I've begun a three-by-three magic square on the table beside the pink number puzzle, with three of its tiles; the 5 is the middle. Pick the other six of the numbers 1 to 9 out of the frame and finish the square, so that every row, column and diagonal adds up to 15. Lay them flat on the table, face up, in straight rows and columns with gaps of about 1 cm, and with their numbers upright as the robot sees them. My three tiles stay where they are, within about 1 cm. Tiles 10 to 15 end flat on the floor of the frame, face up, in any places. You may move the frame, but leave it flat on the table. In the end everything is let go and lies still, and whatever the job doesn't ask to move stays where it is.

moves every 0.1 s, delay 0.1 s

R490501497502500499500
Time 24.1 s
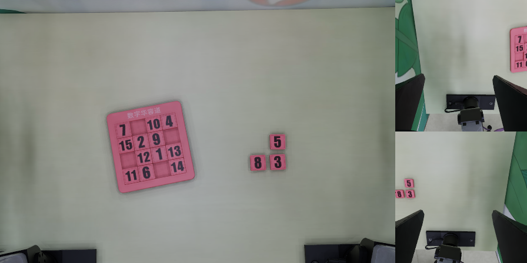C580 R592650295497587549600501503087 L416650287498589546600501502087

R481501493503500498500
R470506493504500499494
R467508494505502500494
R468511495503503501500
R468515497501504501494
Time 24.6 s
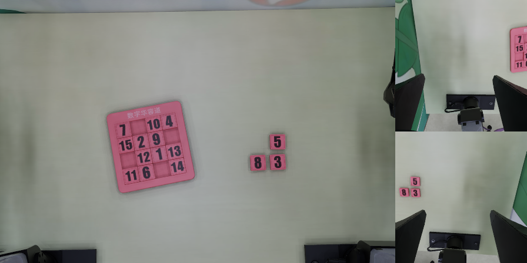C580 R581656294495587549600500509082 L416650287498589546600501502087

R468516499501504502495
R467516499502504502500
R470516499501504502500
R472516500501504501500
R474517501500504501495
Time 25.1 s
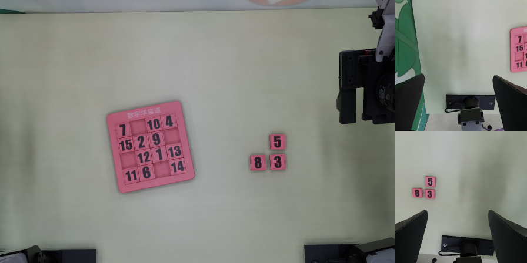C580 R566666293493589545599502512077 L416650287498589546600501502087

R474519503499504500495
R470520503499504500492
R467523503499503500495
R465523501499503501500
R478515501500504501500
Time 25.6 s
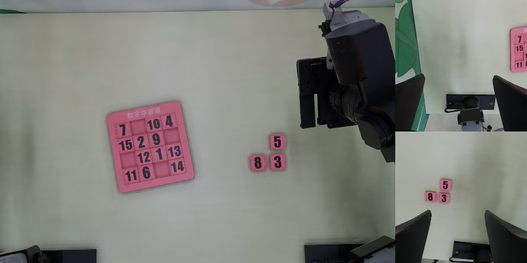C580 R552676292492590543599502515068 L416650287498589546600501502087

R477514501500504501495
R473516502501504501495
R465521502500502500500
R477517501499503500500
R477516502500503500495
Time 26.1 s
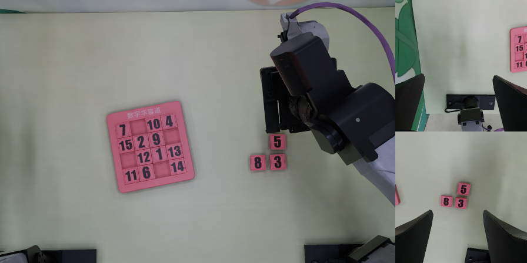C580 R540683291491591541599502516064 L416650287498589546600501502087

R473517502501503501495
R464521501
R476517500499503500500
R475514503500503501494
R469510506502503502494
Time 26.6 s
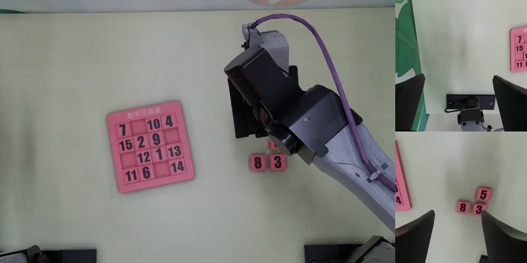C580 R529690291491591539599503517057 L416650287498589546600501502087

R459511507503501503500
R468504507503502503500
R467501510504503504495
R464502511504503504495
R456509509503501504500
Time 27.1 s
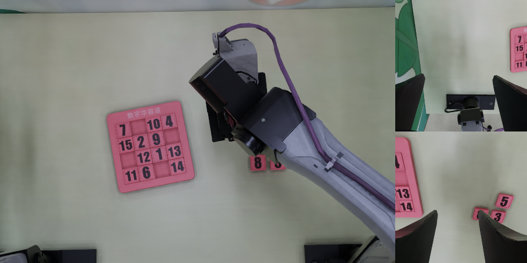C580 R517698290490592538598503519050 L416650287498589546600501502087

R467506507503501503500
R467506507503502504495
R463505509503502504495
R455509508503501504500
R465506506502501503500
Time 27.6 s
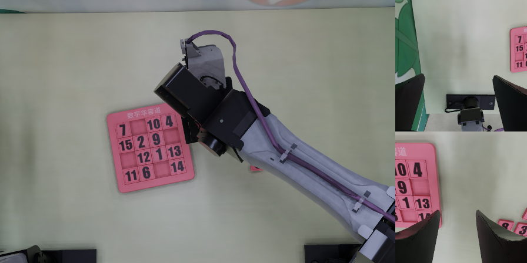C580 R505706290489593535598504521045 L416650287498589546600501502087

R467506505502501504500
R466503506502502505500
R464504505501501506500
R471503503501501505500
R479503503500501504500
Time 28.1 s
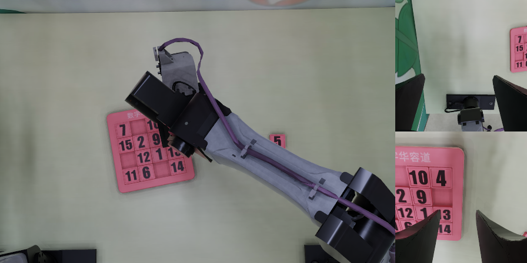C580 R496712289489593534597504522045 L416650287498589546600501502087

R484503504500501503500
R486501505500501503500
R489498507501501503500
R491493510502501504500
R491491511502501504500
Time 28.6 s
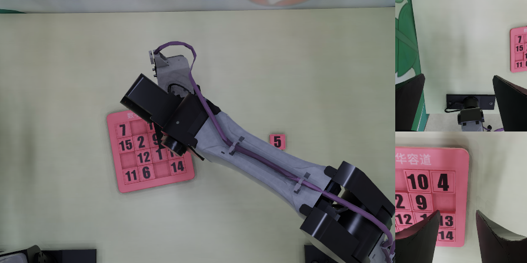C580 R495716288490594532598503522045 L416650287498589546600501502087

R492494508502501503500
R493496506501501503500
R496499505501501502500
R497501503500501501500
R498501503
R498501503
R498501503
R498501503
R497501503
R498501503
R497500503
R497498503
R497498503
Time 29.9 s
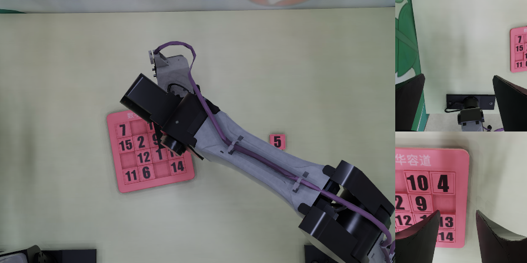C580 R495716288491594531598502522045 L416650287498589546600501502087

R497498503
R497498503
R497498503
R497498503
R497498503
R497497502
R497497502
R497497502
R498497505
R500498507501501502500
R501502506500501500500
R501507502
R501512499498500497500
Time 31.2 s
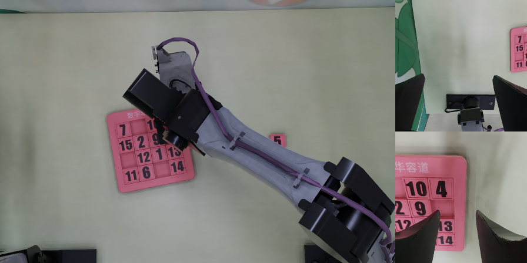C580 R496717290490594532598503520045 L416650287498589546600501502087

R501513498498500497500
R502514497498500497500
R502512498498500497500
R501507498499500498484
R501506498499500498484
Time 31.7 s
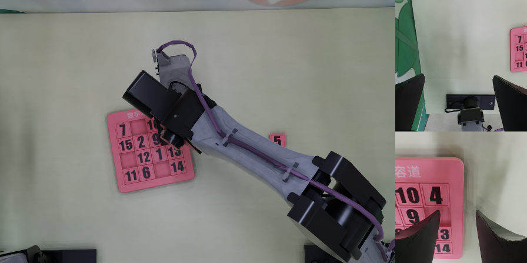C580 R496721290493595530598501520042 L416650287498589546600501502087

R502506498499500498483
R503505498500500498491
R503504499500499498490
R503503499500499498494
R503502499500499498490
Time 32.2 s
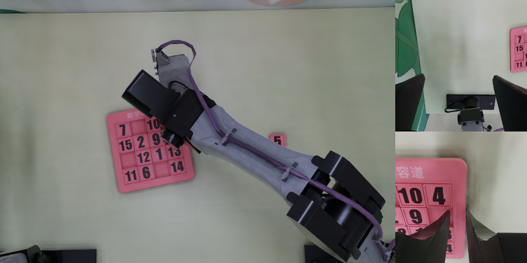C580 R495721290492595529598502520019 L416650287498589546600501502087

R503502499500499498492
R505492498502501500495
R507483498503503502495
R517484499504505501495
R526485500505506500505
R533485499505508500500
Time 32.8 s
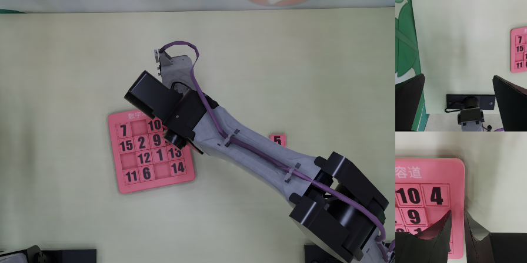C580 R497721289493595529598502518015 L416650287498589546600501502087

R537486498505509500500
R539486496504509500500
R538487496504508500500
R527486498504506501500
R523487498504505501500
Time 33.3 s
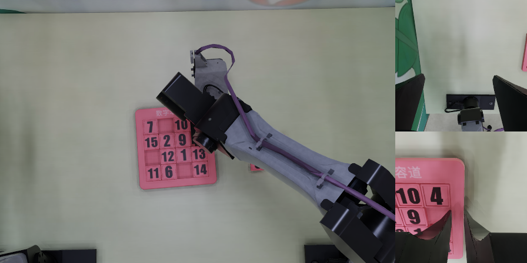C580 R511721288497595530600500508015 L416650287498589546600501502087

R520487498504505501500
R517487498504504501500
R514487499504503501500
R513488499504503502500
R509488497503501502500
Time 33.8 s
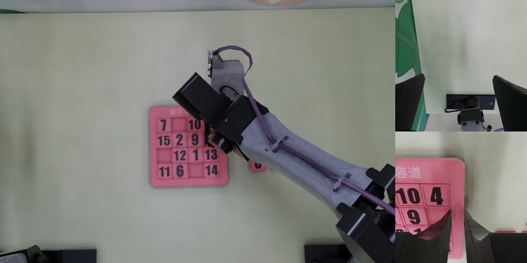C580 R517721288499595530600500503015 L416650287498589546600501502087

R505488496502499503500
R502491496501498502500
R503494495
R503497495500498500500
R504499495
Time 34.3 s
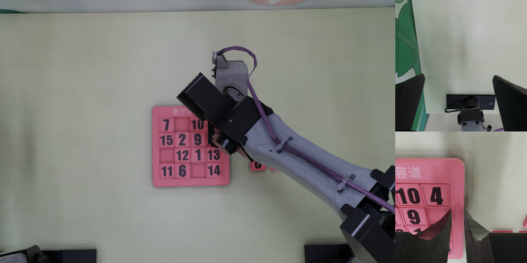C580 R518721288499595530600500503015 L416650287498589546600501502087

R504500495499499499500
R504499495
R504499495
R504499495
R504499495
R504499495
R504499495
R504499495
R504499495
R504499495
R503499496
R502499498
R501499498
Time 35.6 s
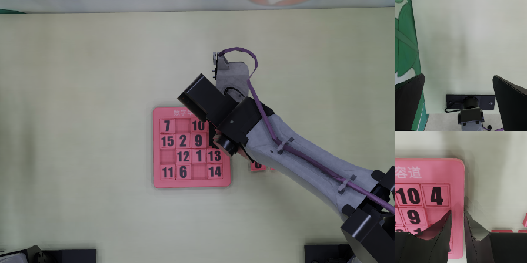C580 R518721287499595530600500503015 L416650287498589546600501502087

R502499498
R502499498
R502499498
R502499498
R502499498
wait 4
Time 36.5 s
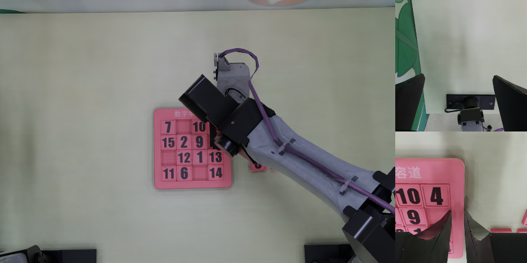C580 R519721287499596530600500503015 L416650287498589546600501502087

hold
R498493502502499502521
R497486503504500503521
R496481505505500505513
R494479506505501506500
R494479506506501506500
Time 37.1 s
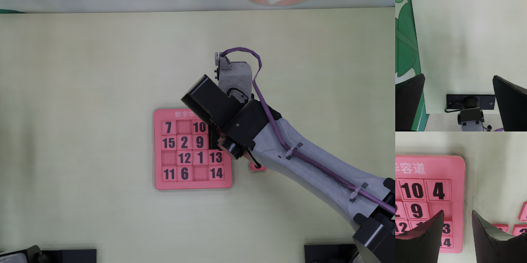C580 R519716287496594532600503504035 L416650287498589546600501502087

R495478506506501506500
R490485505504497504500
R486492505503492502500
R481498505502488500500
R477499507501486500500
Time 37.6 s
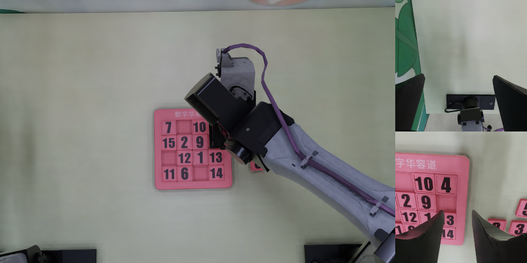C580 R518712287492593535599506508035 L416650287498589546600501502087

R473498509502482499507
R473499510502478498507
R474499510502476498508
R474498511502474498500
R476499510502474498506
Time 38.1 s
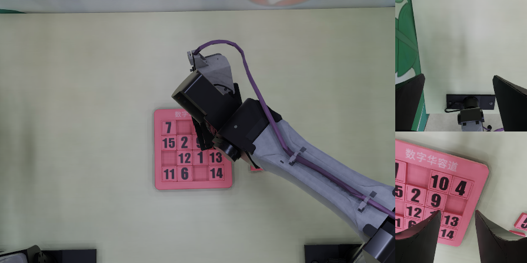C580 R512711289485593534594503535045 L416650287498589546600501502087

R477500508502473497500
R476500507502473497506
R475500508502472498500
R474500509502472498505
R475500508502473498500
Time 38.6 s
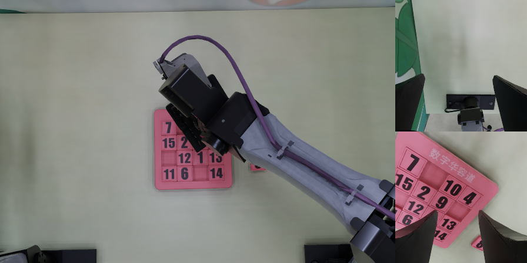C580 R508710290479593530579498561052 L416650287498589546600501502087

R474500508503473499506
R474501507503472499500
R474501508503472499506
R474501508503472499500
R474501507503472499506
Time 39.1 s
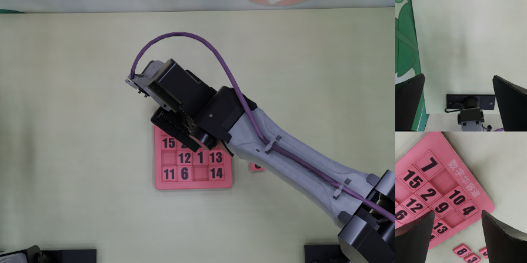C580 R502709292474593525555493583061 L416650287498589546600501502087

R474501507503472500500
R474501507503473500506
R475502507503473500500
R474504506502472500505
R474505505502472501500
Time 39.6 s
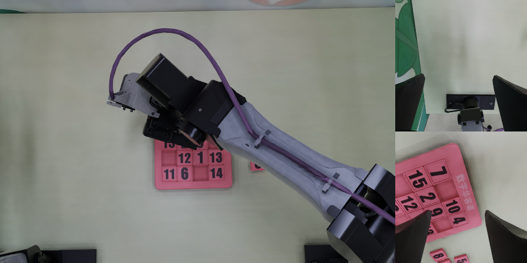C580 R498708293469593519525489596069 L416650287498589546600501502087

R477511504501479501500
R481515502499486500500
R484514502499492500500
R486509506499497501500
R488504509
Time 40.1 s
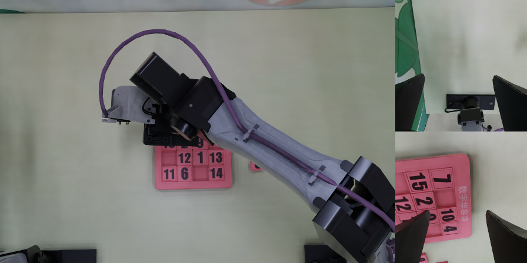C580 R495711294468594513504488599071 L416650287498589546600501502087

R488503509500500503500
R490506506
R492509502498500501500
R494512501
R496514499497501500500
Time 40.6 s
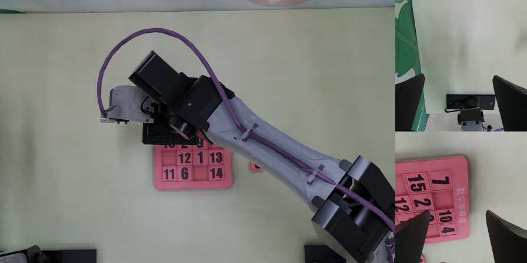C580 R495711294467594513503487599071 L416650287498589546600501502087

R497515499497501500500
R496514499497501500500
R496513499497501500500
R495512500497501500500
R495512500497501500500
R495512500
R495512500
R495512500
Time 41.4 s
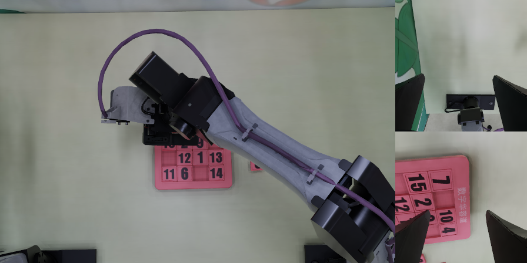C580 R495712294468594512503488599071 L416650287498589546600501502087

R495510500
R495505501
R495499502
R496497503
R496497503
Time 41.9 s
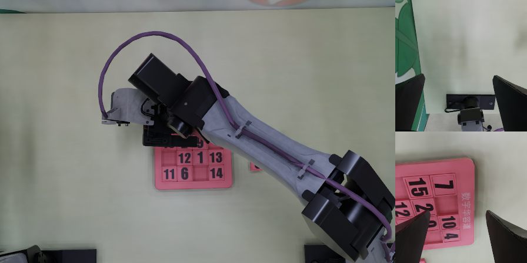C580 R495715293469595510503491600071 L416650287498589546600501502087

R497497503
R497497503
R497497503
R497497503
R497497503
R498498502
R499498501
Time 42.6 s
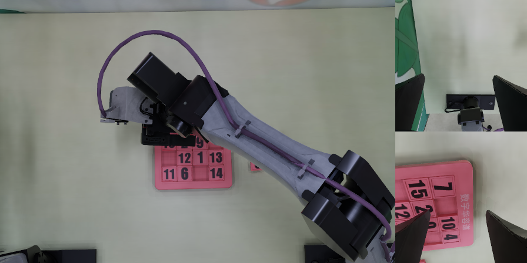C580 R494715294468594510503490599071 L416650287498589546600501502087

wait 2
R497492496502498502500
R494485491504496504500
R497498491501497501500
R503512488498497497500
R509517491497499495500
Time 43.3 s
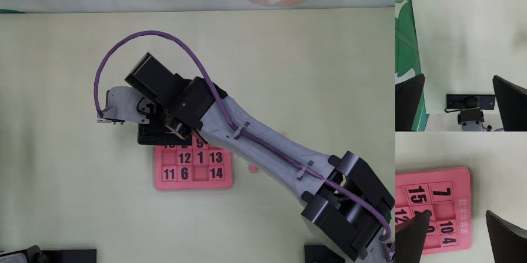C580 R492714294466593511503489599071 L416650287498589546600501502087

R513522495496500494500
R513526494495500493500
R513527493495500493500
R511519493496499495500
R510511494497499496500
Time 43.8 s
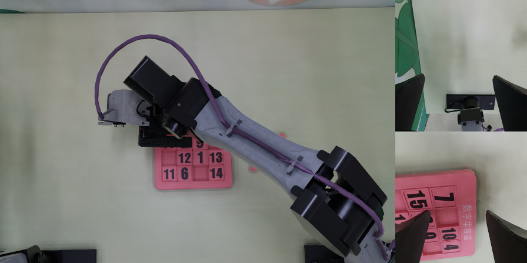C580 R492719293469595509502491600071 L416650287498589546600501502087

R509509494498499497478
R509507494498499497478
R509507495499499497464
R509506495499499497476
R509504495499500497487
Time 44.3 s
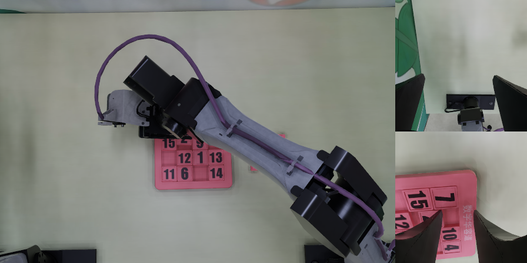C580 R492719293469595509502492600033 L416650287498589546600501502087

R509502496499500498500
R507487497502500501500
R505471499504500504500
R504464499506500506500
R504458500507500507500
R504469485502496505513
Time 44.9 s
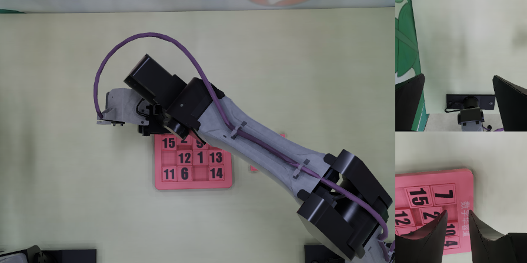C580 R491712294464593512503488599027 L416650287498589546600501502087

R504485473498493502513
R506496473496493499507
R507506475495493497506
R507509480495494497506
R509513482495495496500
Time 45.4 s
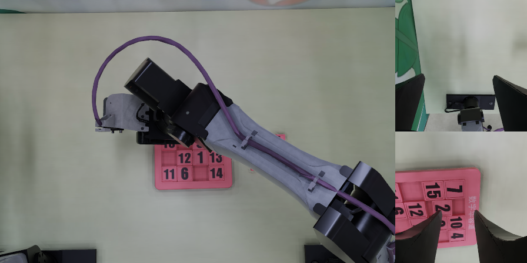C580 R491710289462592508500491600042 L416650287498589546600501502087

R509516483495495495500
R509516484496495495500
R509518485496496495500
R510521486495496494500
R510521488496497494500
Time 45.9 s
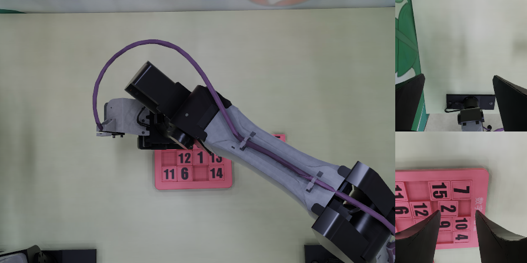C580 R491712287463593505498494600044 L416650287498589546600501502087

R510517492497497495500
R511513495498498496500
R511511497498498497500
R510511496498498497500
R509511494498498497500
R509511494498498497500
R510511494498498497500
R510511494498498497500
R510511494498498496500
R510510495498498496500
R510510495498498497500
R509510495498498497500
R509510495498498497500
R510510495498498497500
R510510495498498497500
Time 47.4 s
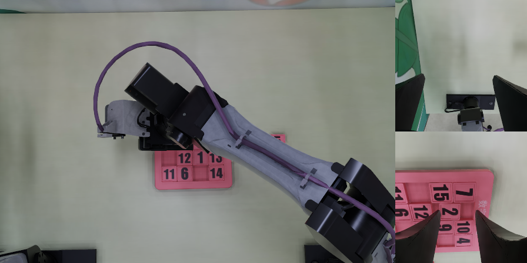C580 R491714287464593503497495600044 L416650287498589546600501502087

R510510495498498497500
R511499497501503498500
R512488499503508500500
R511491500503507499500
R509493501503506499500
R508496501502504499500
R508499500502503498500
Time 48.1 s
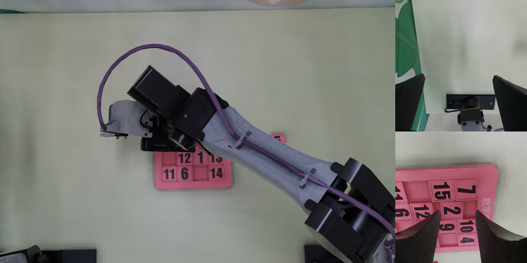C580 R493716286466594504501496600044 L416650287498589546600501502087

R508501500501502497500
R508504499501502497500
R508505499500502497500
R507505497499501497500
R505505496499499498500
R505505496
R506505496
R506505496
R506505496
R506505496
R506505496
R505504497
R503502498
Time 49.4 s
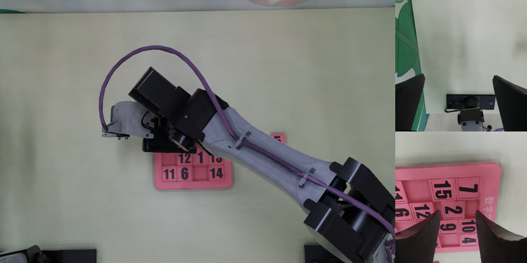C580 R494717286467594504502497600044 L416650287498589546600501502087

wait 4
R501503499499500499500
R501508499
R502512498498500497500
R503516498497500496500
R503518498497500496500
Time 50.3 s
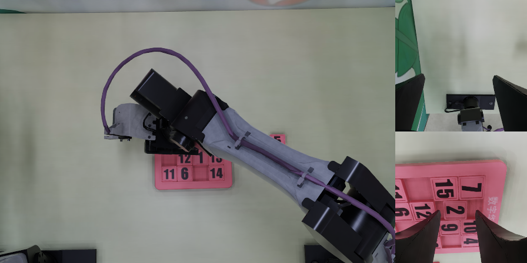C580 R495719285469595502501498600044 L416650287498589546600501502087

R503518498497500496500
R502511499498500497495
R501510499498500498495
R501509500499500498478
R501508500499500498481
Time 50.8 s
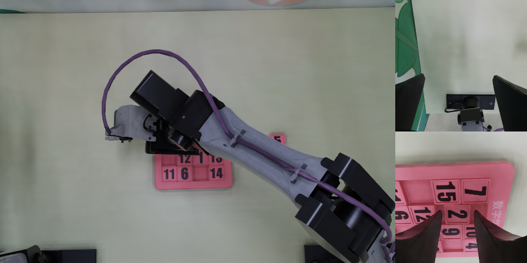C580 R495721284470595500501500600036 L416650287498589546600501502087

R501505501500501498489
R500501502501501499492
R498486504503501503492
R496471506506501506492
R495463506507501507490
R494457507508501509490
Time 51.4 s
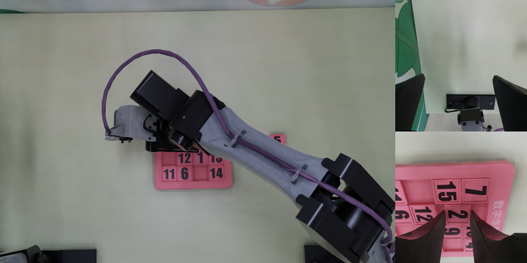C580 R495720284469595501501499600030 L416650287498589546600501502087

R509464509507501507490
R525475510506500504490
R538484511505500502490
R540487511504499501490
R538486509504498502490
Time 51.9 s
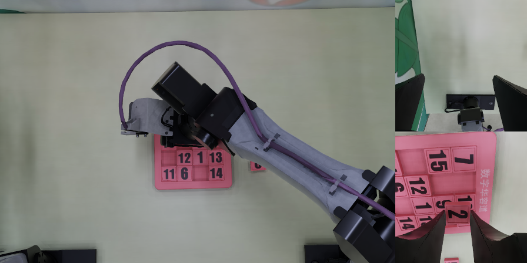C580 R504713287466594506502495600030 L416650287498589546600501502087

R537486508504497502490
R538487508504496503490
R537489508505496503490
R537491507504496502490
R537492506504496501490
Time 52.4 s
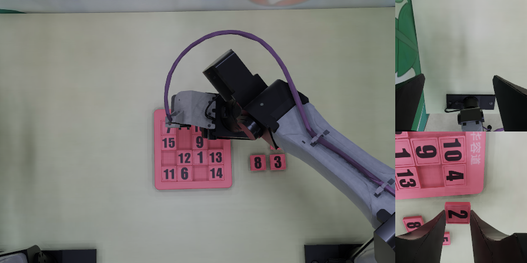C580 R522712291467594507502493600030 L416650287498589546600501502087

R538493505503496501490
R525493503503496501490
R525493503503496501490
R530495504503496501490
R537496505503496501490
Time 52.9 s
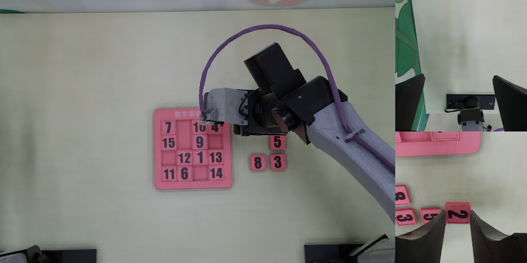C580 R536713293468594508500492600030 L416650287498589546600501502087

R525495504503497502490
R520495503503496502490
R518496502502496501490
R520496503502497501490
R516496502502497501490
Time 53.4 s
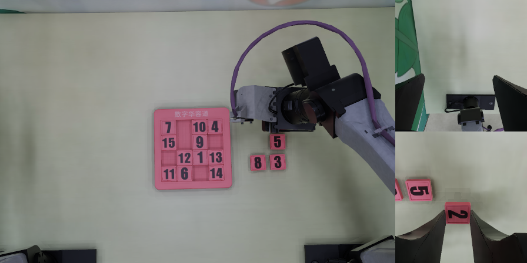C580 R549715295469595508499491600030 L416650287498589546600501502087

R508499500501497501490
R503501498499498501490
R500502498498498501490
R500505497497499500490
R500508497496500500490
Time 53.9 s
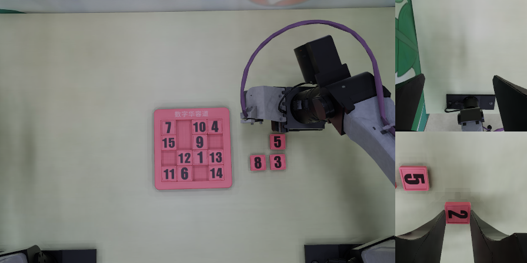C580 R552716296469595507496491600030 L416650287498589546600501502087

R501510496495500500490
R500508497496500500490
R500505499
R499503500
R499502501
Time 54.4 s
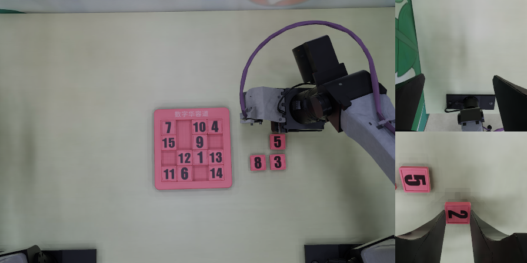C580 R552718295470595504496494600030 L416650287498589546600501502087

hold
hold
hold
hold
R498499501
R498498502
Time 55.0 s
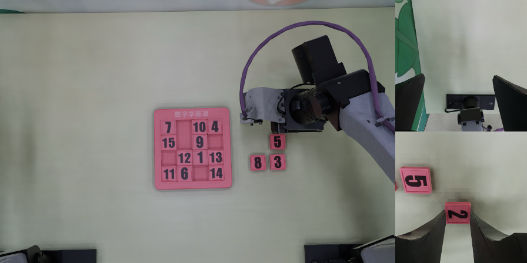C580 R553719294470595502496496600030 L416650287498589546600501502087

R498497503
R499497503
R499497503
R498497503
R498497503
R498497503
R500502501500500500490
R500507499497500499490
R501511497496500499490
R501512497496500499490
R500505499498500499505
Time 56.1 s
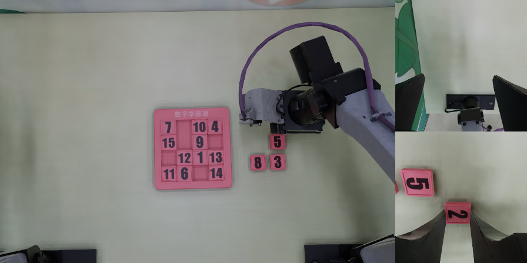C580 R553722293471596498496500600030 L416650287498589546600501502087

R500501500
R500501501500500500514
R500501501500500500513
R500501501500500500509
hold
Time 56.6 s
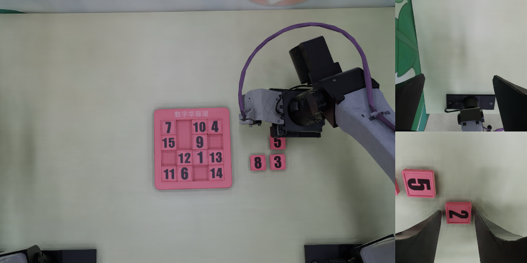C580 R553722293471596498496501600042 L416650287498589546600501502087

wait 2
R499491504504500501500
R498480507508500502500
R498475508510500503500
R497470509512500503500
R487473509509507502500
R476479508506515501500
R471482506504522501500
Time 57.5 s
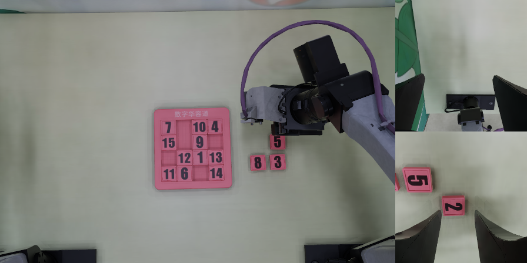C580 R551717295469595505498494600042 L416650287498589546600501502087

R470483505503526502500
R475487502501529502500
R475489501500530501500
R475489501500531501500
R474489502500531502500
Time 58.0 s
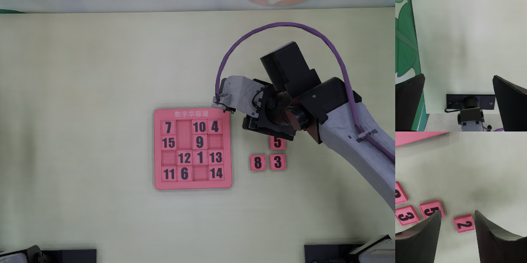C580 R540714293470594512524495597042 L416650287498589546600501502087

R475490501500531502500
R474491502501531503500
R473491502501531503500
R474491502501532503500
R474491502502532503500
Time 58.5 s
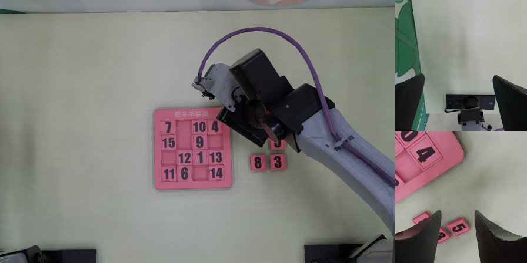C580 R529713291472594519554499584042 L416650287498589546600501502087

R473491503502531503500
R474492502502531503500
R475493502502531502500
R476494501502531502500
R475494501503531503500
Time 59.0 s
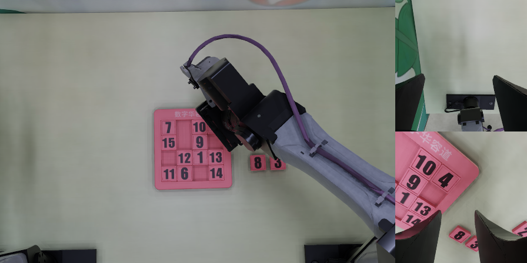C580 R519712289478594525578502562042 L416650287498589546600501502087

R475495501503531503500
R475494502503531503500
R475495502504531503500
R474494502504531503500
R475495502504531503500
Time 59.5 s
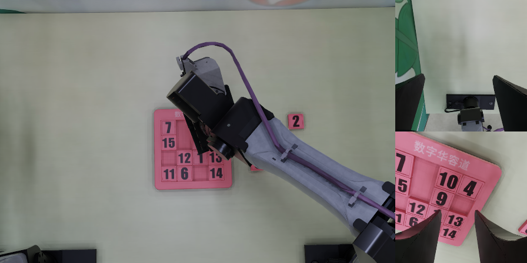C580 R509713286486594530595505531042 L416650287498589546600501502087

R476496503505529503500
R482496505505524502500
R490500506505517500500
R495502507504511499500
R498503506504508498500
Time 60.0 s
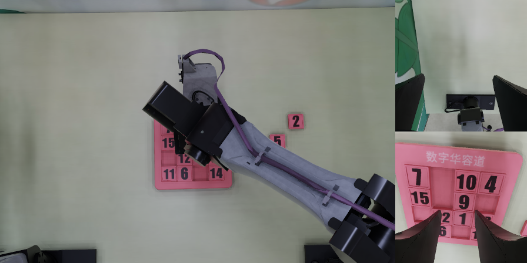C580 R503715284492595531599506509042 L416650287498589546600501502087

R498499507503506500500
R498496508503505501500
R500497506503503501500
R501499504502502500500
R502501502502501499500
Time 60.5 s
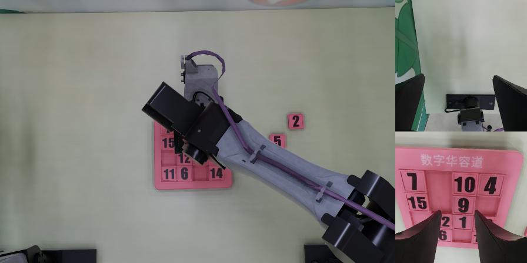C580 R503717284493595531600505506042 L416650287498589546600501502087

R503503501
R503502502
R504502501
R505503501
R505503501
R505503501
R505503501
R505503500
R504501501
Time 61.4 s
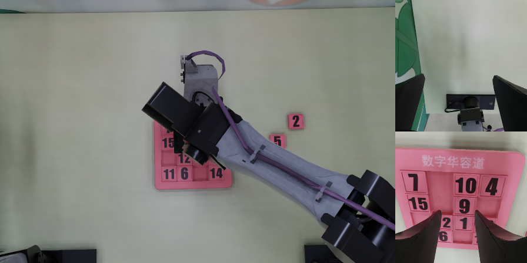C580 R503717284493595531600506506042 L416650287498589546600501502087

R504500501
R504500501
R504500502
R504500502
R504500502
R504500501
R504500501
R503500502
R502499502
R502499502
R504499506502502499500
R506499510502503499500
R507503509501503498500
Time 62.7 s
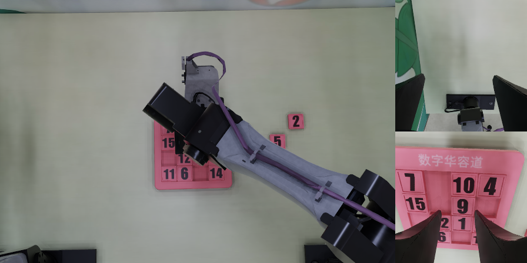C580 R504717285494595531600505505042 L416650287498589546600501502087

R506507506501502497500
R504511503500501496500
R504514501499501496500
R504514501499501496500
R504514501499501496500
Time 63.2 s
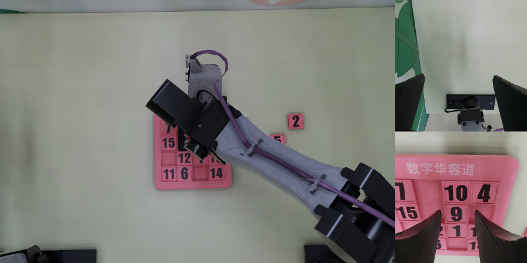C580 R506721285497596529600502503042 L416650287498589546600501502087

R503510502500501497500
R503509502500501497500
R503508502501501497479
R503507502501501497479
R501504502501501499487
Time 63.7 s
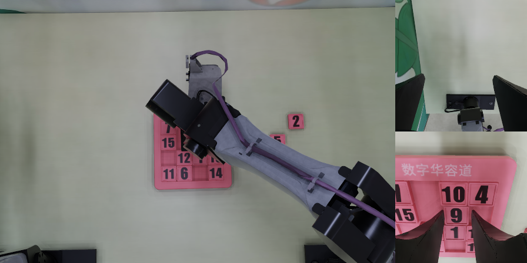C580 R506721286498596529600501503032 L416650287498589546600501502087

R500501502501501500492
R496487502503500503492
R493473503505500507492
R492465504506500509490
R492458504508500511490
R508464503507500508490
R525476502506500505490
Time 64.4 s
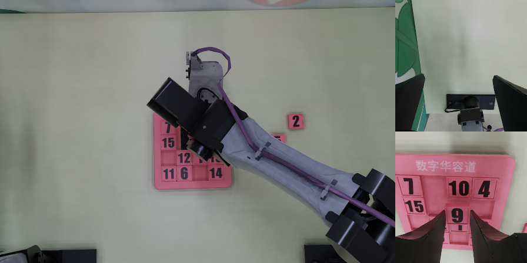C580 R505715286492594532600507504030 L416650287498589546600501502087

R540486500504500502490
R544489500503499500490
R543488499504498500490
R527487500504498501490
R528489499504497501490
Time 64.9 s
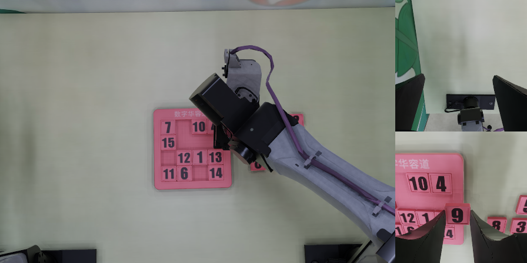C580 R522712287492593535600508501030 L416650287498589546600501502087

R532492499504497500490
R542494498504498500490
R529492500504498500490
R529494500504497500490
R532497499504497500490
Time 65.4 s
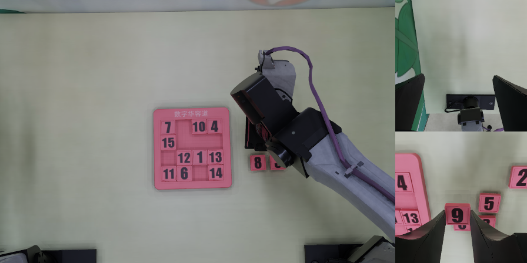C580 R535712287493593537600507501030 L416650287498589546600501502087

R540499498503498499490
R528496499503497500490
R523497500503496500490
R521498499503496500490
R522499499503497499490
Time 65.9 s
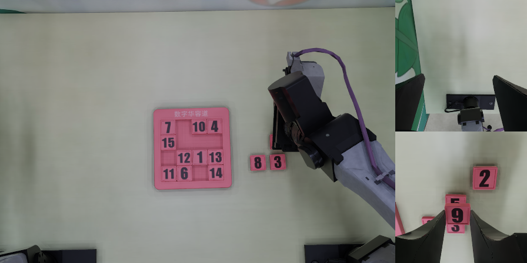C580 R548714287494593537600506501030 L416650287498589546600501502087

R518498499503497500490
R510496500503497500490
R505499499501497500490
R501501498500498500490
R501504498498499499490
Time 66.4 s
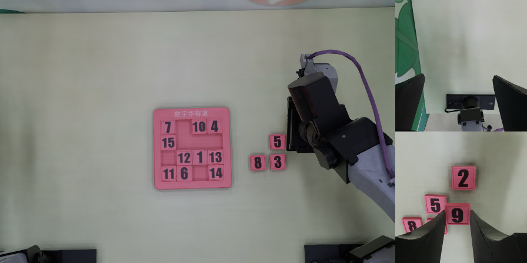C580 R554715287495593537600504503030 L416650287498589546600501502087

R502506497
R502508497497499499490
R502509497497499498490
R502509497497499498490
R501505498
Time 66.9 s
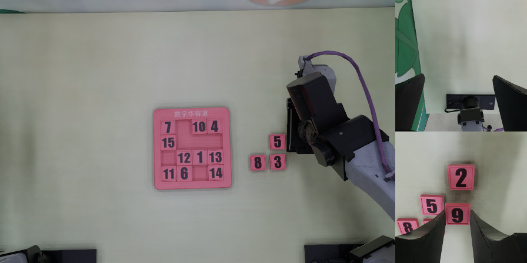C580 R554718286497594533600502503030 L416650287498589546600501502087

R500502499
hold
hold
R501500503501500500490
R501500506502500500490
R502500507
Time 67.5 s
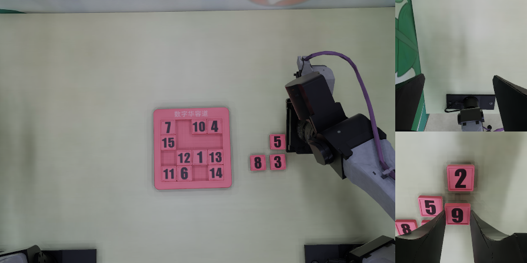C580 R554719286497594534600502503030 L416650287498589546600501502087

R502502504
R502503502499500499490
R502505500
R502506499498500499490
R501504499
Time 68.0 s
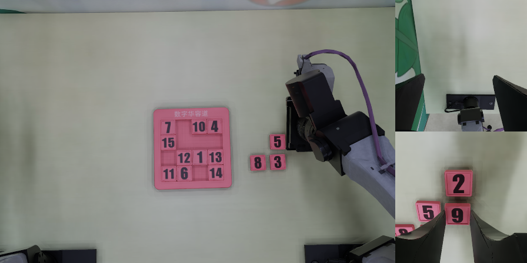C580 R555720287497594533600502503030 L416650287498589546600501502087

R501503499
hold
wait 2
R501504499498500499490
R502508497497500499490
R501506498498500499505
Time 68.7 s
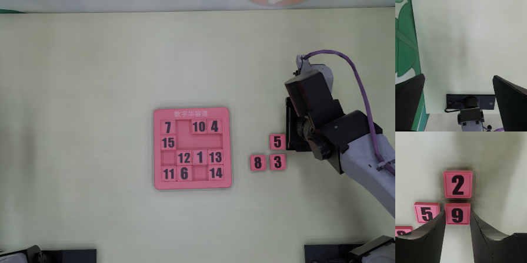C580 R555722287498595531600501503030 L416650287498589546600501502087

R500501499
R500501499500500500514
R500501499500500500509
R500501499500500500505
hold
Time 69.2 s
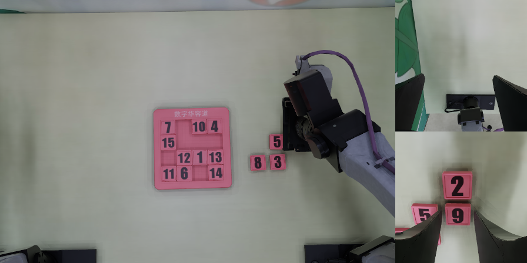C580 R555722287498595531600501503040 L416650287498589546600501502087

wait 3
R499491502503500501500
R498481505507500503500
R497475507509500504500
R496471509511500505500
R482477511508500502500
R469483511504500499500
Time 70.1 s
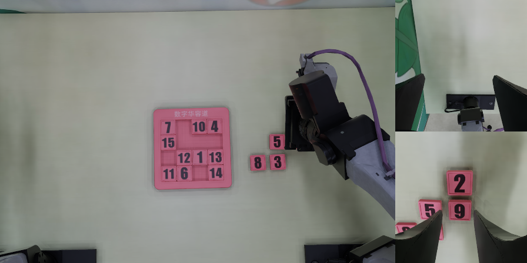C580 R554718288495593537600504503040 L416650287498589546600501502087

R471485512503501499500
R467483517504503500509
R464481517504505500509
R456480518504504500506
R454481518504505500507
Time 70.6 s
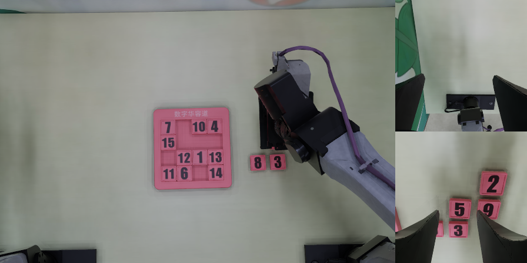C580 R542716288497594535600501507048 L416650287498589546600501502087

R454481518505505500507
R454482517505505501500
R454484517505505501507
R453485516504505500507
R454486516504505500500
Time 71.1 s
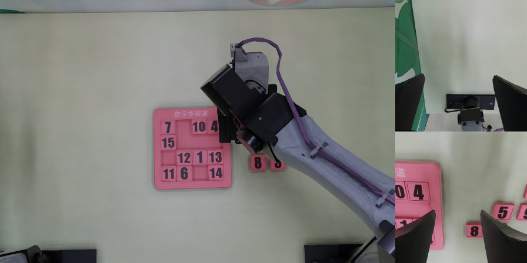C580 R525714290499594534600499506059 L416650287498589546600501502087

R453488515504504501507
R452488516505504501507
R453489514504504501500
R457491513504504501505
R463492512504504501505
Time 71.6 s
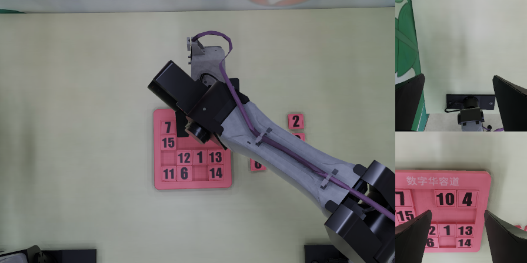C580 R508713292501594533600497505068 L416650287498589546600501502087

R469492512504504501500
R477491510504503501500
R485496508504503500500
R490499507503502499500
R493500507503502499500
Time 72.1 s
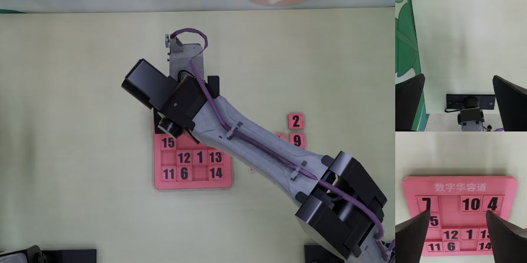C580 R500715294503595532600496504071 L416650287498589546600501502087

R493497508502501501500
R493493510502501502500
R495493508
R495495505502500501500
R498498503501500500500
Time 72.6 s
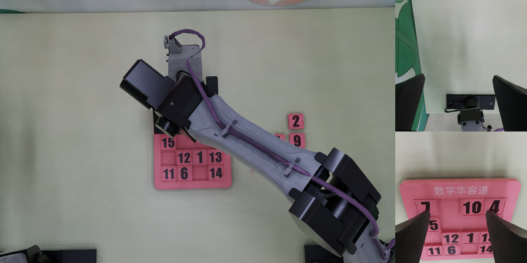C580 R499716294504595532600495503071 L416650287498589546600501502087

R499500502
R499500502
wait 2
R499498502
R499499501
R499498502
R499498502
R499499502
R499498502
R499499501
R499499502
R499499502
R500499502
R499499504501500498500
R499500507501501497500
R500504507501501496500
R498505508502501497500
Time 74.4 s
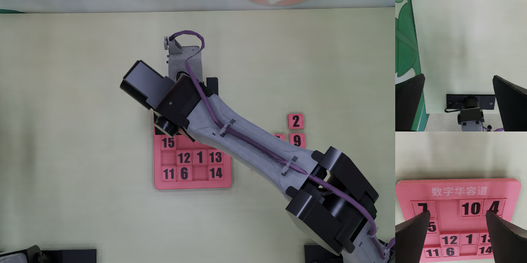C580 R500718293506595530600493503071 L416650287498589546600501502087

R500508504500500497500
R502516499497500497500
R501515499497500497500
R502514499498500497500
R501511500498500497479
R501509500498500498479
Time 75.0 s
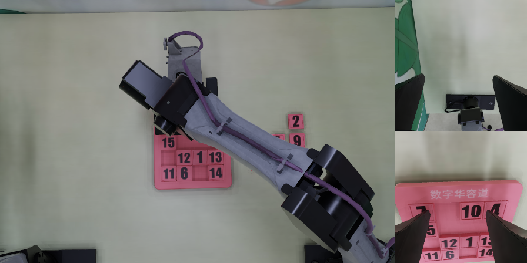C580 R500719293506595530600492504067 L416650287498589546600501502087

R502508500499500497465
R502507500499500497476
R502503501500500498487
R501499502501500499500
R499484503503500502500
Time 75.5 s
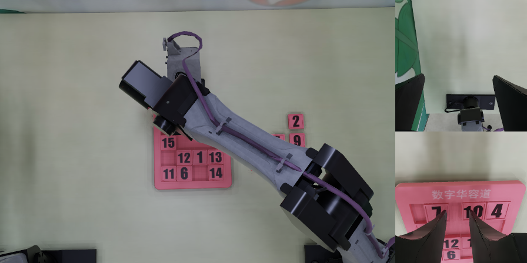C580 R500720293506595529600493504028 L416650287498589546600501502087

R497469505506500505500
R496462506507500507500
R496454506508500508500
R484464503507500510511
R475477500505500510511
R470487499503500510507
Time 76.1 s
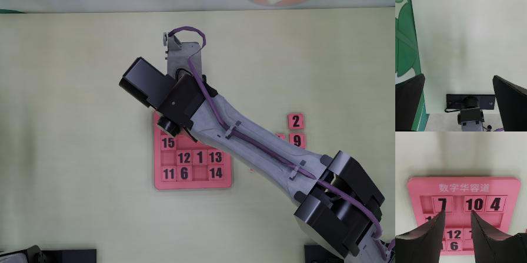C580 R498713294501594533600498503035 L416650287498589546600501502087

R470492498502500509506
R471496499501500508506
R479498500501501506500
R485501500500501503500
R489502501
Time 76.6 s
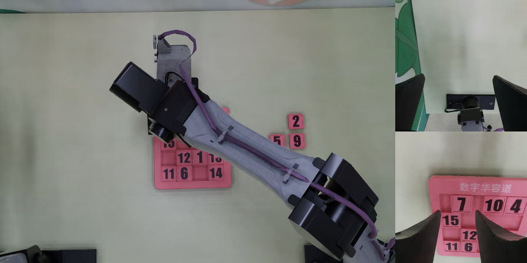C580 R492714293495594534600504504044 L416650287498589546600501502087

R490501501500501502500
R493500501500501501500
R496499501
R498499501499501501500
R500501501499500500500
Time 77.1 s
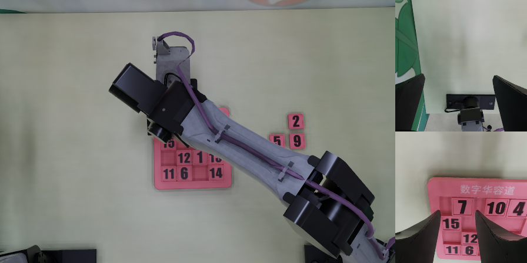C580 R492716293496594533600503504044 L416650287498589546600501502087

R502502501499500499500
R501502500
R501502500
R501502500
R501502500
R501502500
R501502500
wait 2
R499499501
R499498501
R499498501
R499498502
R499498501
R499497503
R500497505501501501500
R500501505
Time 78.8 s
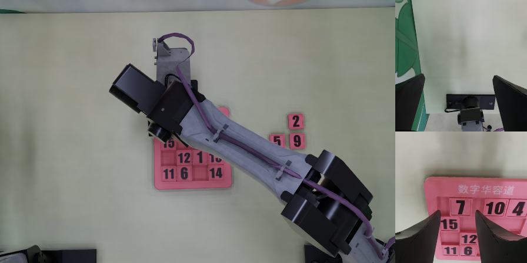C580 R492717293497595532600502504044 L416650287498589546600501502087

R500505504500501500500
R500509502499501499500
R501512501498500498500
R500511501
R500509501499500499500
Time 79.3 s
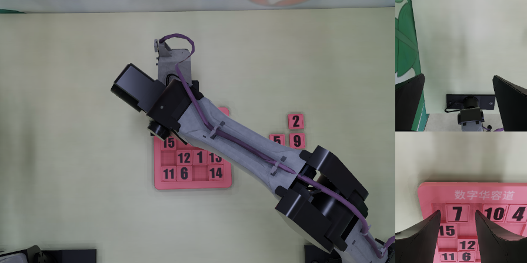C580 R493721293499595530600499504044 L416650287498589546600501502087

R500509500499500499500
R501512500498500498500
R501511500
R500510500
R500509500499500499477
R500508501500501499477
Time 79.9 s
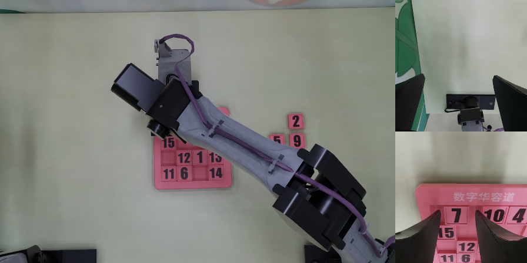C580 R493721293500596530600499504039 L416650287498589546600501502087

R501504501500501499487
R500499502501501500492
R499484503503500503492
R498470504506500505492
R497463504507501507490
R496455505508501509490
R509459504507501508490
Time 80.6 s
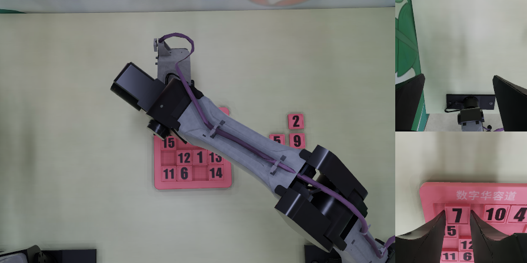C580 R492719293497595531600501504030 L416650287498589546600501502087

R523469503506500505490
R536479503505500503490
R541482504504500502490
R538482503504499502490
R537482503505499503490
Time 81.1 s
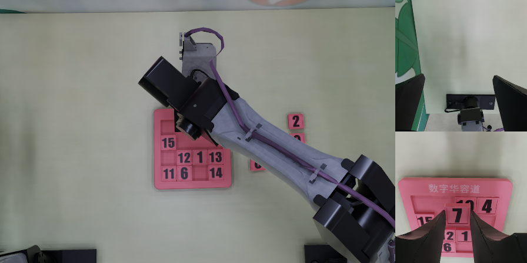C580 R504714295496594534600503502030 L416650287498589546600501502087

R538483501505498503490
R537485500504498503490
R537487501504498503490
R538489501504497503490
R536490501504497502490
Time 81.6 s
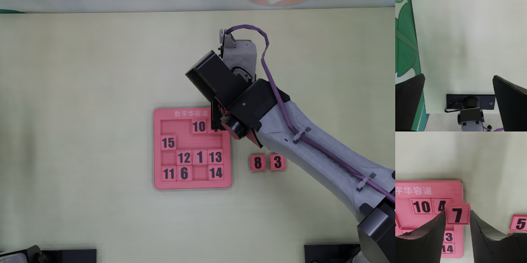C580 R521713296496593536600504501030 L416650287498589546600501502087

R537491501504497502490
R536493501504497502490
R535494500504497502490
R521492500503497502490
R516493499503497502490
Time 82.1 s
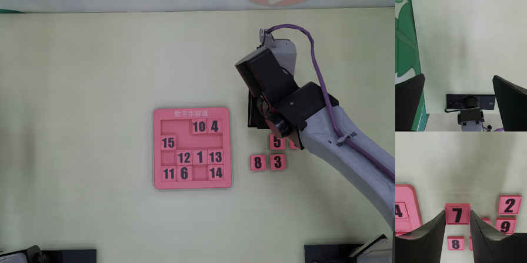C580 R537715297497593537600503501030 L416650287498589546600501502087

R514494499503497502490
R516496499503498502490
R510493500503498502490
R504496499502498502490
R500497499501498501490
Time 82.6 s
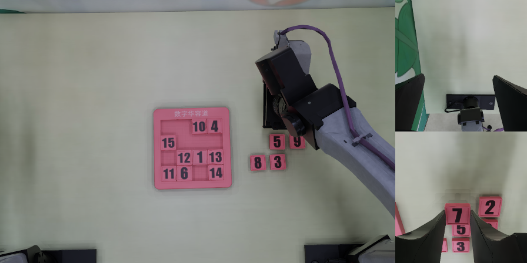C580 R544716297497593536600502502030 L416650287498589546600501502087

R500500498
R500502498500499501490
R500505497499499500490
R500507497498500500490
R501508497
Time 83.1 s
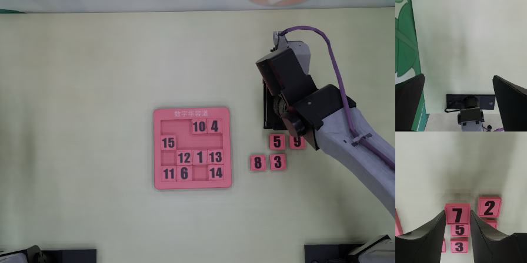C580 R544717297497594535600502503030 L416650287498589546600501502087

R500505498
R500502498
hold
hold
hold
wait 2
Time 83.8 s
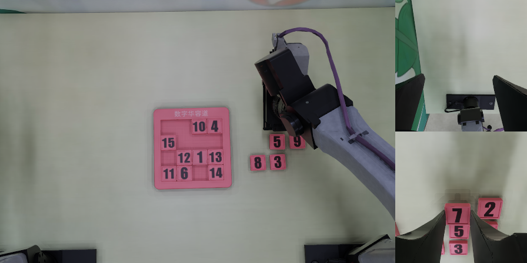C580 R544719296498594533600501503030 L416650287498589546600501502087

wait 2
R499498501
R499498501
R500498501
R500498501
R500499504
R500500506502501501490
R500500506
R501502503
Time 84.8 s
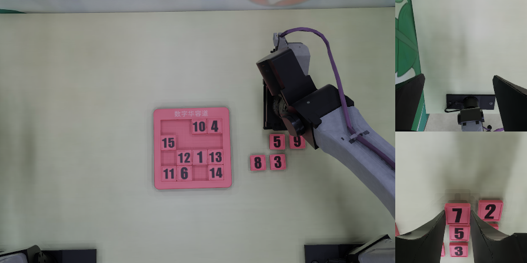C580 R544719297497594535600503503030 L416650287498589546600501502087

R501505500499500499490
R501505499
R501505499
R501504499
R501504499
R501504499
R501504499
R501504499
R501503499
hold
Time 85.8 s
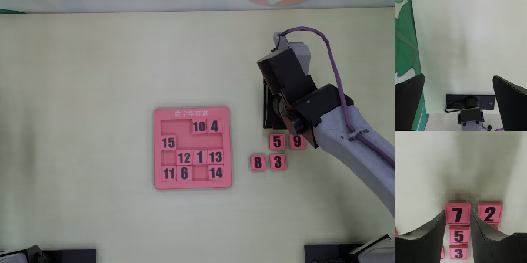C580 R544720297497594534600502502030 L416650287498589546600501502087

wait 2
R501504499499500499490
R502506498498499499490
R501505499498499499505
R500501500
R499499501500500500514
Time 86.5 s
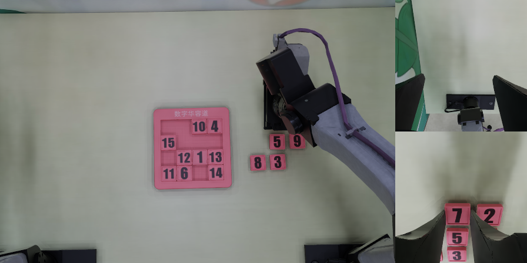C580 R545722297498595532600501503030 L416650287498589546600501502087

R499498501501500500509
R499497501501500500505
R499498501
R499498501
R499498501
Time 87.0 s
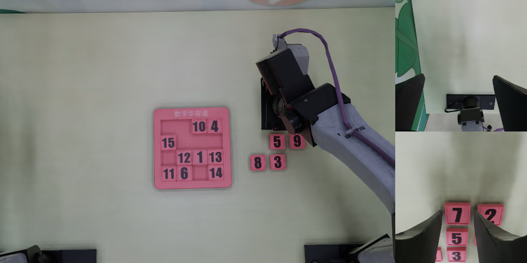C580 R545722297498595532600501503040 L416650287498589546600501502087

R499498501
R498487504504500502500
R497476507508500504500
R496471508509500505500
R496467508510500505500
R491475504507495504500
R485481501505491502500
R481484500504488501500
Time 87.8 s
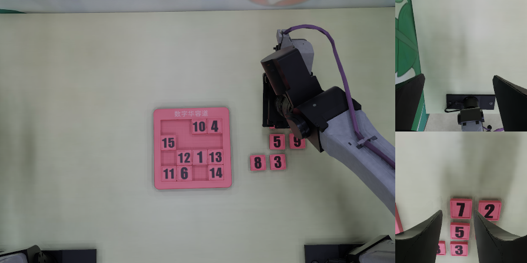C580 R544716298495592538600504504040 L416650287498589546600501502087

R476484499503485502500
R473485498502481501500
R471486497502478501500
R469486497502475500500
R470487495502474500500
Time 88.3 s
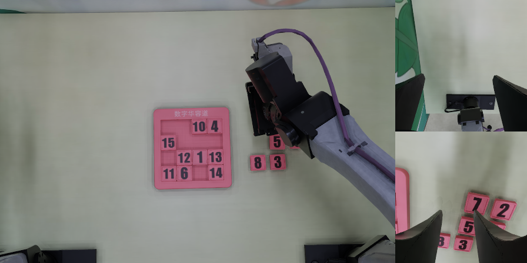C580 R537715295488592536597503524040 L416650287498589546600501502087

R470487495502474500500
R470487495502474500500
R469487495502474500500
R469487494502473501500
R469488493502473501500
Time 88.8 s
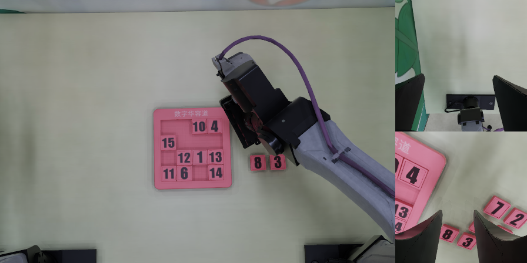C580 R529714290480593532585500553040 L416650287498589546600501502087

R469488493502473501500
R469489493502473501500
R469489492502473501500
R469490492502473501500
R469490491502473501500
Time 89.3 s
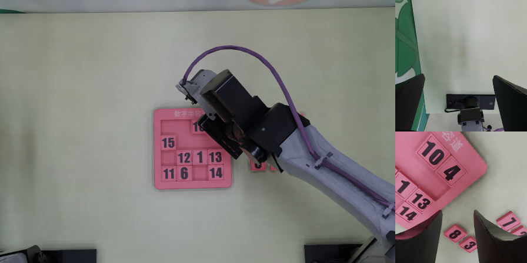C580 R520713286473593524563498577040 L416650287498589546600501502087

R469491491502473501504
R469491491502473501500
R469492491502473502500
R469492491502473502500
R469492490502473502500
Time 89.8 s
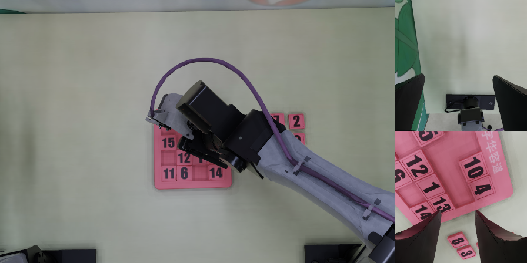C580 R512713281469594516536496593043 L416650287498589546600501502087

R469492490502473502500
R469493489502473502500
R469494489502473502500
R476494493501480502500
R483498496499487502500
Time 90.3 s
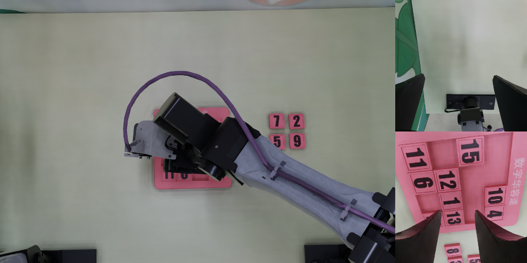C580 R504714276467594506505495600043 L416650287498589546600501502087

R488501499498493501500
R490500499499495501500
R491496503500498502500
R491492506500499504500
R491492506500499504500
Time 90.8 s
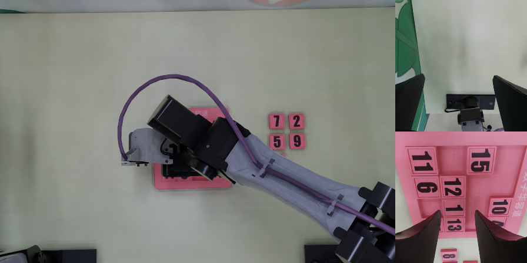C580 R503717275469595503498496600043 L416650287498589546600501502087

R492494503500499503500
R494496502
R496498500499499502500
R498500499
R499501498498499501500
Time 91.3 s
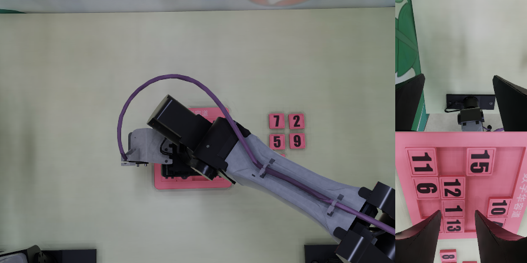C580 R502717276468595503497496600043 L416650287498589546600501502087

R499501498
R499501497
R499501497
R499501497
R499501497
R499501497
R499501498
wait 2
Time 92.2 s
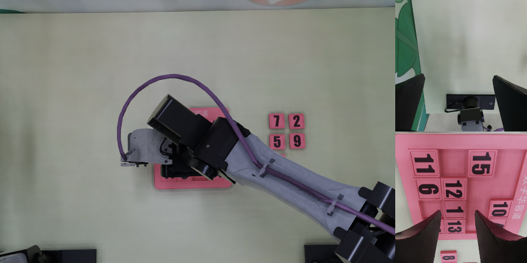C580 R502717275467594502497497600043 L416650287498589546600501502087

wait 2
R502500499
R503499498499500499500
R504504498498500498500
R503508498498500497500
R502512499498500497500
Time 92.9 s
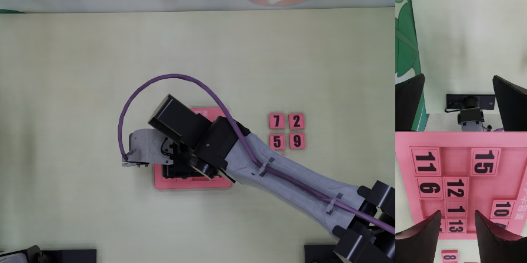C580 R503718275469595500496499600043 L416650287498589546600501502087

R501512499498500497500
R501512499498500497500
R501511499498500497500
R501509499
R500508499
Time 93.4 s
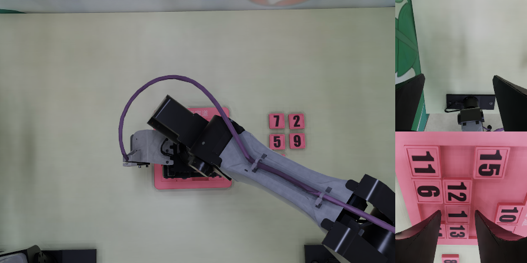C580 R503721274471596498496501600043 L416650287498589546600501502087

R500508499499500498478
R500507500499500498478
R500504498499500499487
R499500498500500500492
R497486500502500504492
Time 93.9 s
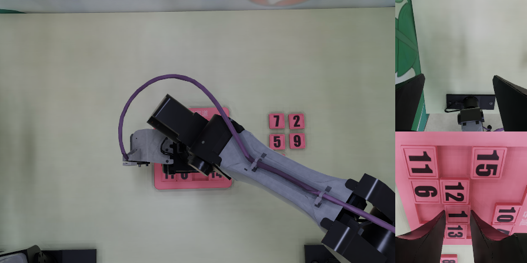C580 R503721275471596499496500600030 L416650287498589546600501502087

R495473501505500507492
R494465502506500509490
R492458503507500510490
R506465505506501508490
R521476507504501505490
R535483509503501502490
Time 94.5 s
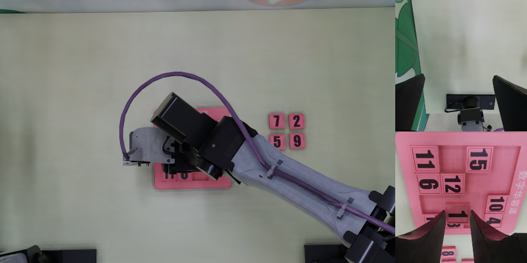C580 R504714276465594503497496600030 L416650287498589546600501502087

R540487510504500501490
R535487508504498502490
R534490509505497503490
R533493511505497503490
R531495511505497503490
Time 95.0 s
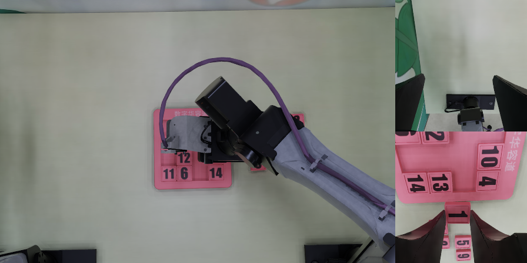C580 R520713280466594504500495600030 L416650287498589546600501502087

R525496510505497502490
R518496507504497502490
R513496505504497502490
R507494504504497503490
R503495502503498502490
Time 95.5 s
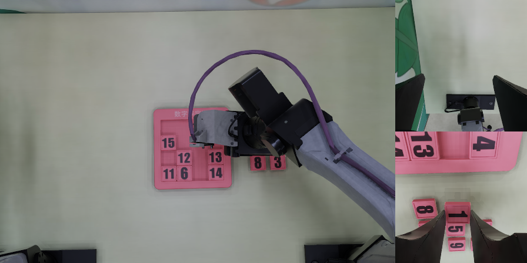C580 R531717283468595504499495600030 L416650287498589546600501502087

R500496501502498502490
R499498500501499501490
R499501500500499500490
R500503499499500500490
R500506499498500499490
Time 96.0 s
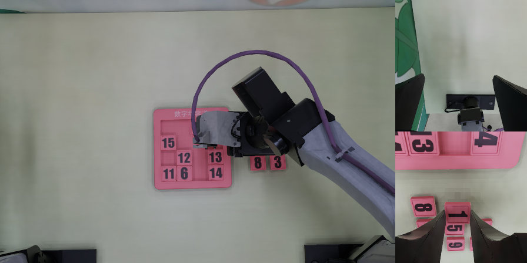C580 R532717283468595503497495600030 L416650287498589546600501502087

R500506499
R500503500
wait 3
R499504500499500500490
R500508500498500499490
R501512498497500498490
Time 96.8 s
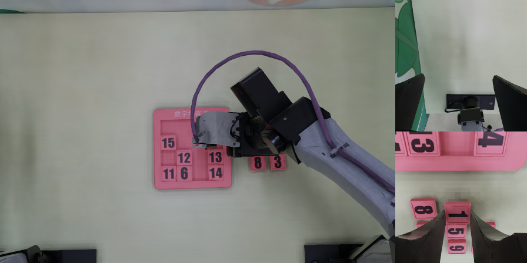C580 R532720283469595501497498600030 L416650287498589546600501502087

R502512498497500497490
R501506499499500498505
hold
R500502500500500499514
R500502500500500499509
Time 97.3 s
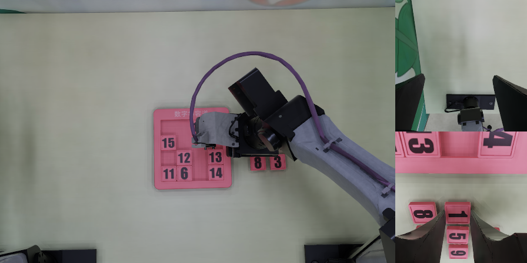C580 R533722282471596498497501600032 L416650287498589546600501502087

R500502500500500499505
R500502501
R500502500
R500502500
R501502500
R499491503503500502500
R497480505506500504500
R496475506508500505500
R496470507510500506500
R482473503506500505508
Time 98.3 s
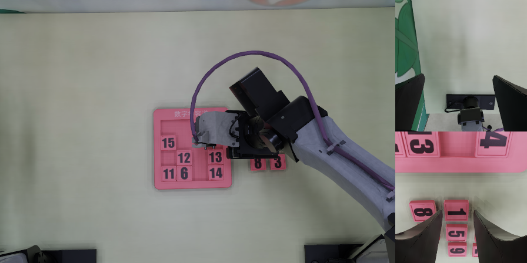C580 R532720283469595501497498600039 L416650287498589546600501502087

R469478499501499503508
R469482499499500502505
R462482501499501503515
R460483498497503502515
R456483497497502503509
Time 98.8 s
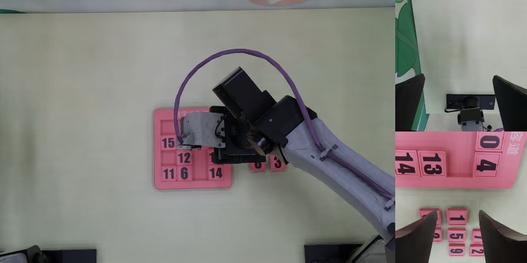C580 R523715282468595500494498600057 L416650287498589546600501502087

R458487497497503503511
R465491497497503503510
R470494497498503502506
R477493498498503502500
R484496499498503501500
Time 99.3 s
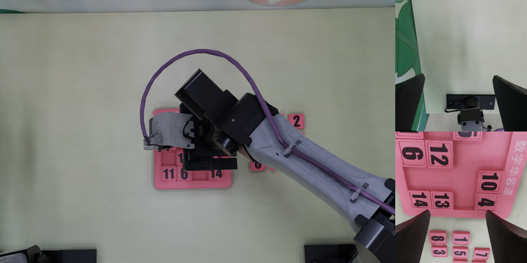C580 R511714280467594496495502600071 L416650287498589546600501502087

R489498500
R492500500499502500500
R494499500
R496499500500501500500
R498499501
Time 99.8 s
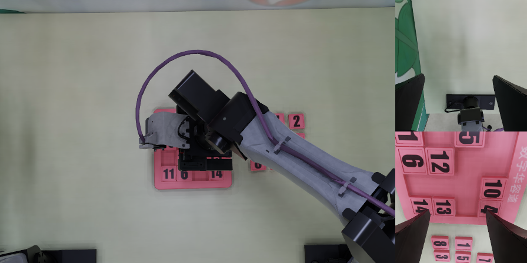C580 R510716280469595494496505600071 L416650287498589546600501502087

R500500501500501500500
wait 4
R500505500499500499500
R501510500498500498500
R502514499497500497500
R502514498497500497500
R500508499
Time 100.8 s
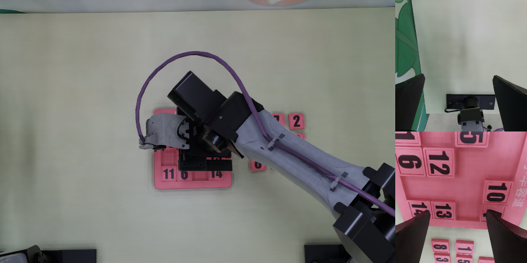C580 R511719279471595492496507600071 L416650287498589546600501502087

R501507499
R500506500499500499478
R500504500500500499478
R500503498499500499465
R501503498499500499477
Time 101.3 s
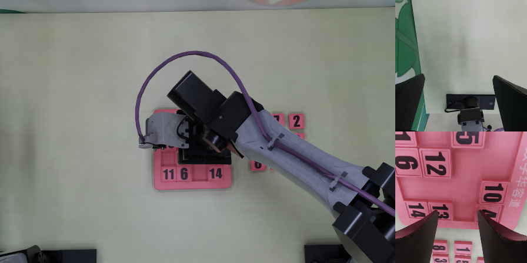C580 R510719280471595493496506600045 L416650287498589546600501502087

R500501499499500500488
R500499499
R498485501502500504500
R496472502505500507500
R495464503507500509500
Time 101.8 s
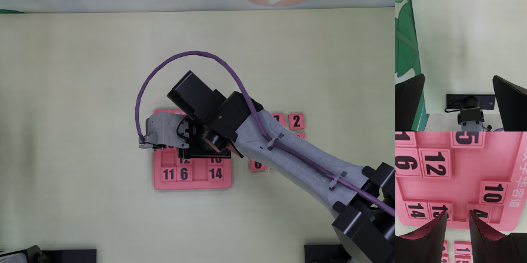C580 R510719280471595493496506600028 L416650287498589546600501502087

R494457503509500510500
R496469515510501507512
R499484524510502503512
R500493527509502500507
R502498527509502499506
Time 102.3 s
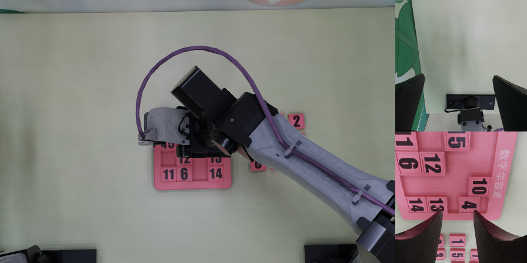C580 R509712284464593501498498600039 L416650287498589546600501502087

R501502525508501498506
R502504517505500497500
R504504511503500497500
R503501508503500498500
R503500507502500498500
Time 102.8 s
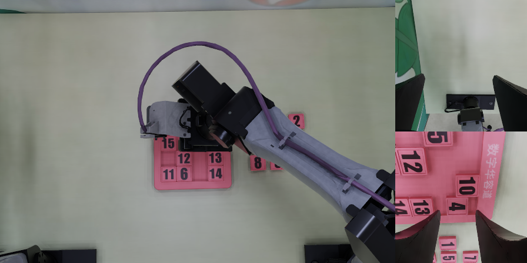C580 R510716287467594503498496600045 L416650287498589546600501502087

R504502505
R504503504501500498500
R502501503501500499500
R500501501500499500500
hold
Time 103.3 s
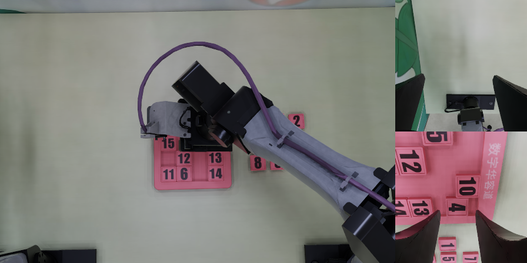C580 R510717287468595503498497600045 L416650287498589546600501502087

hold
hold
hold
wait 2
R499499502
R500504501
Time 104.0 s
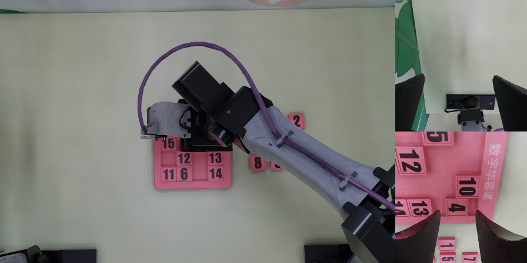C580 R510717287468595502497496600045 L416650287498589546600501502087

R500508500499501499500
R501512498498501498500
R504515496496501496500
R504515496496500496500
R503514496497500496500
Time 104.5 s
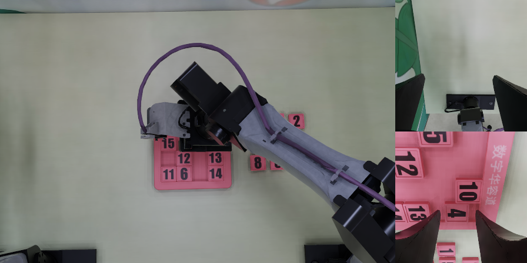C580 R510720287470595500497499600045 L416650287498589546600501502087

R502509497498501498500
R502508498498501498500
R502507498498501498476
R502507498498500498476
R502504500500501498486
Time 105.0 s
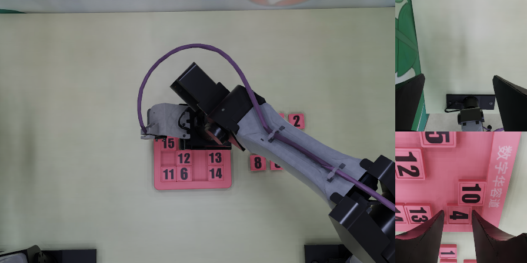C580 R510721286470595499497500600033 L416650287498589546600501502087

R502501500500501499491
R499487503503501502491
R497473505507501505491
R496465506508501507490
R496458506510501508490
R509465501508501507490
R524476495506501504490
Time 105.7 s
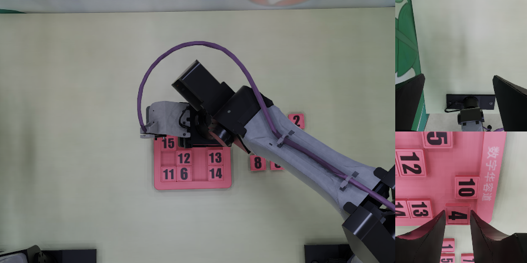C580 R510715287465594503497495600030 L416650287498589546600501502087

R537485489505501502490
R540488488505500501490
R538488488505499502490
R538489489505499502490
R539492488505498502490
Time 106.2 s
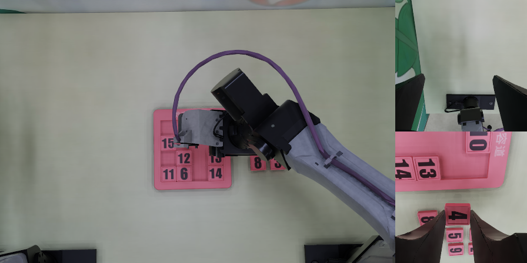C580 R525712283465593507499492600030 L416650287498589546600501502087

R538494487505498502490
R537496487505498501490
R537499486504497501490
R535500487503497501490
R525499489503497501490
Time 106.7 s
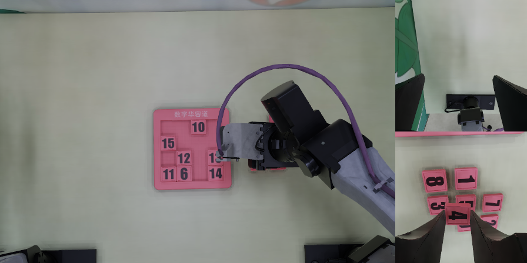C580 R544713278465593510499490599030 L416650287498589546600501502087

R519500490502497500490
R517501490
R518503490
R514501492
R508502493499498500490
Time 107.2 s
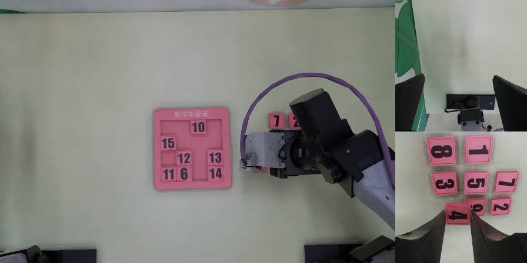C580 R551715276466594509498489599030 L416650287498589546600501502087

R504504493497499499490
R502506493496499499490
R503509492495500498490
R503509492495500498490
R503508493496500498490
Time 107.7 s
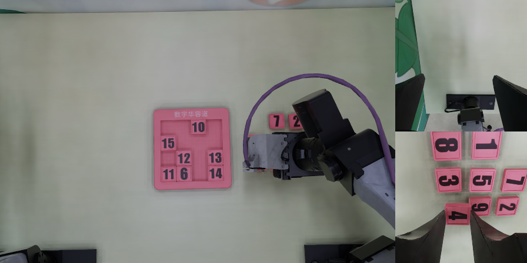C580 R552717275467594506497492600030 L416650287498589546600501502087

R502505495
R501502497
R501501497
R501500498
R500499498
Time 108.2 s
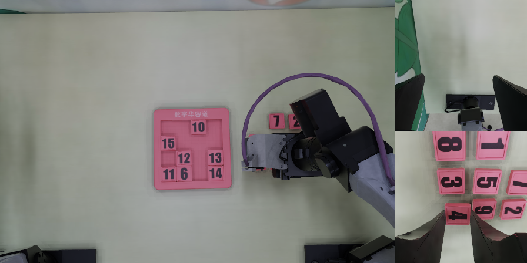C580 R552719274469595503497495600030 L416650287498589546600501502087

R500499498
R501499498
R501499498
R500499498
R500499498
R501499498
R500499498
R500499498
R500499498
R501499498
R501503497499500499490
R501507497497500498490
R502510496495500498490
R502510496495500498490
R502509496496500498490
R502508496496500498490
R501506497497500498505
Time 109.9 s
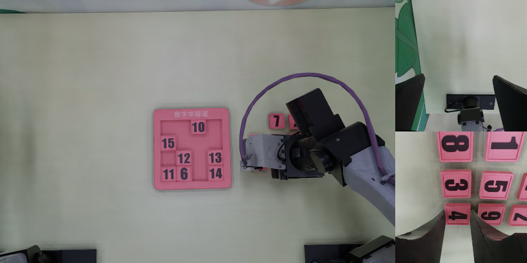C580 R553722273471596498496501600030 L416650287498589546600501502087

R501505497
R501505497498500499514
R501505497498500499509
R501506498498500499505
R502506499
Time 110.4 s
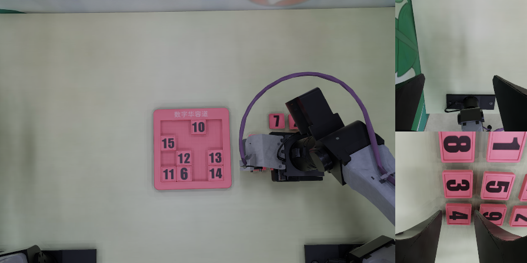C580 R553722272471596497496502600040 L416650287498589546600501502087

R502506498
R502506498
R502506498
R500494503504500501500
R498483508509500504500
R497477509512500505500
R496474510513500506500
R488481508509508503500
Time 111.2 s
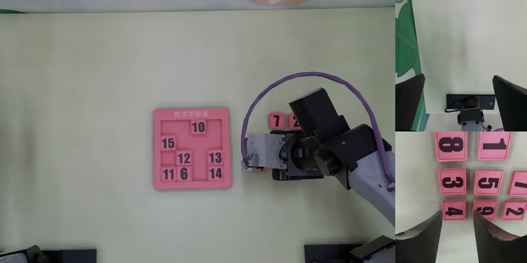C580 R552718274468595504496495600039 L416650287498589546600501502087

R479488507504515500500
R474490504501522500506
R474488505501528501506
R475486506502531502506
R476486506501532502500
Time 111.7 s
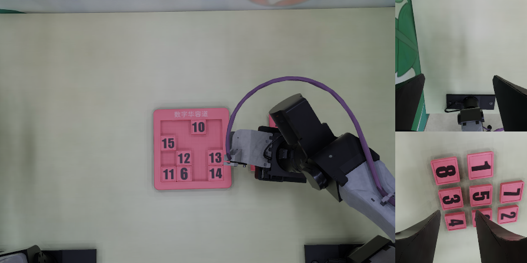C580 R543715274468594512515492599045 L416650287498589546600501502087

R476486506501532502505
R475486507502532502500
R474486507503532503505
R473487508503532503500
R475487507502532503505
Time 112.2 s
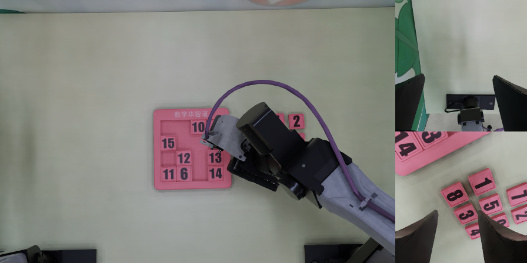C580 R534714272472594519543495590051 L416650287498589546600501502087

R476488506502532502500
R476488505503532503505
R475489505503531503500
R475489505503532503505
R475489506503532503500
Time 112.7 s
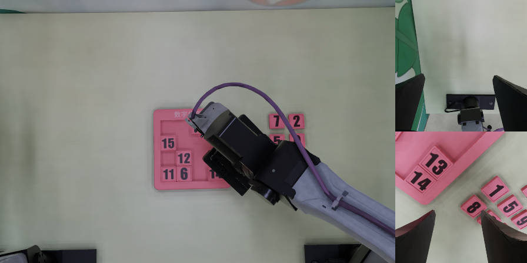C580 R524713271480595526572497569059 L416650287498589546600501502087

R474490506504531503505
R474490507505531504500
R473491506505531504505
R474491506505531504500
R473491506505531504505
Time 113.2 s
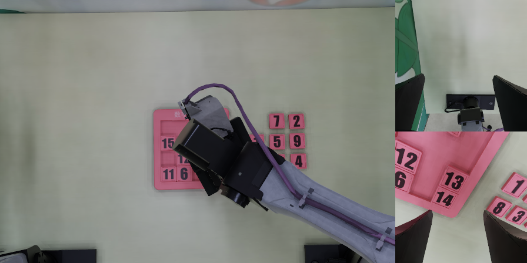C580 R516713270488595529589497545065 L416650287498589546600501502087

R473491507505531504500
R473492507505530504505
R474493507506529504500
R480493507506523503500
R487497508506516501500
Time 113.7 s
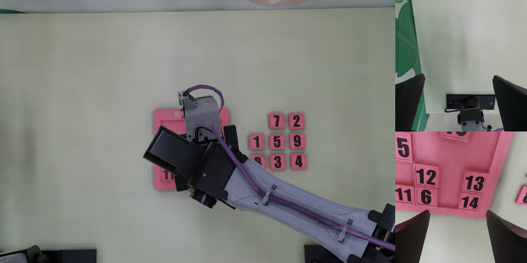C580 R507714269498595531599498512072 L416650287498589546600501502087

R492499508505510500500
R495501508505507499500
R496498507504505500500
R496495508503505501500
R498495507503503501500
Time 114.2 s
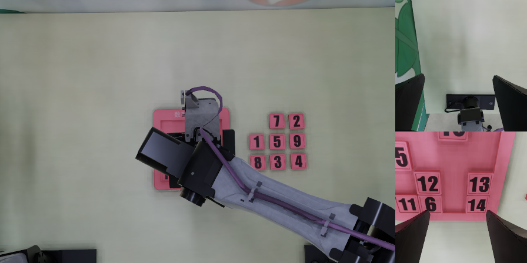C580 R507716269501595530600497505072 L416650287498589546600501502087

R499497506503502500500
R501499504
R502500503502501499500
R502500503
R502500503
R502500503
R502500503
R502500503
R502500503
R502500503
R502500503
R501500502
hold
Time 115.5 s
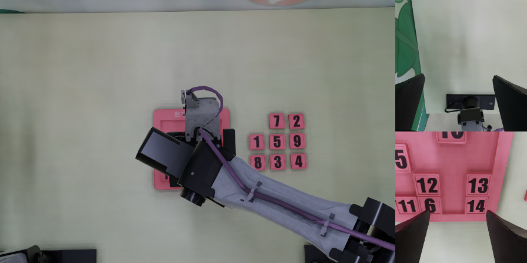C580 R507716269502595531600496504072 L416650287498589546600501502087

hold
hold
R500496506502503500500
R500492512504505500500
R500497511503504499500
R498502509501503498500
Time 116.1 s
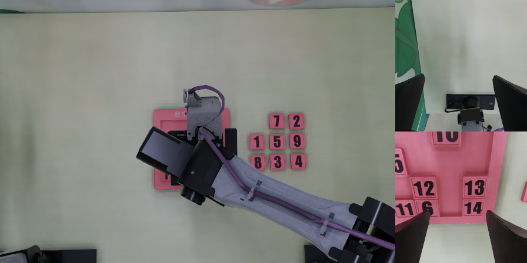C580 R508716270504594533600495502072 L416650287498589546600501502087

R500510501498500497500
R502516495495498496500
R501509496496498498500
R501507496497498499500
R500506497497498499478
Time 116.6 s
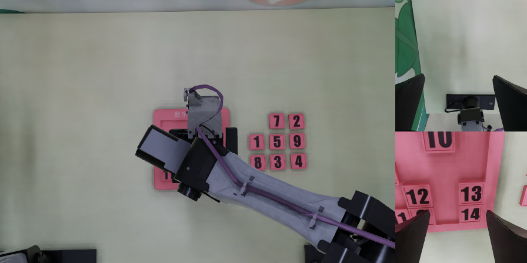C580 R509719271508594532600491501072 L416650287498589546600501502087

R500505497497499500478
R501504497497499499465
R501502497497499499476
R500501497498498500487
R500500498
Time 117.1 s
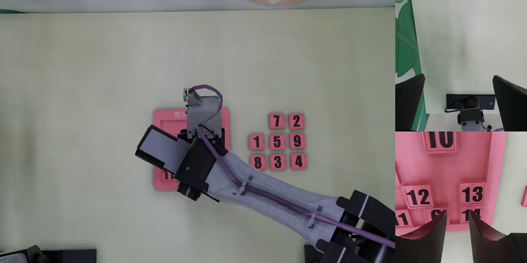C580 R509719271508595532600491501028 L416650287498589546600501502087

R497486499500498504500
R495473500503498508500
R494465501504499511500
R493458502505499512500
R482471498503498512512
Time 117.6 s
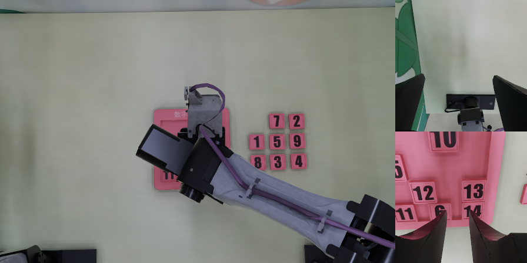C580 R508715271504594534600496501028 L416650287498589546600501502087

R474485495501497511512
R468492493500497510507
R470497492499497509506
R472501493498498507506
R480504495497499505500
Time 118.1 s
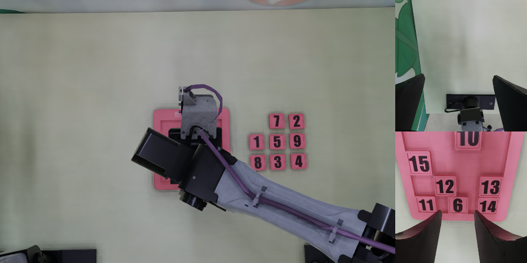C580 R502713271495593536600504502043 L416650287498589546600501502087

R485504496497499503500
R486499496498499503500
R489497497498498503500
R491495498498498503500
R493496498498498503500
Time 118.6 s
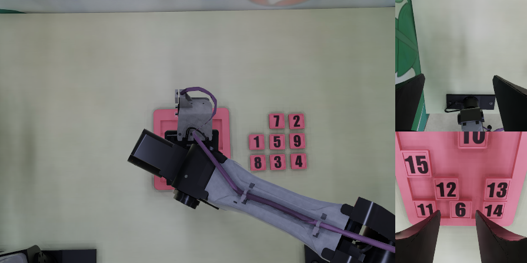C580 R501717270497594534600502502044 L416650287498589546600501502087

R496498498498498502500
R498499498
R498499497498498501500
R497499497498498501500
R497499497498498501500
R497499497498498501500
R497499497498498501500
R497499497498498501500
R498499497
R498499498
R498498499
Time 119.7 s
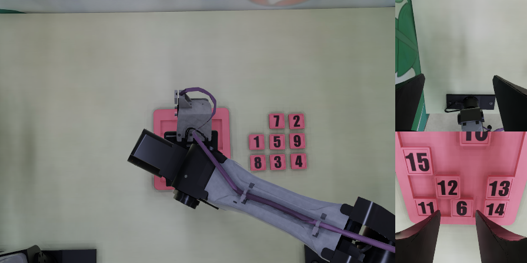C580 R501717269496595532600503502044 L416650287498589546600501502087

R499498500
R499498500
R499498500
R499498500
R499498500
R499498500
R499498500
R499498500
R501504501500500499500
R504509502499501498500
R505513501498501496500
R505516501498501496500
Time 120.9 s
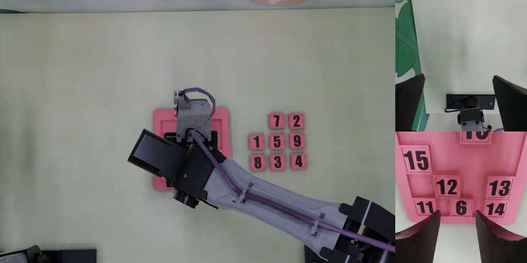C580 R501718269497595531600502503044 L416650287498589546600501502087

R505516500498501496500
R505514500498501496500
R504510500498501497500
R503508500
R503507501499501498477
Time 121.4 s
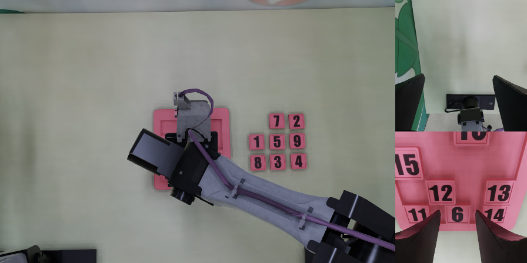C580 R502721269500596529600499503044 L416650287498589546600501502087

R503507501499501498477
R502504501500501499486
R502501502501501500492
R499487503503501504492
R496473504505501508492
R495466505506501510490
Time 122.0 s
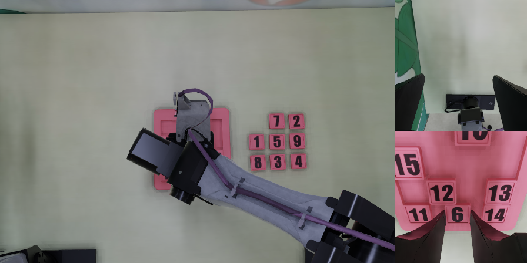C580 R502721269500596529600499503030 L416650287498589546600501502087

R495460506507501511490
R507470511505501508490
R519481517504500504490
R531489523503500502490
R537493523
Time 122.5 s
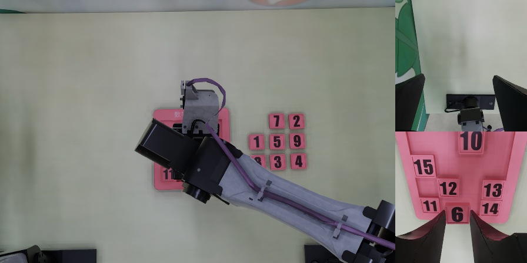C580 R503712274492594534600508501030 L416650287498589546600501502087

R535493520502498500490
R534494520503497500490
R534496520503497500490
R534497519502497500490
R535499519502497500490
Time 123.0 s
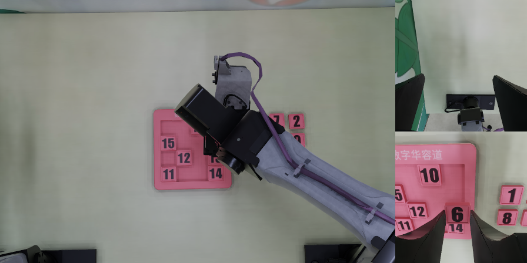C580 R518711286494593536600506500030 L416650287498589546600501502087

R533500519502496500490
R531500516502496500490
R521499509502496500490
R516502504501496500490
R513504503500497499490
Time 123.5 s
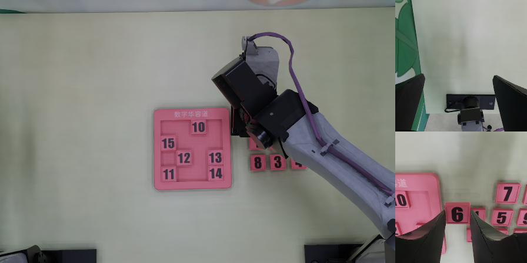C580 R528713293495593536600505501030 L416650287498589546600501502087

R514506503
R512508502499499499490
R510510500
R509510499498499499490
R508510497497499499490
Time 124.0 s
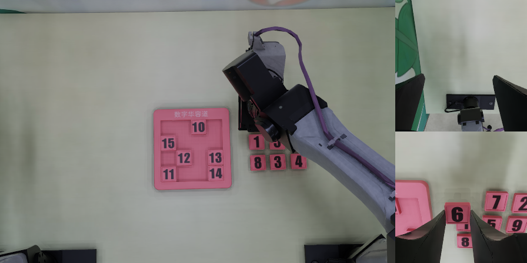C580 R532714296495593536600504503030 L416650287498589546600501502087

R506513495496499498490
R505515494496500498490
R505516493496500497490
R504512494497500498490
R504510495
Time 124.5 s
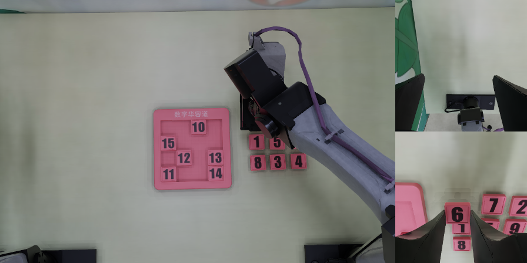C580 R533717296496594534600503504030 L416650287498589546600501502087

R504508495
R504508495
R503508495
R503507495
R504507495
R503507495
R503507495
R503507495
R503507495
R503507495
R503506496
R502505498
R501502499
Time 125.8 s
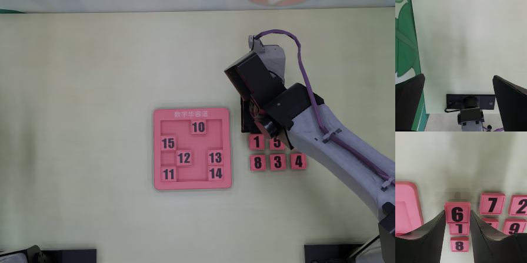C580 R534719295497595532600501504030 L416650287498589546600501502087

hold
hold
R500501503501501501490
R500500506
R501500507502501501490
R501502505
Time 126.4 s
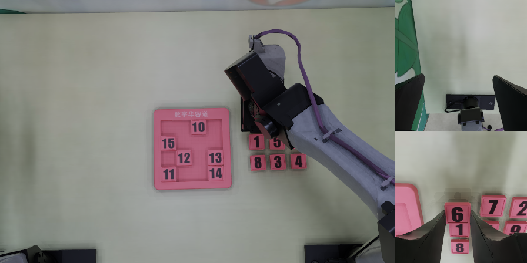C580 R534719295497594533600502503030 L416650287498589546600501502087

R501503503500501500490
R503506499
R503507499497501498490
R503505499
R502502500
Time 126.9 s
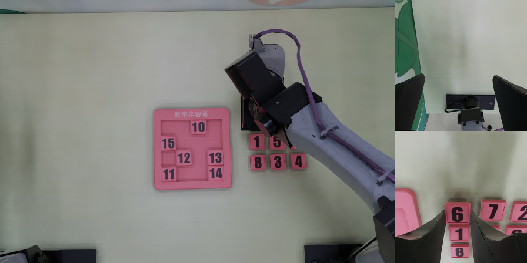C580 R534721296498595532600501503030 L416650287498589546600501502087

R501498502
R500498502
R500498502
R500498502
R500498502
R500498502
R500497502
R500497503
R499497503
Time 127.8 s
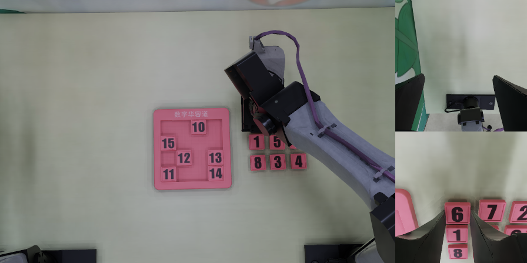C580 R535722295499595531600500502030 L416650287498589546600501502087

R498497503
R498497503
R498497503
R498498504
R497499504
R498501504
R498502503
R498501503501500501505
R498500503
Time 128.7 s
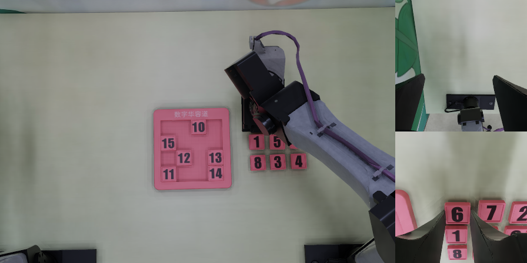C580 R535722295499595531600500502030 L416650287498589546600501502087

R499500502501500501514
R499500503501500501509
R499500502501500501505
R498500502
R498500501
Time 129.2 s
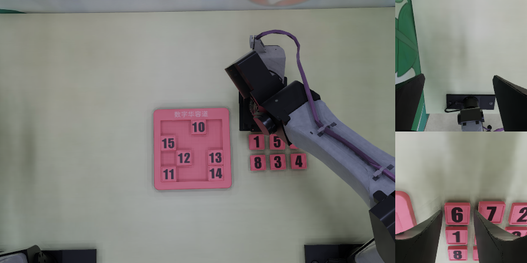C580 R535722296499595531600500502040 L416650287498589546600501502087

R498500502
R498500501
R497489503504500502500
R496477505507500505500
R495472506508500506500
R495467507509500506500
R507466503508500504505
R520466499506500502505
R534458497506500501513
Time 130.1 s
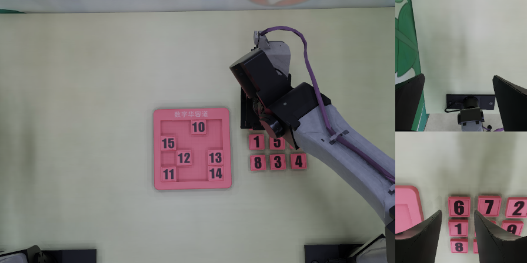C580 R535715297496593536600504502042 L416650287498589546600501502087

R544454495506499500510
R546450496507497500515
R545448499508496500510
R544449499508495499514
R544446500509495499509
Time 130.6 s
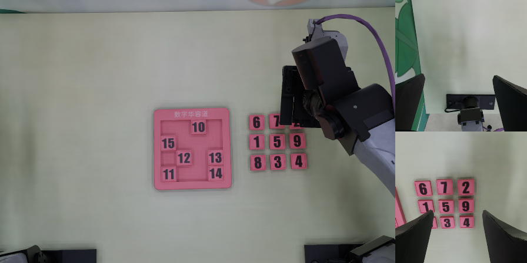C580 R555699296499592539600502498064 L416650287498589546600501502087

R543443500511495499515
R543442499511494499510
R537447499510494499512
R532454499509494499507
R517468500508493500500
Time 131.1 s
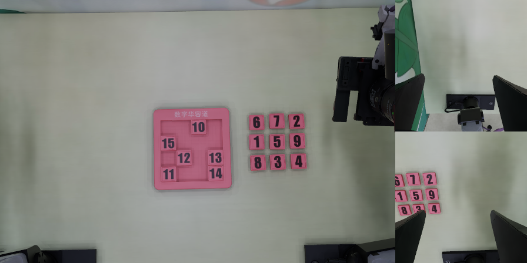C580 R575681295502589545600500497085 L416650287498589546600501502087

R505478501507494500500
R497488500504495500500
R497492500503496501500
R497495500502497501500
R497498501501498501500
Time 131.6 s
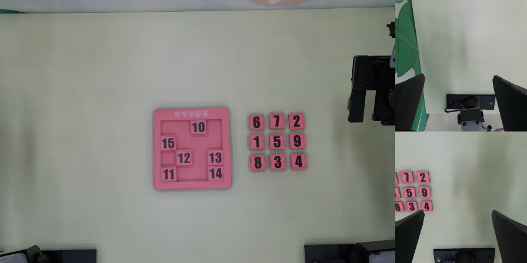C580 R578678295500589546600499501086 L416650287498589546600501502087

R497501501
R498502500500499501500
R498502500
R497502500
R498502500
R498501500
R498501500
R498501500
R498501500
R498501500
R498501500
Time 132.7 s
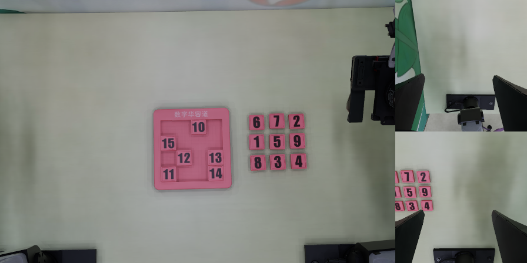C580 R578678295500589546600499502086 L416650287498589546600501502087

R499501499
R499502499
R499502499
R500502499
R500501498
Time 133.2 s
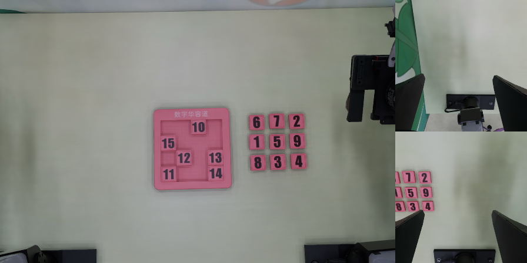C580 R578678295499589546600500502086 L416650287498589546600501502087

R499501498
R499501498
R500501499
hold
R500501498
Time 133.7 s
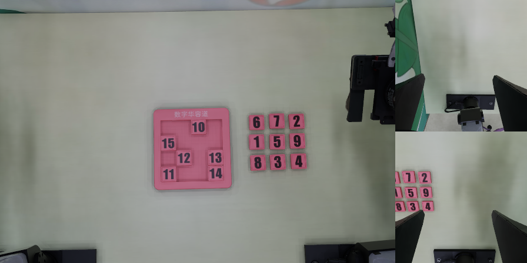C580 R578678295499589546600500502086 L416650287498589546600501502087

R500501498
R500501498
R500501499
R500501498
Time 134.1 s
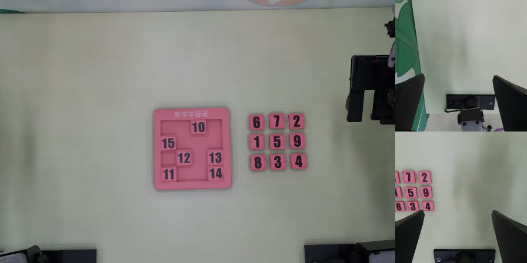C580 R578678295499589546600500502086 L416650287498589546600501502087

done
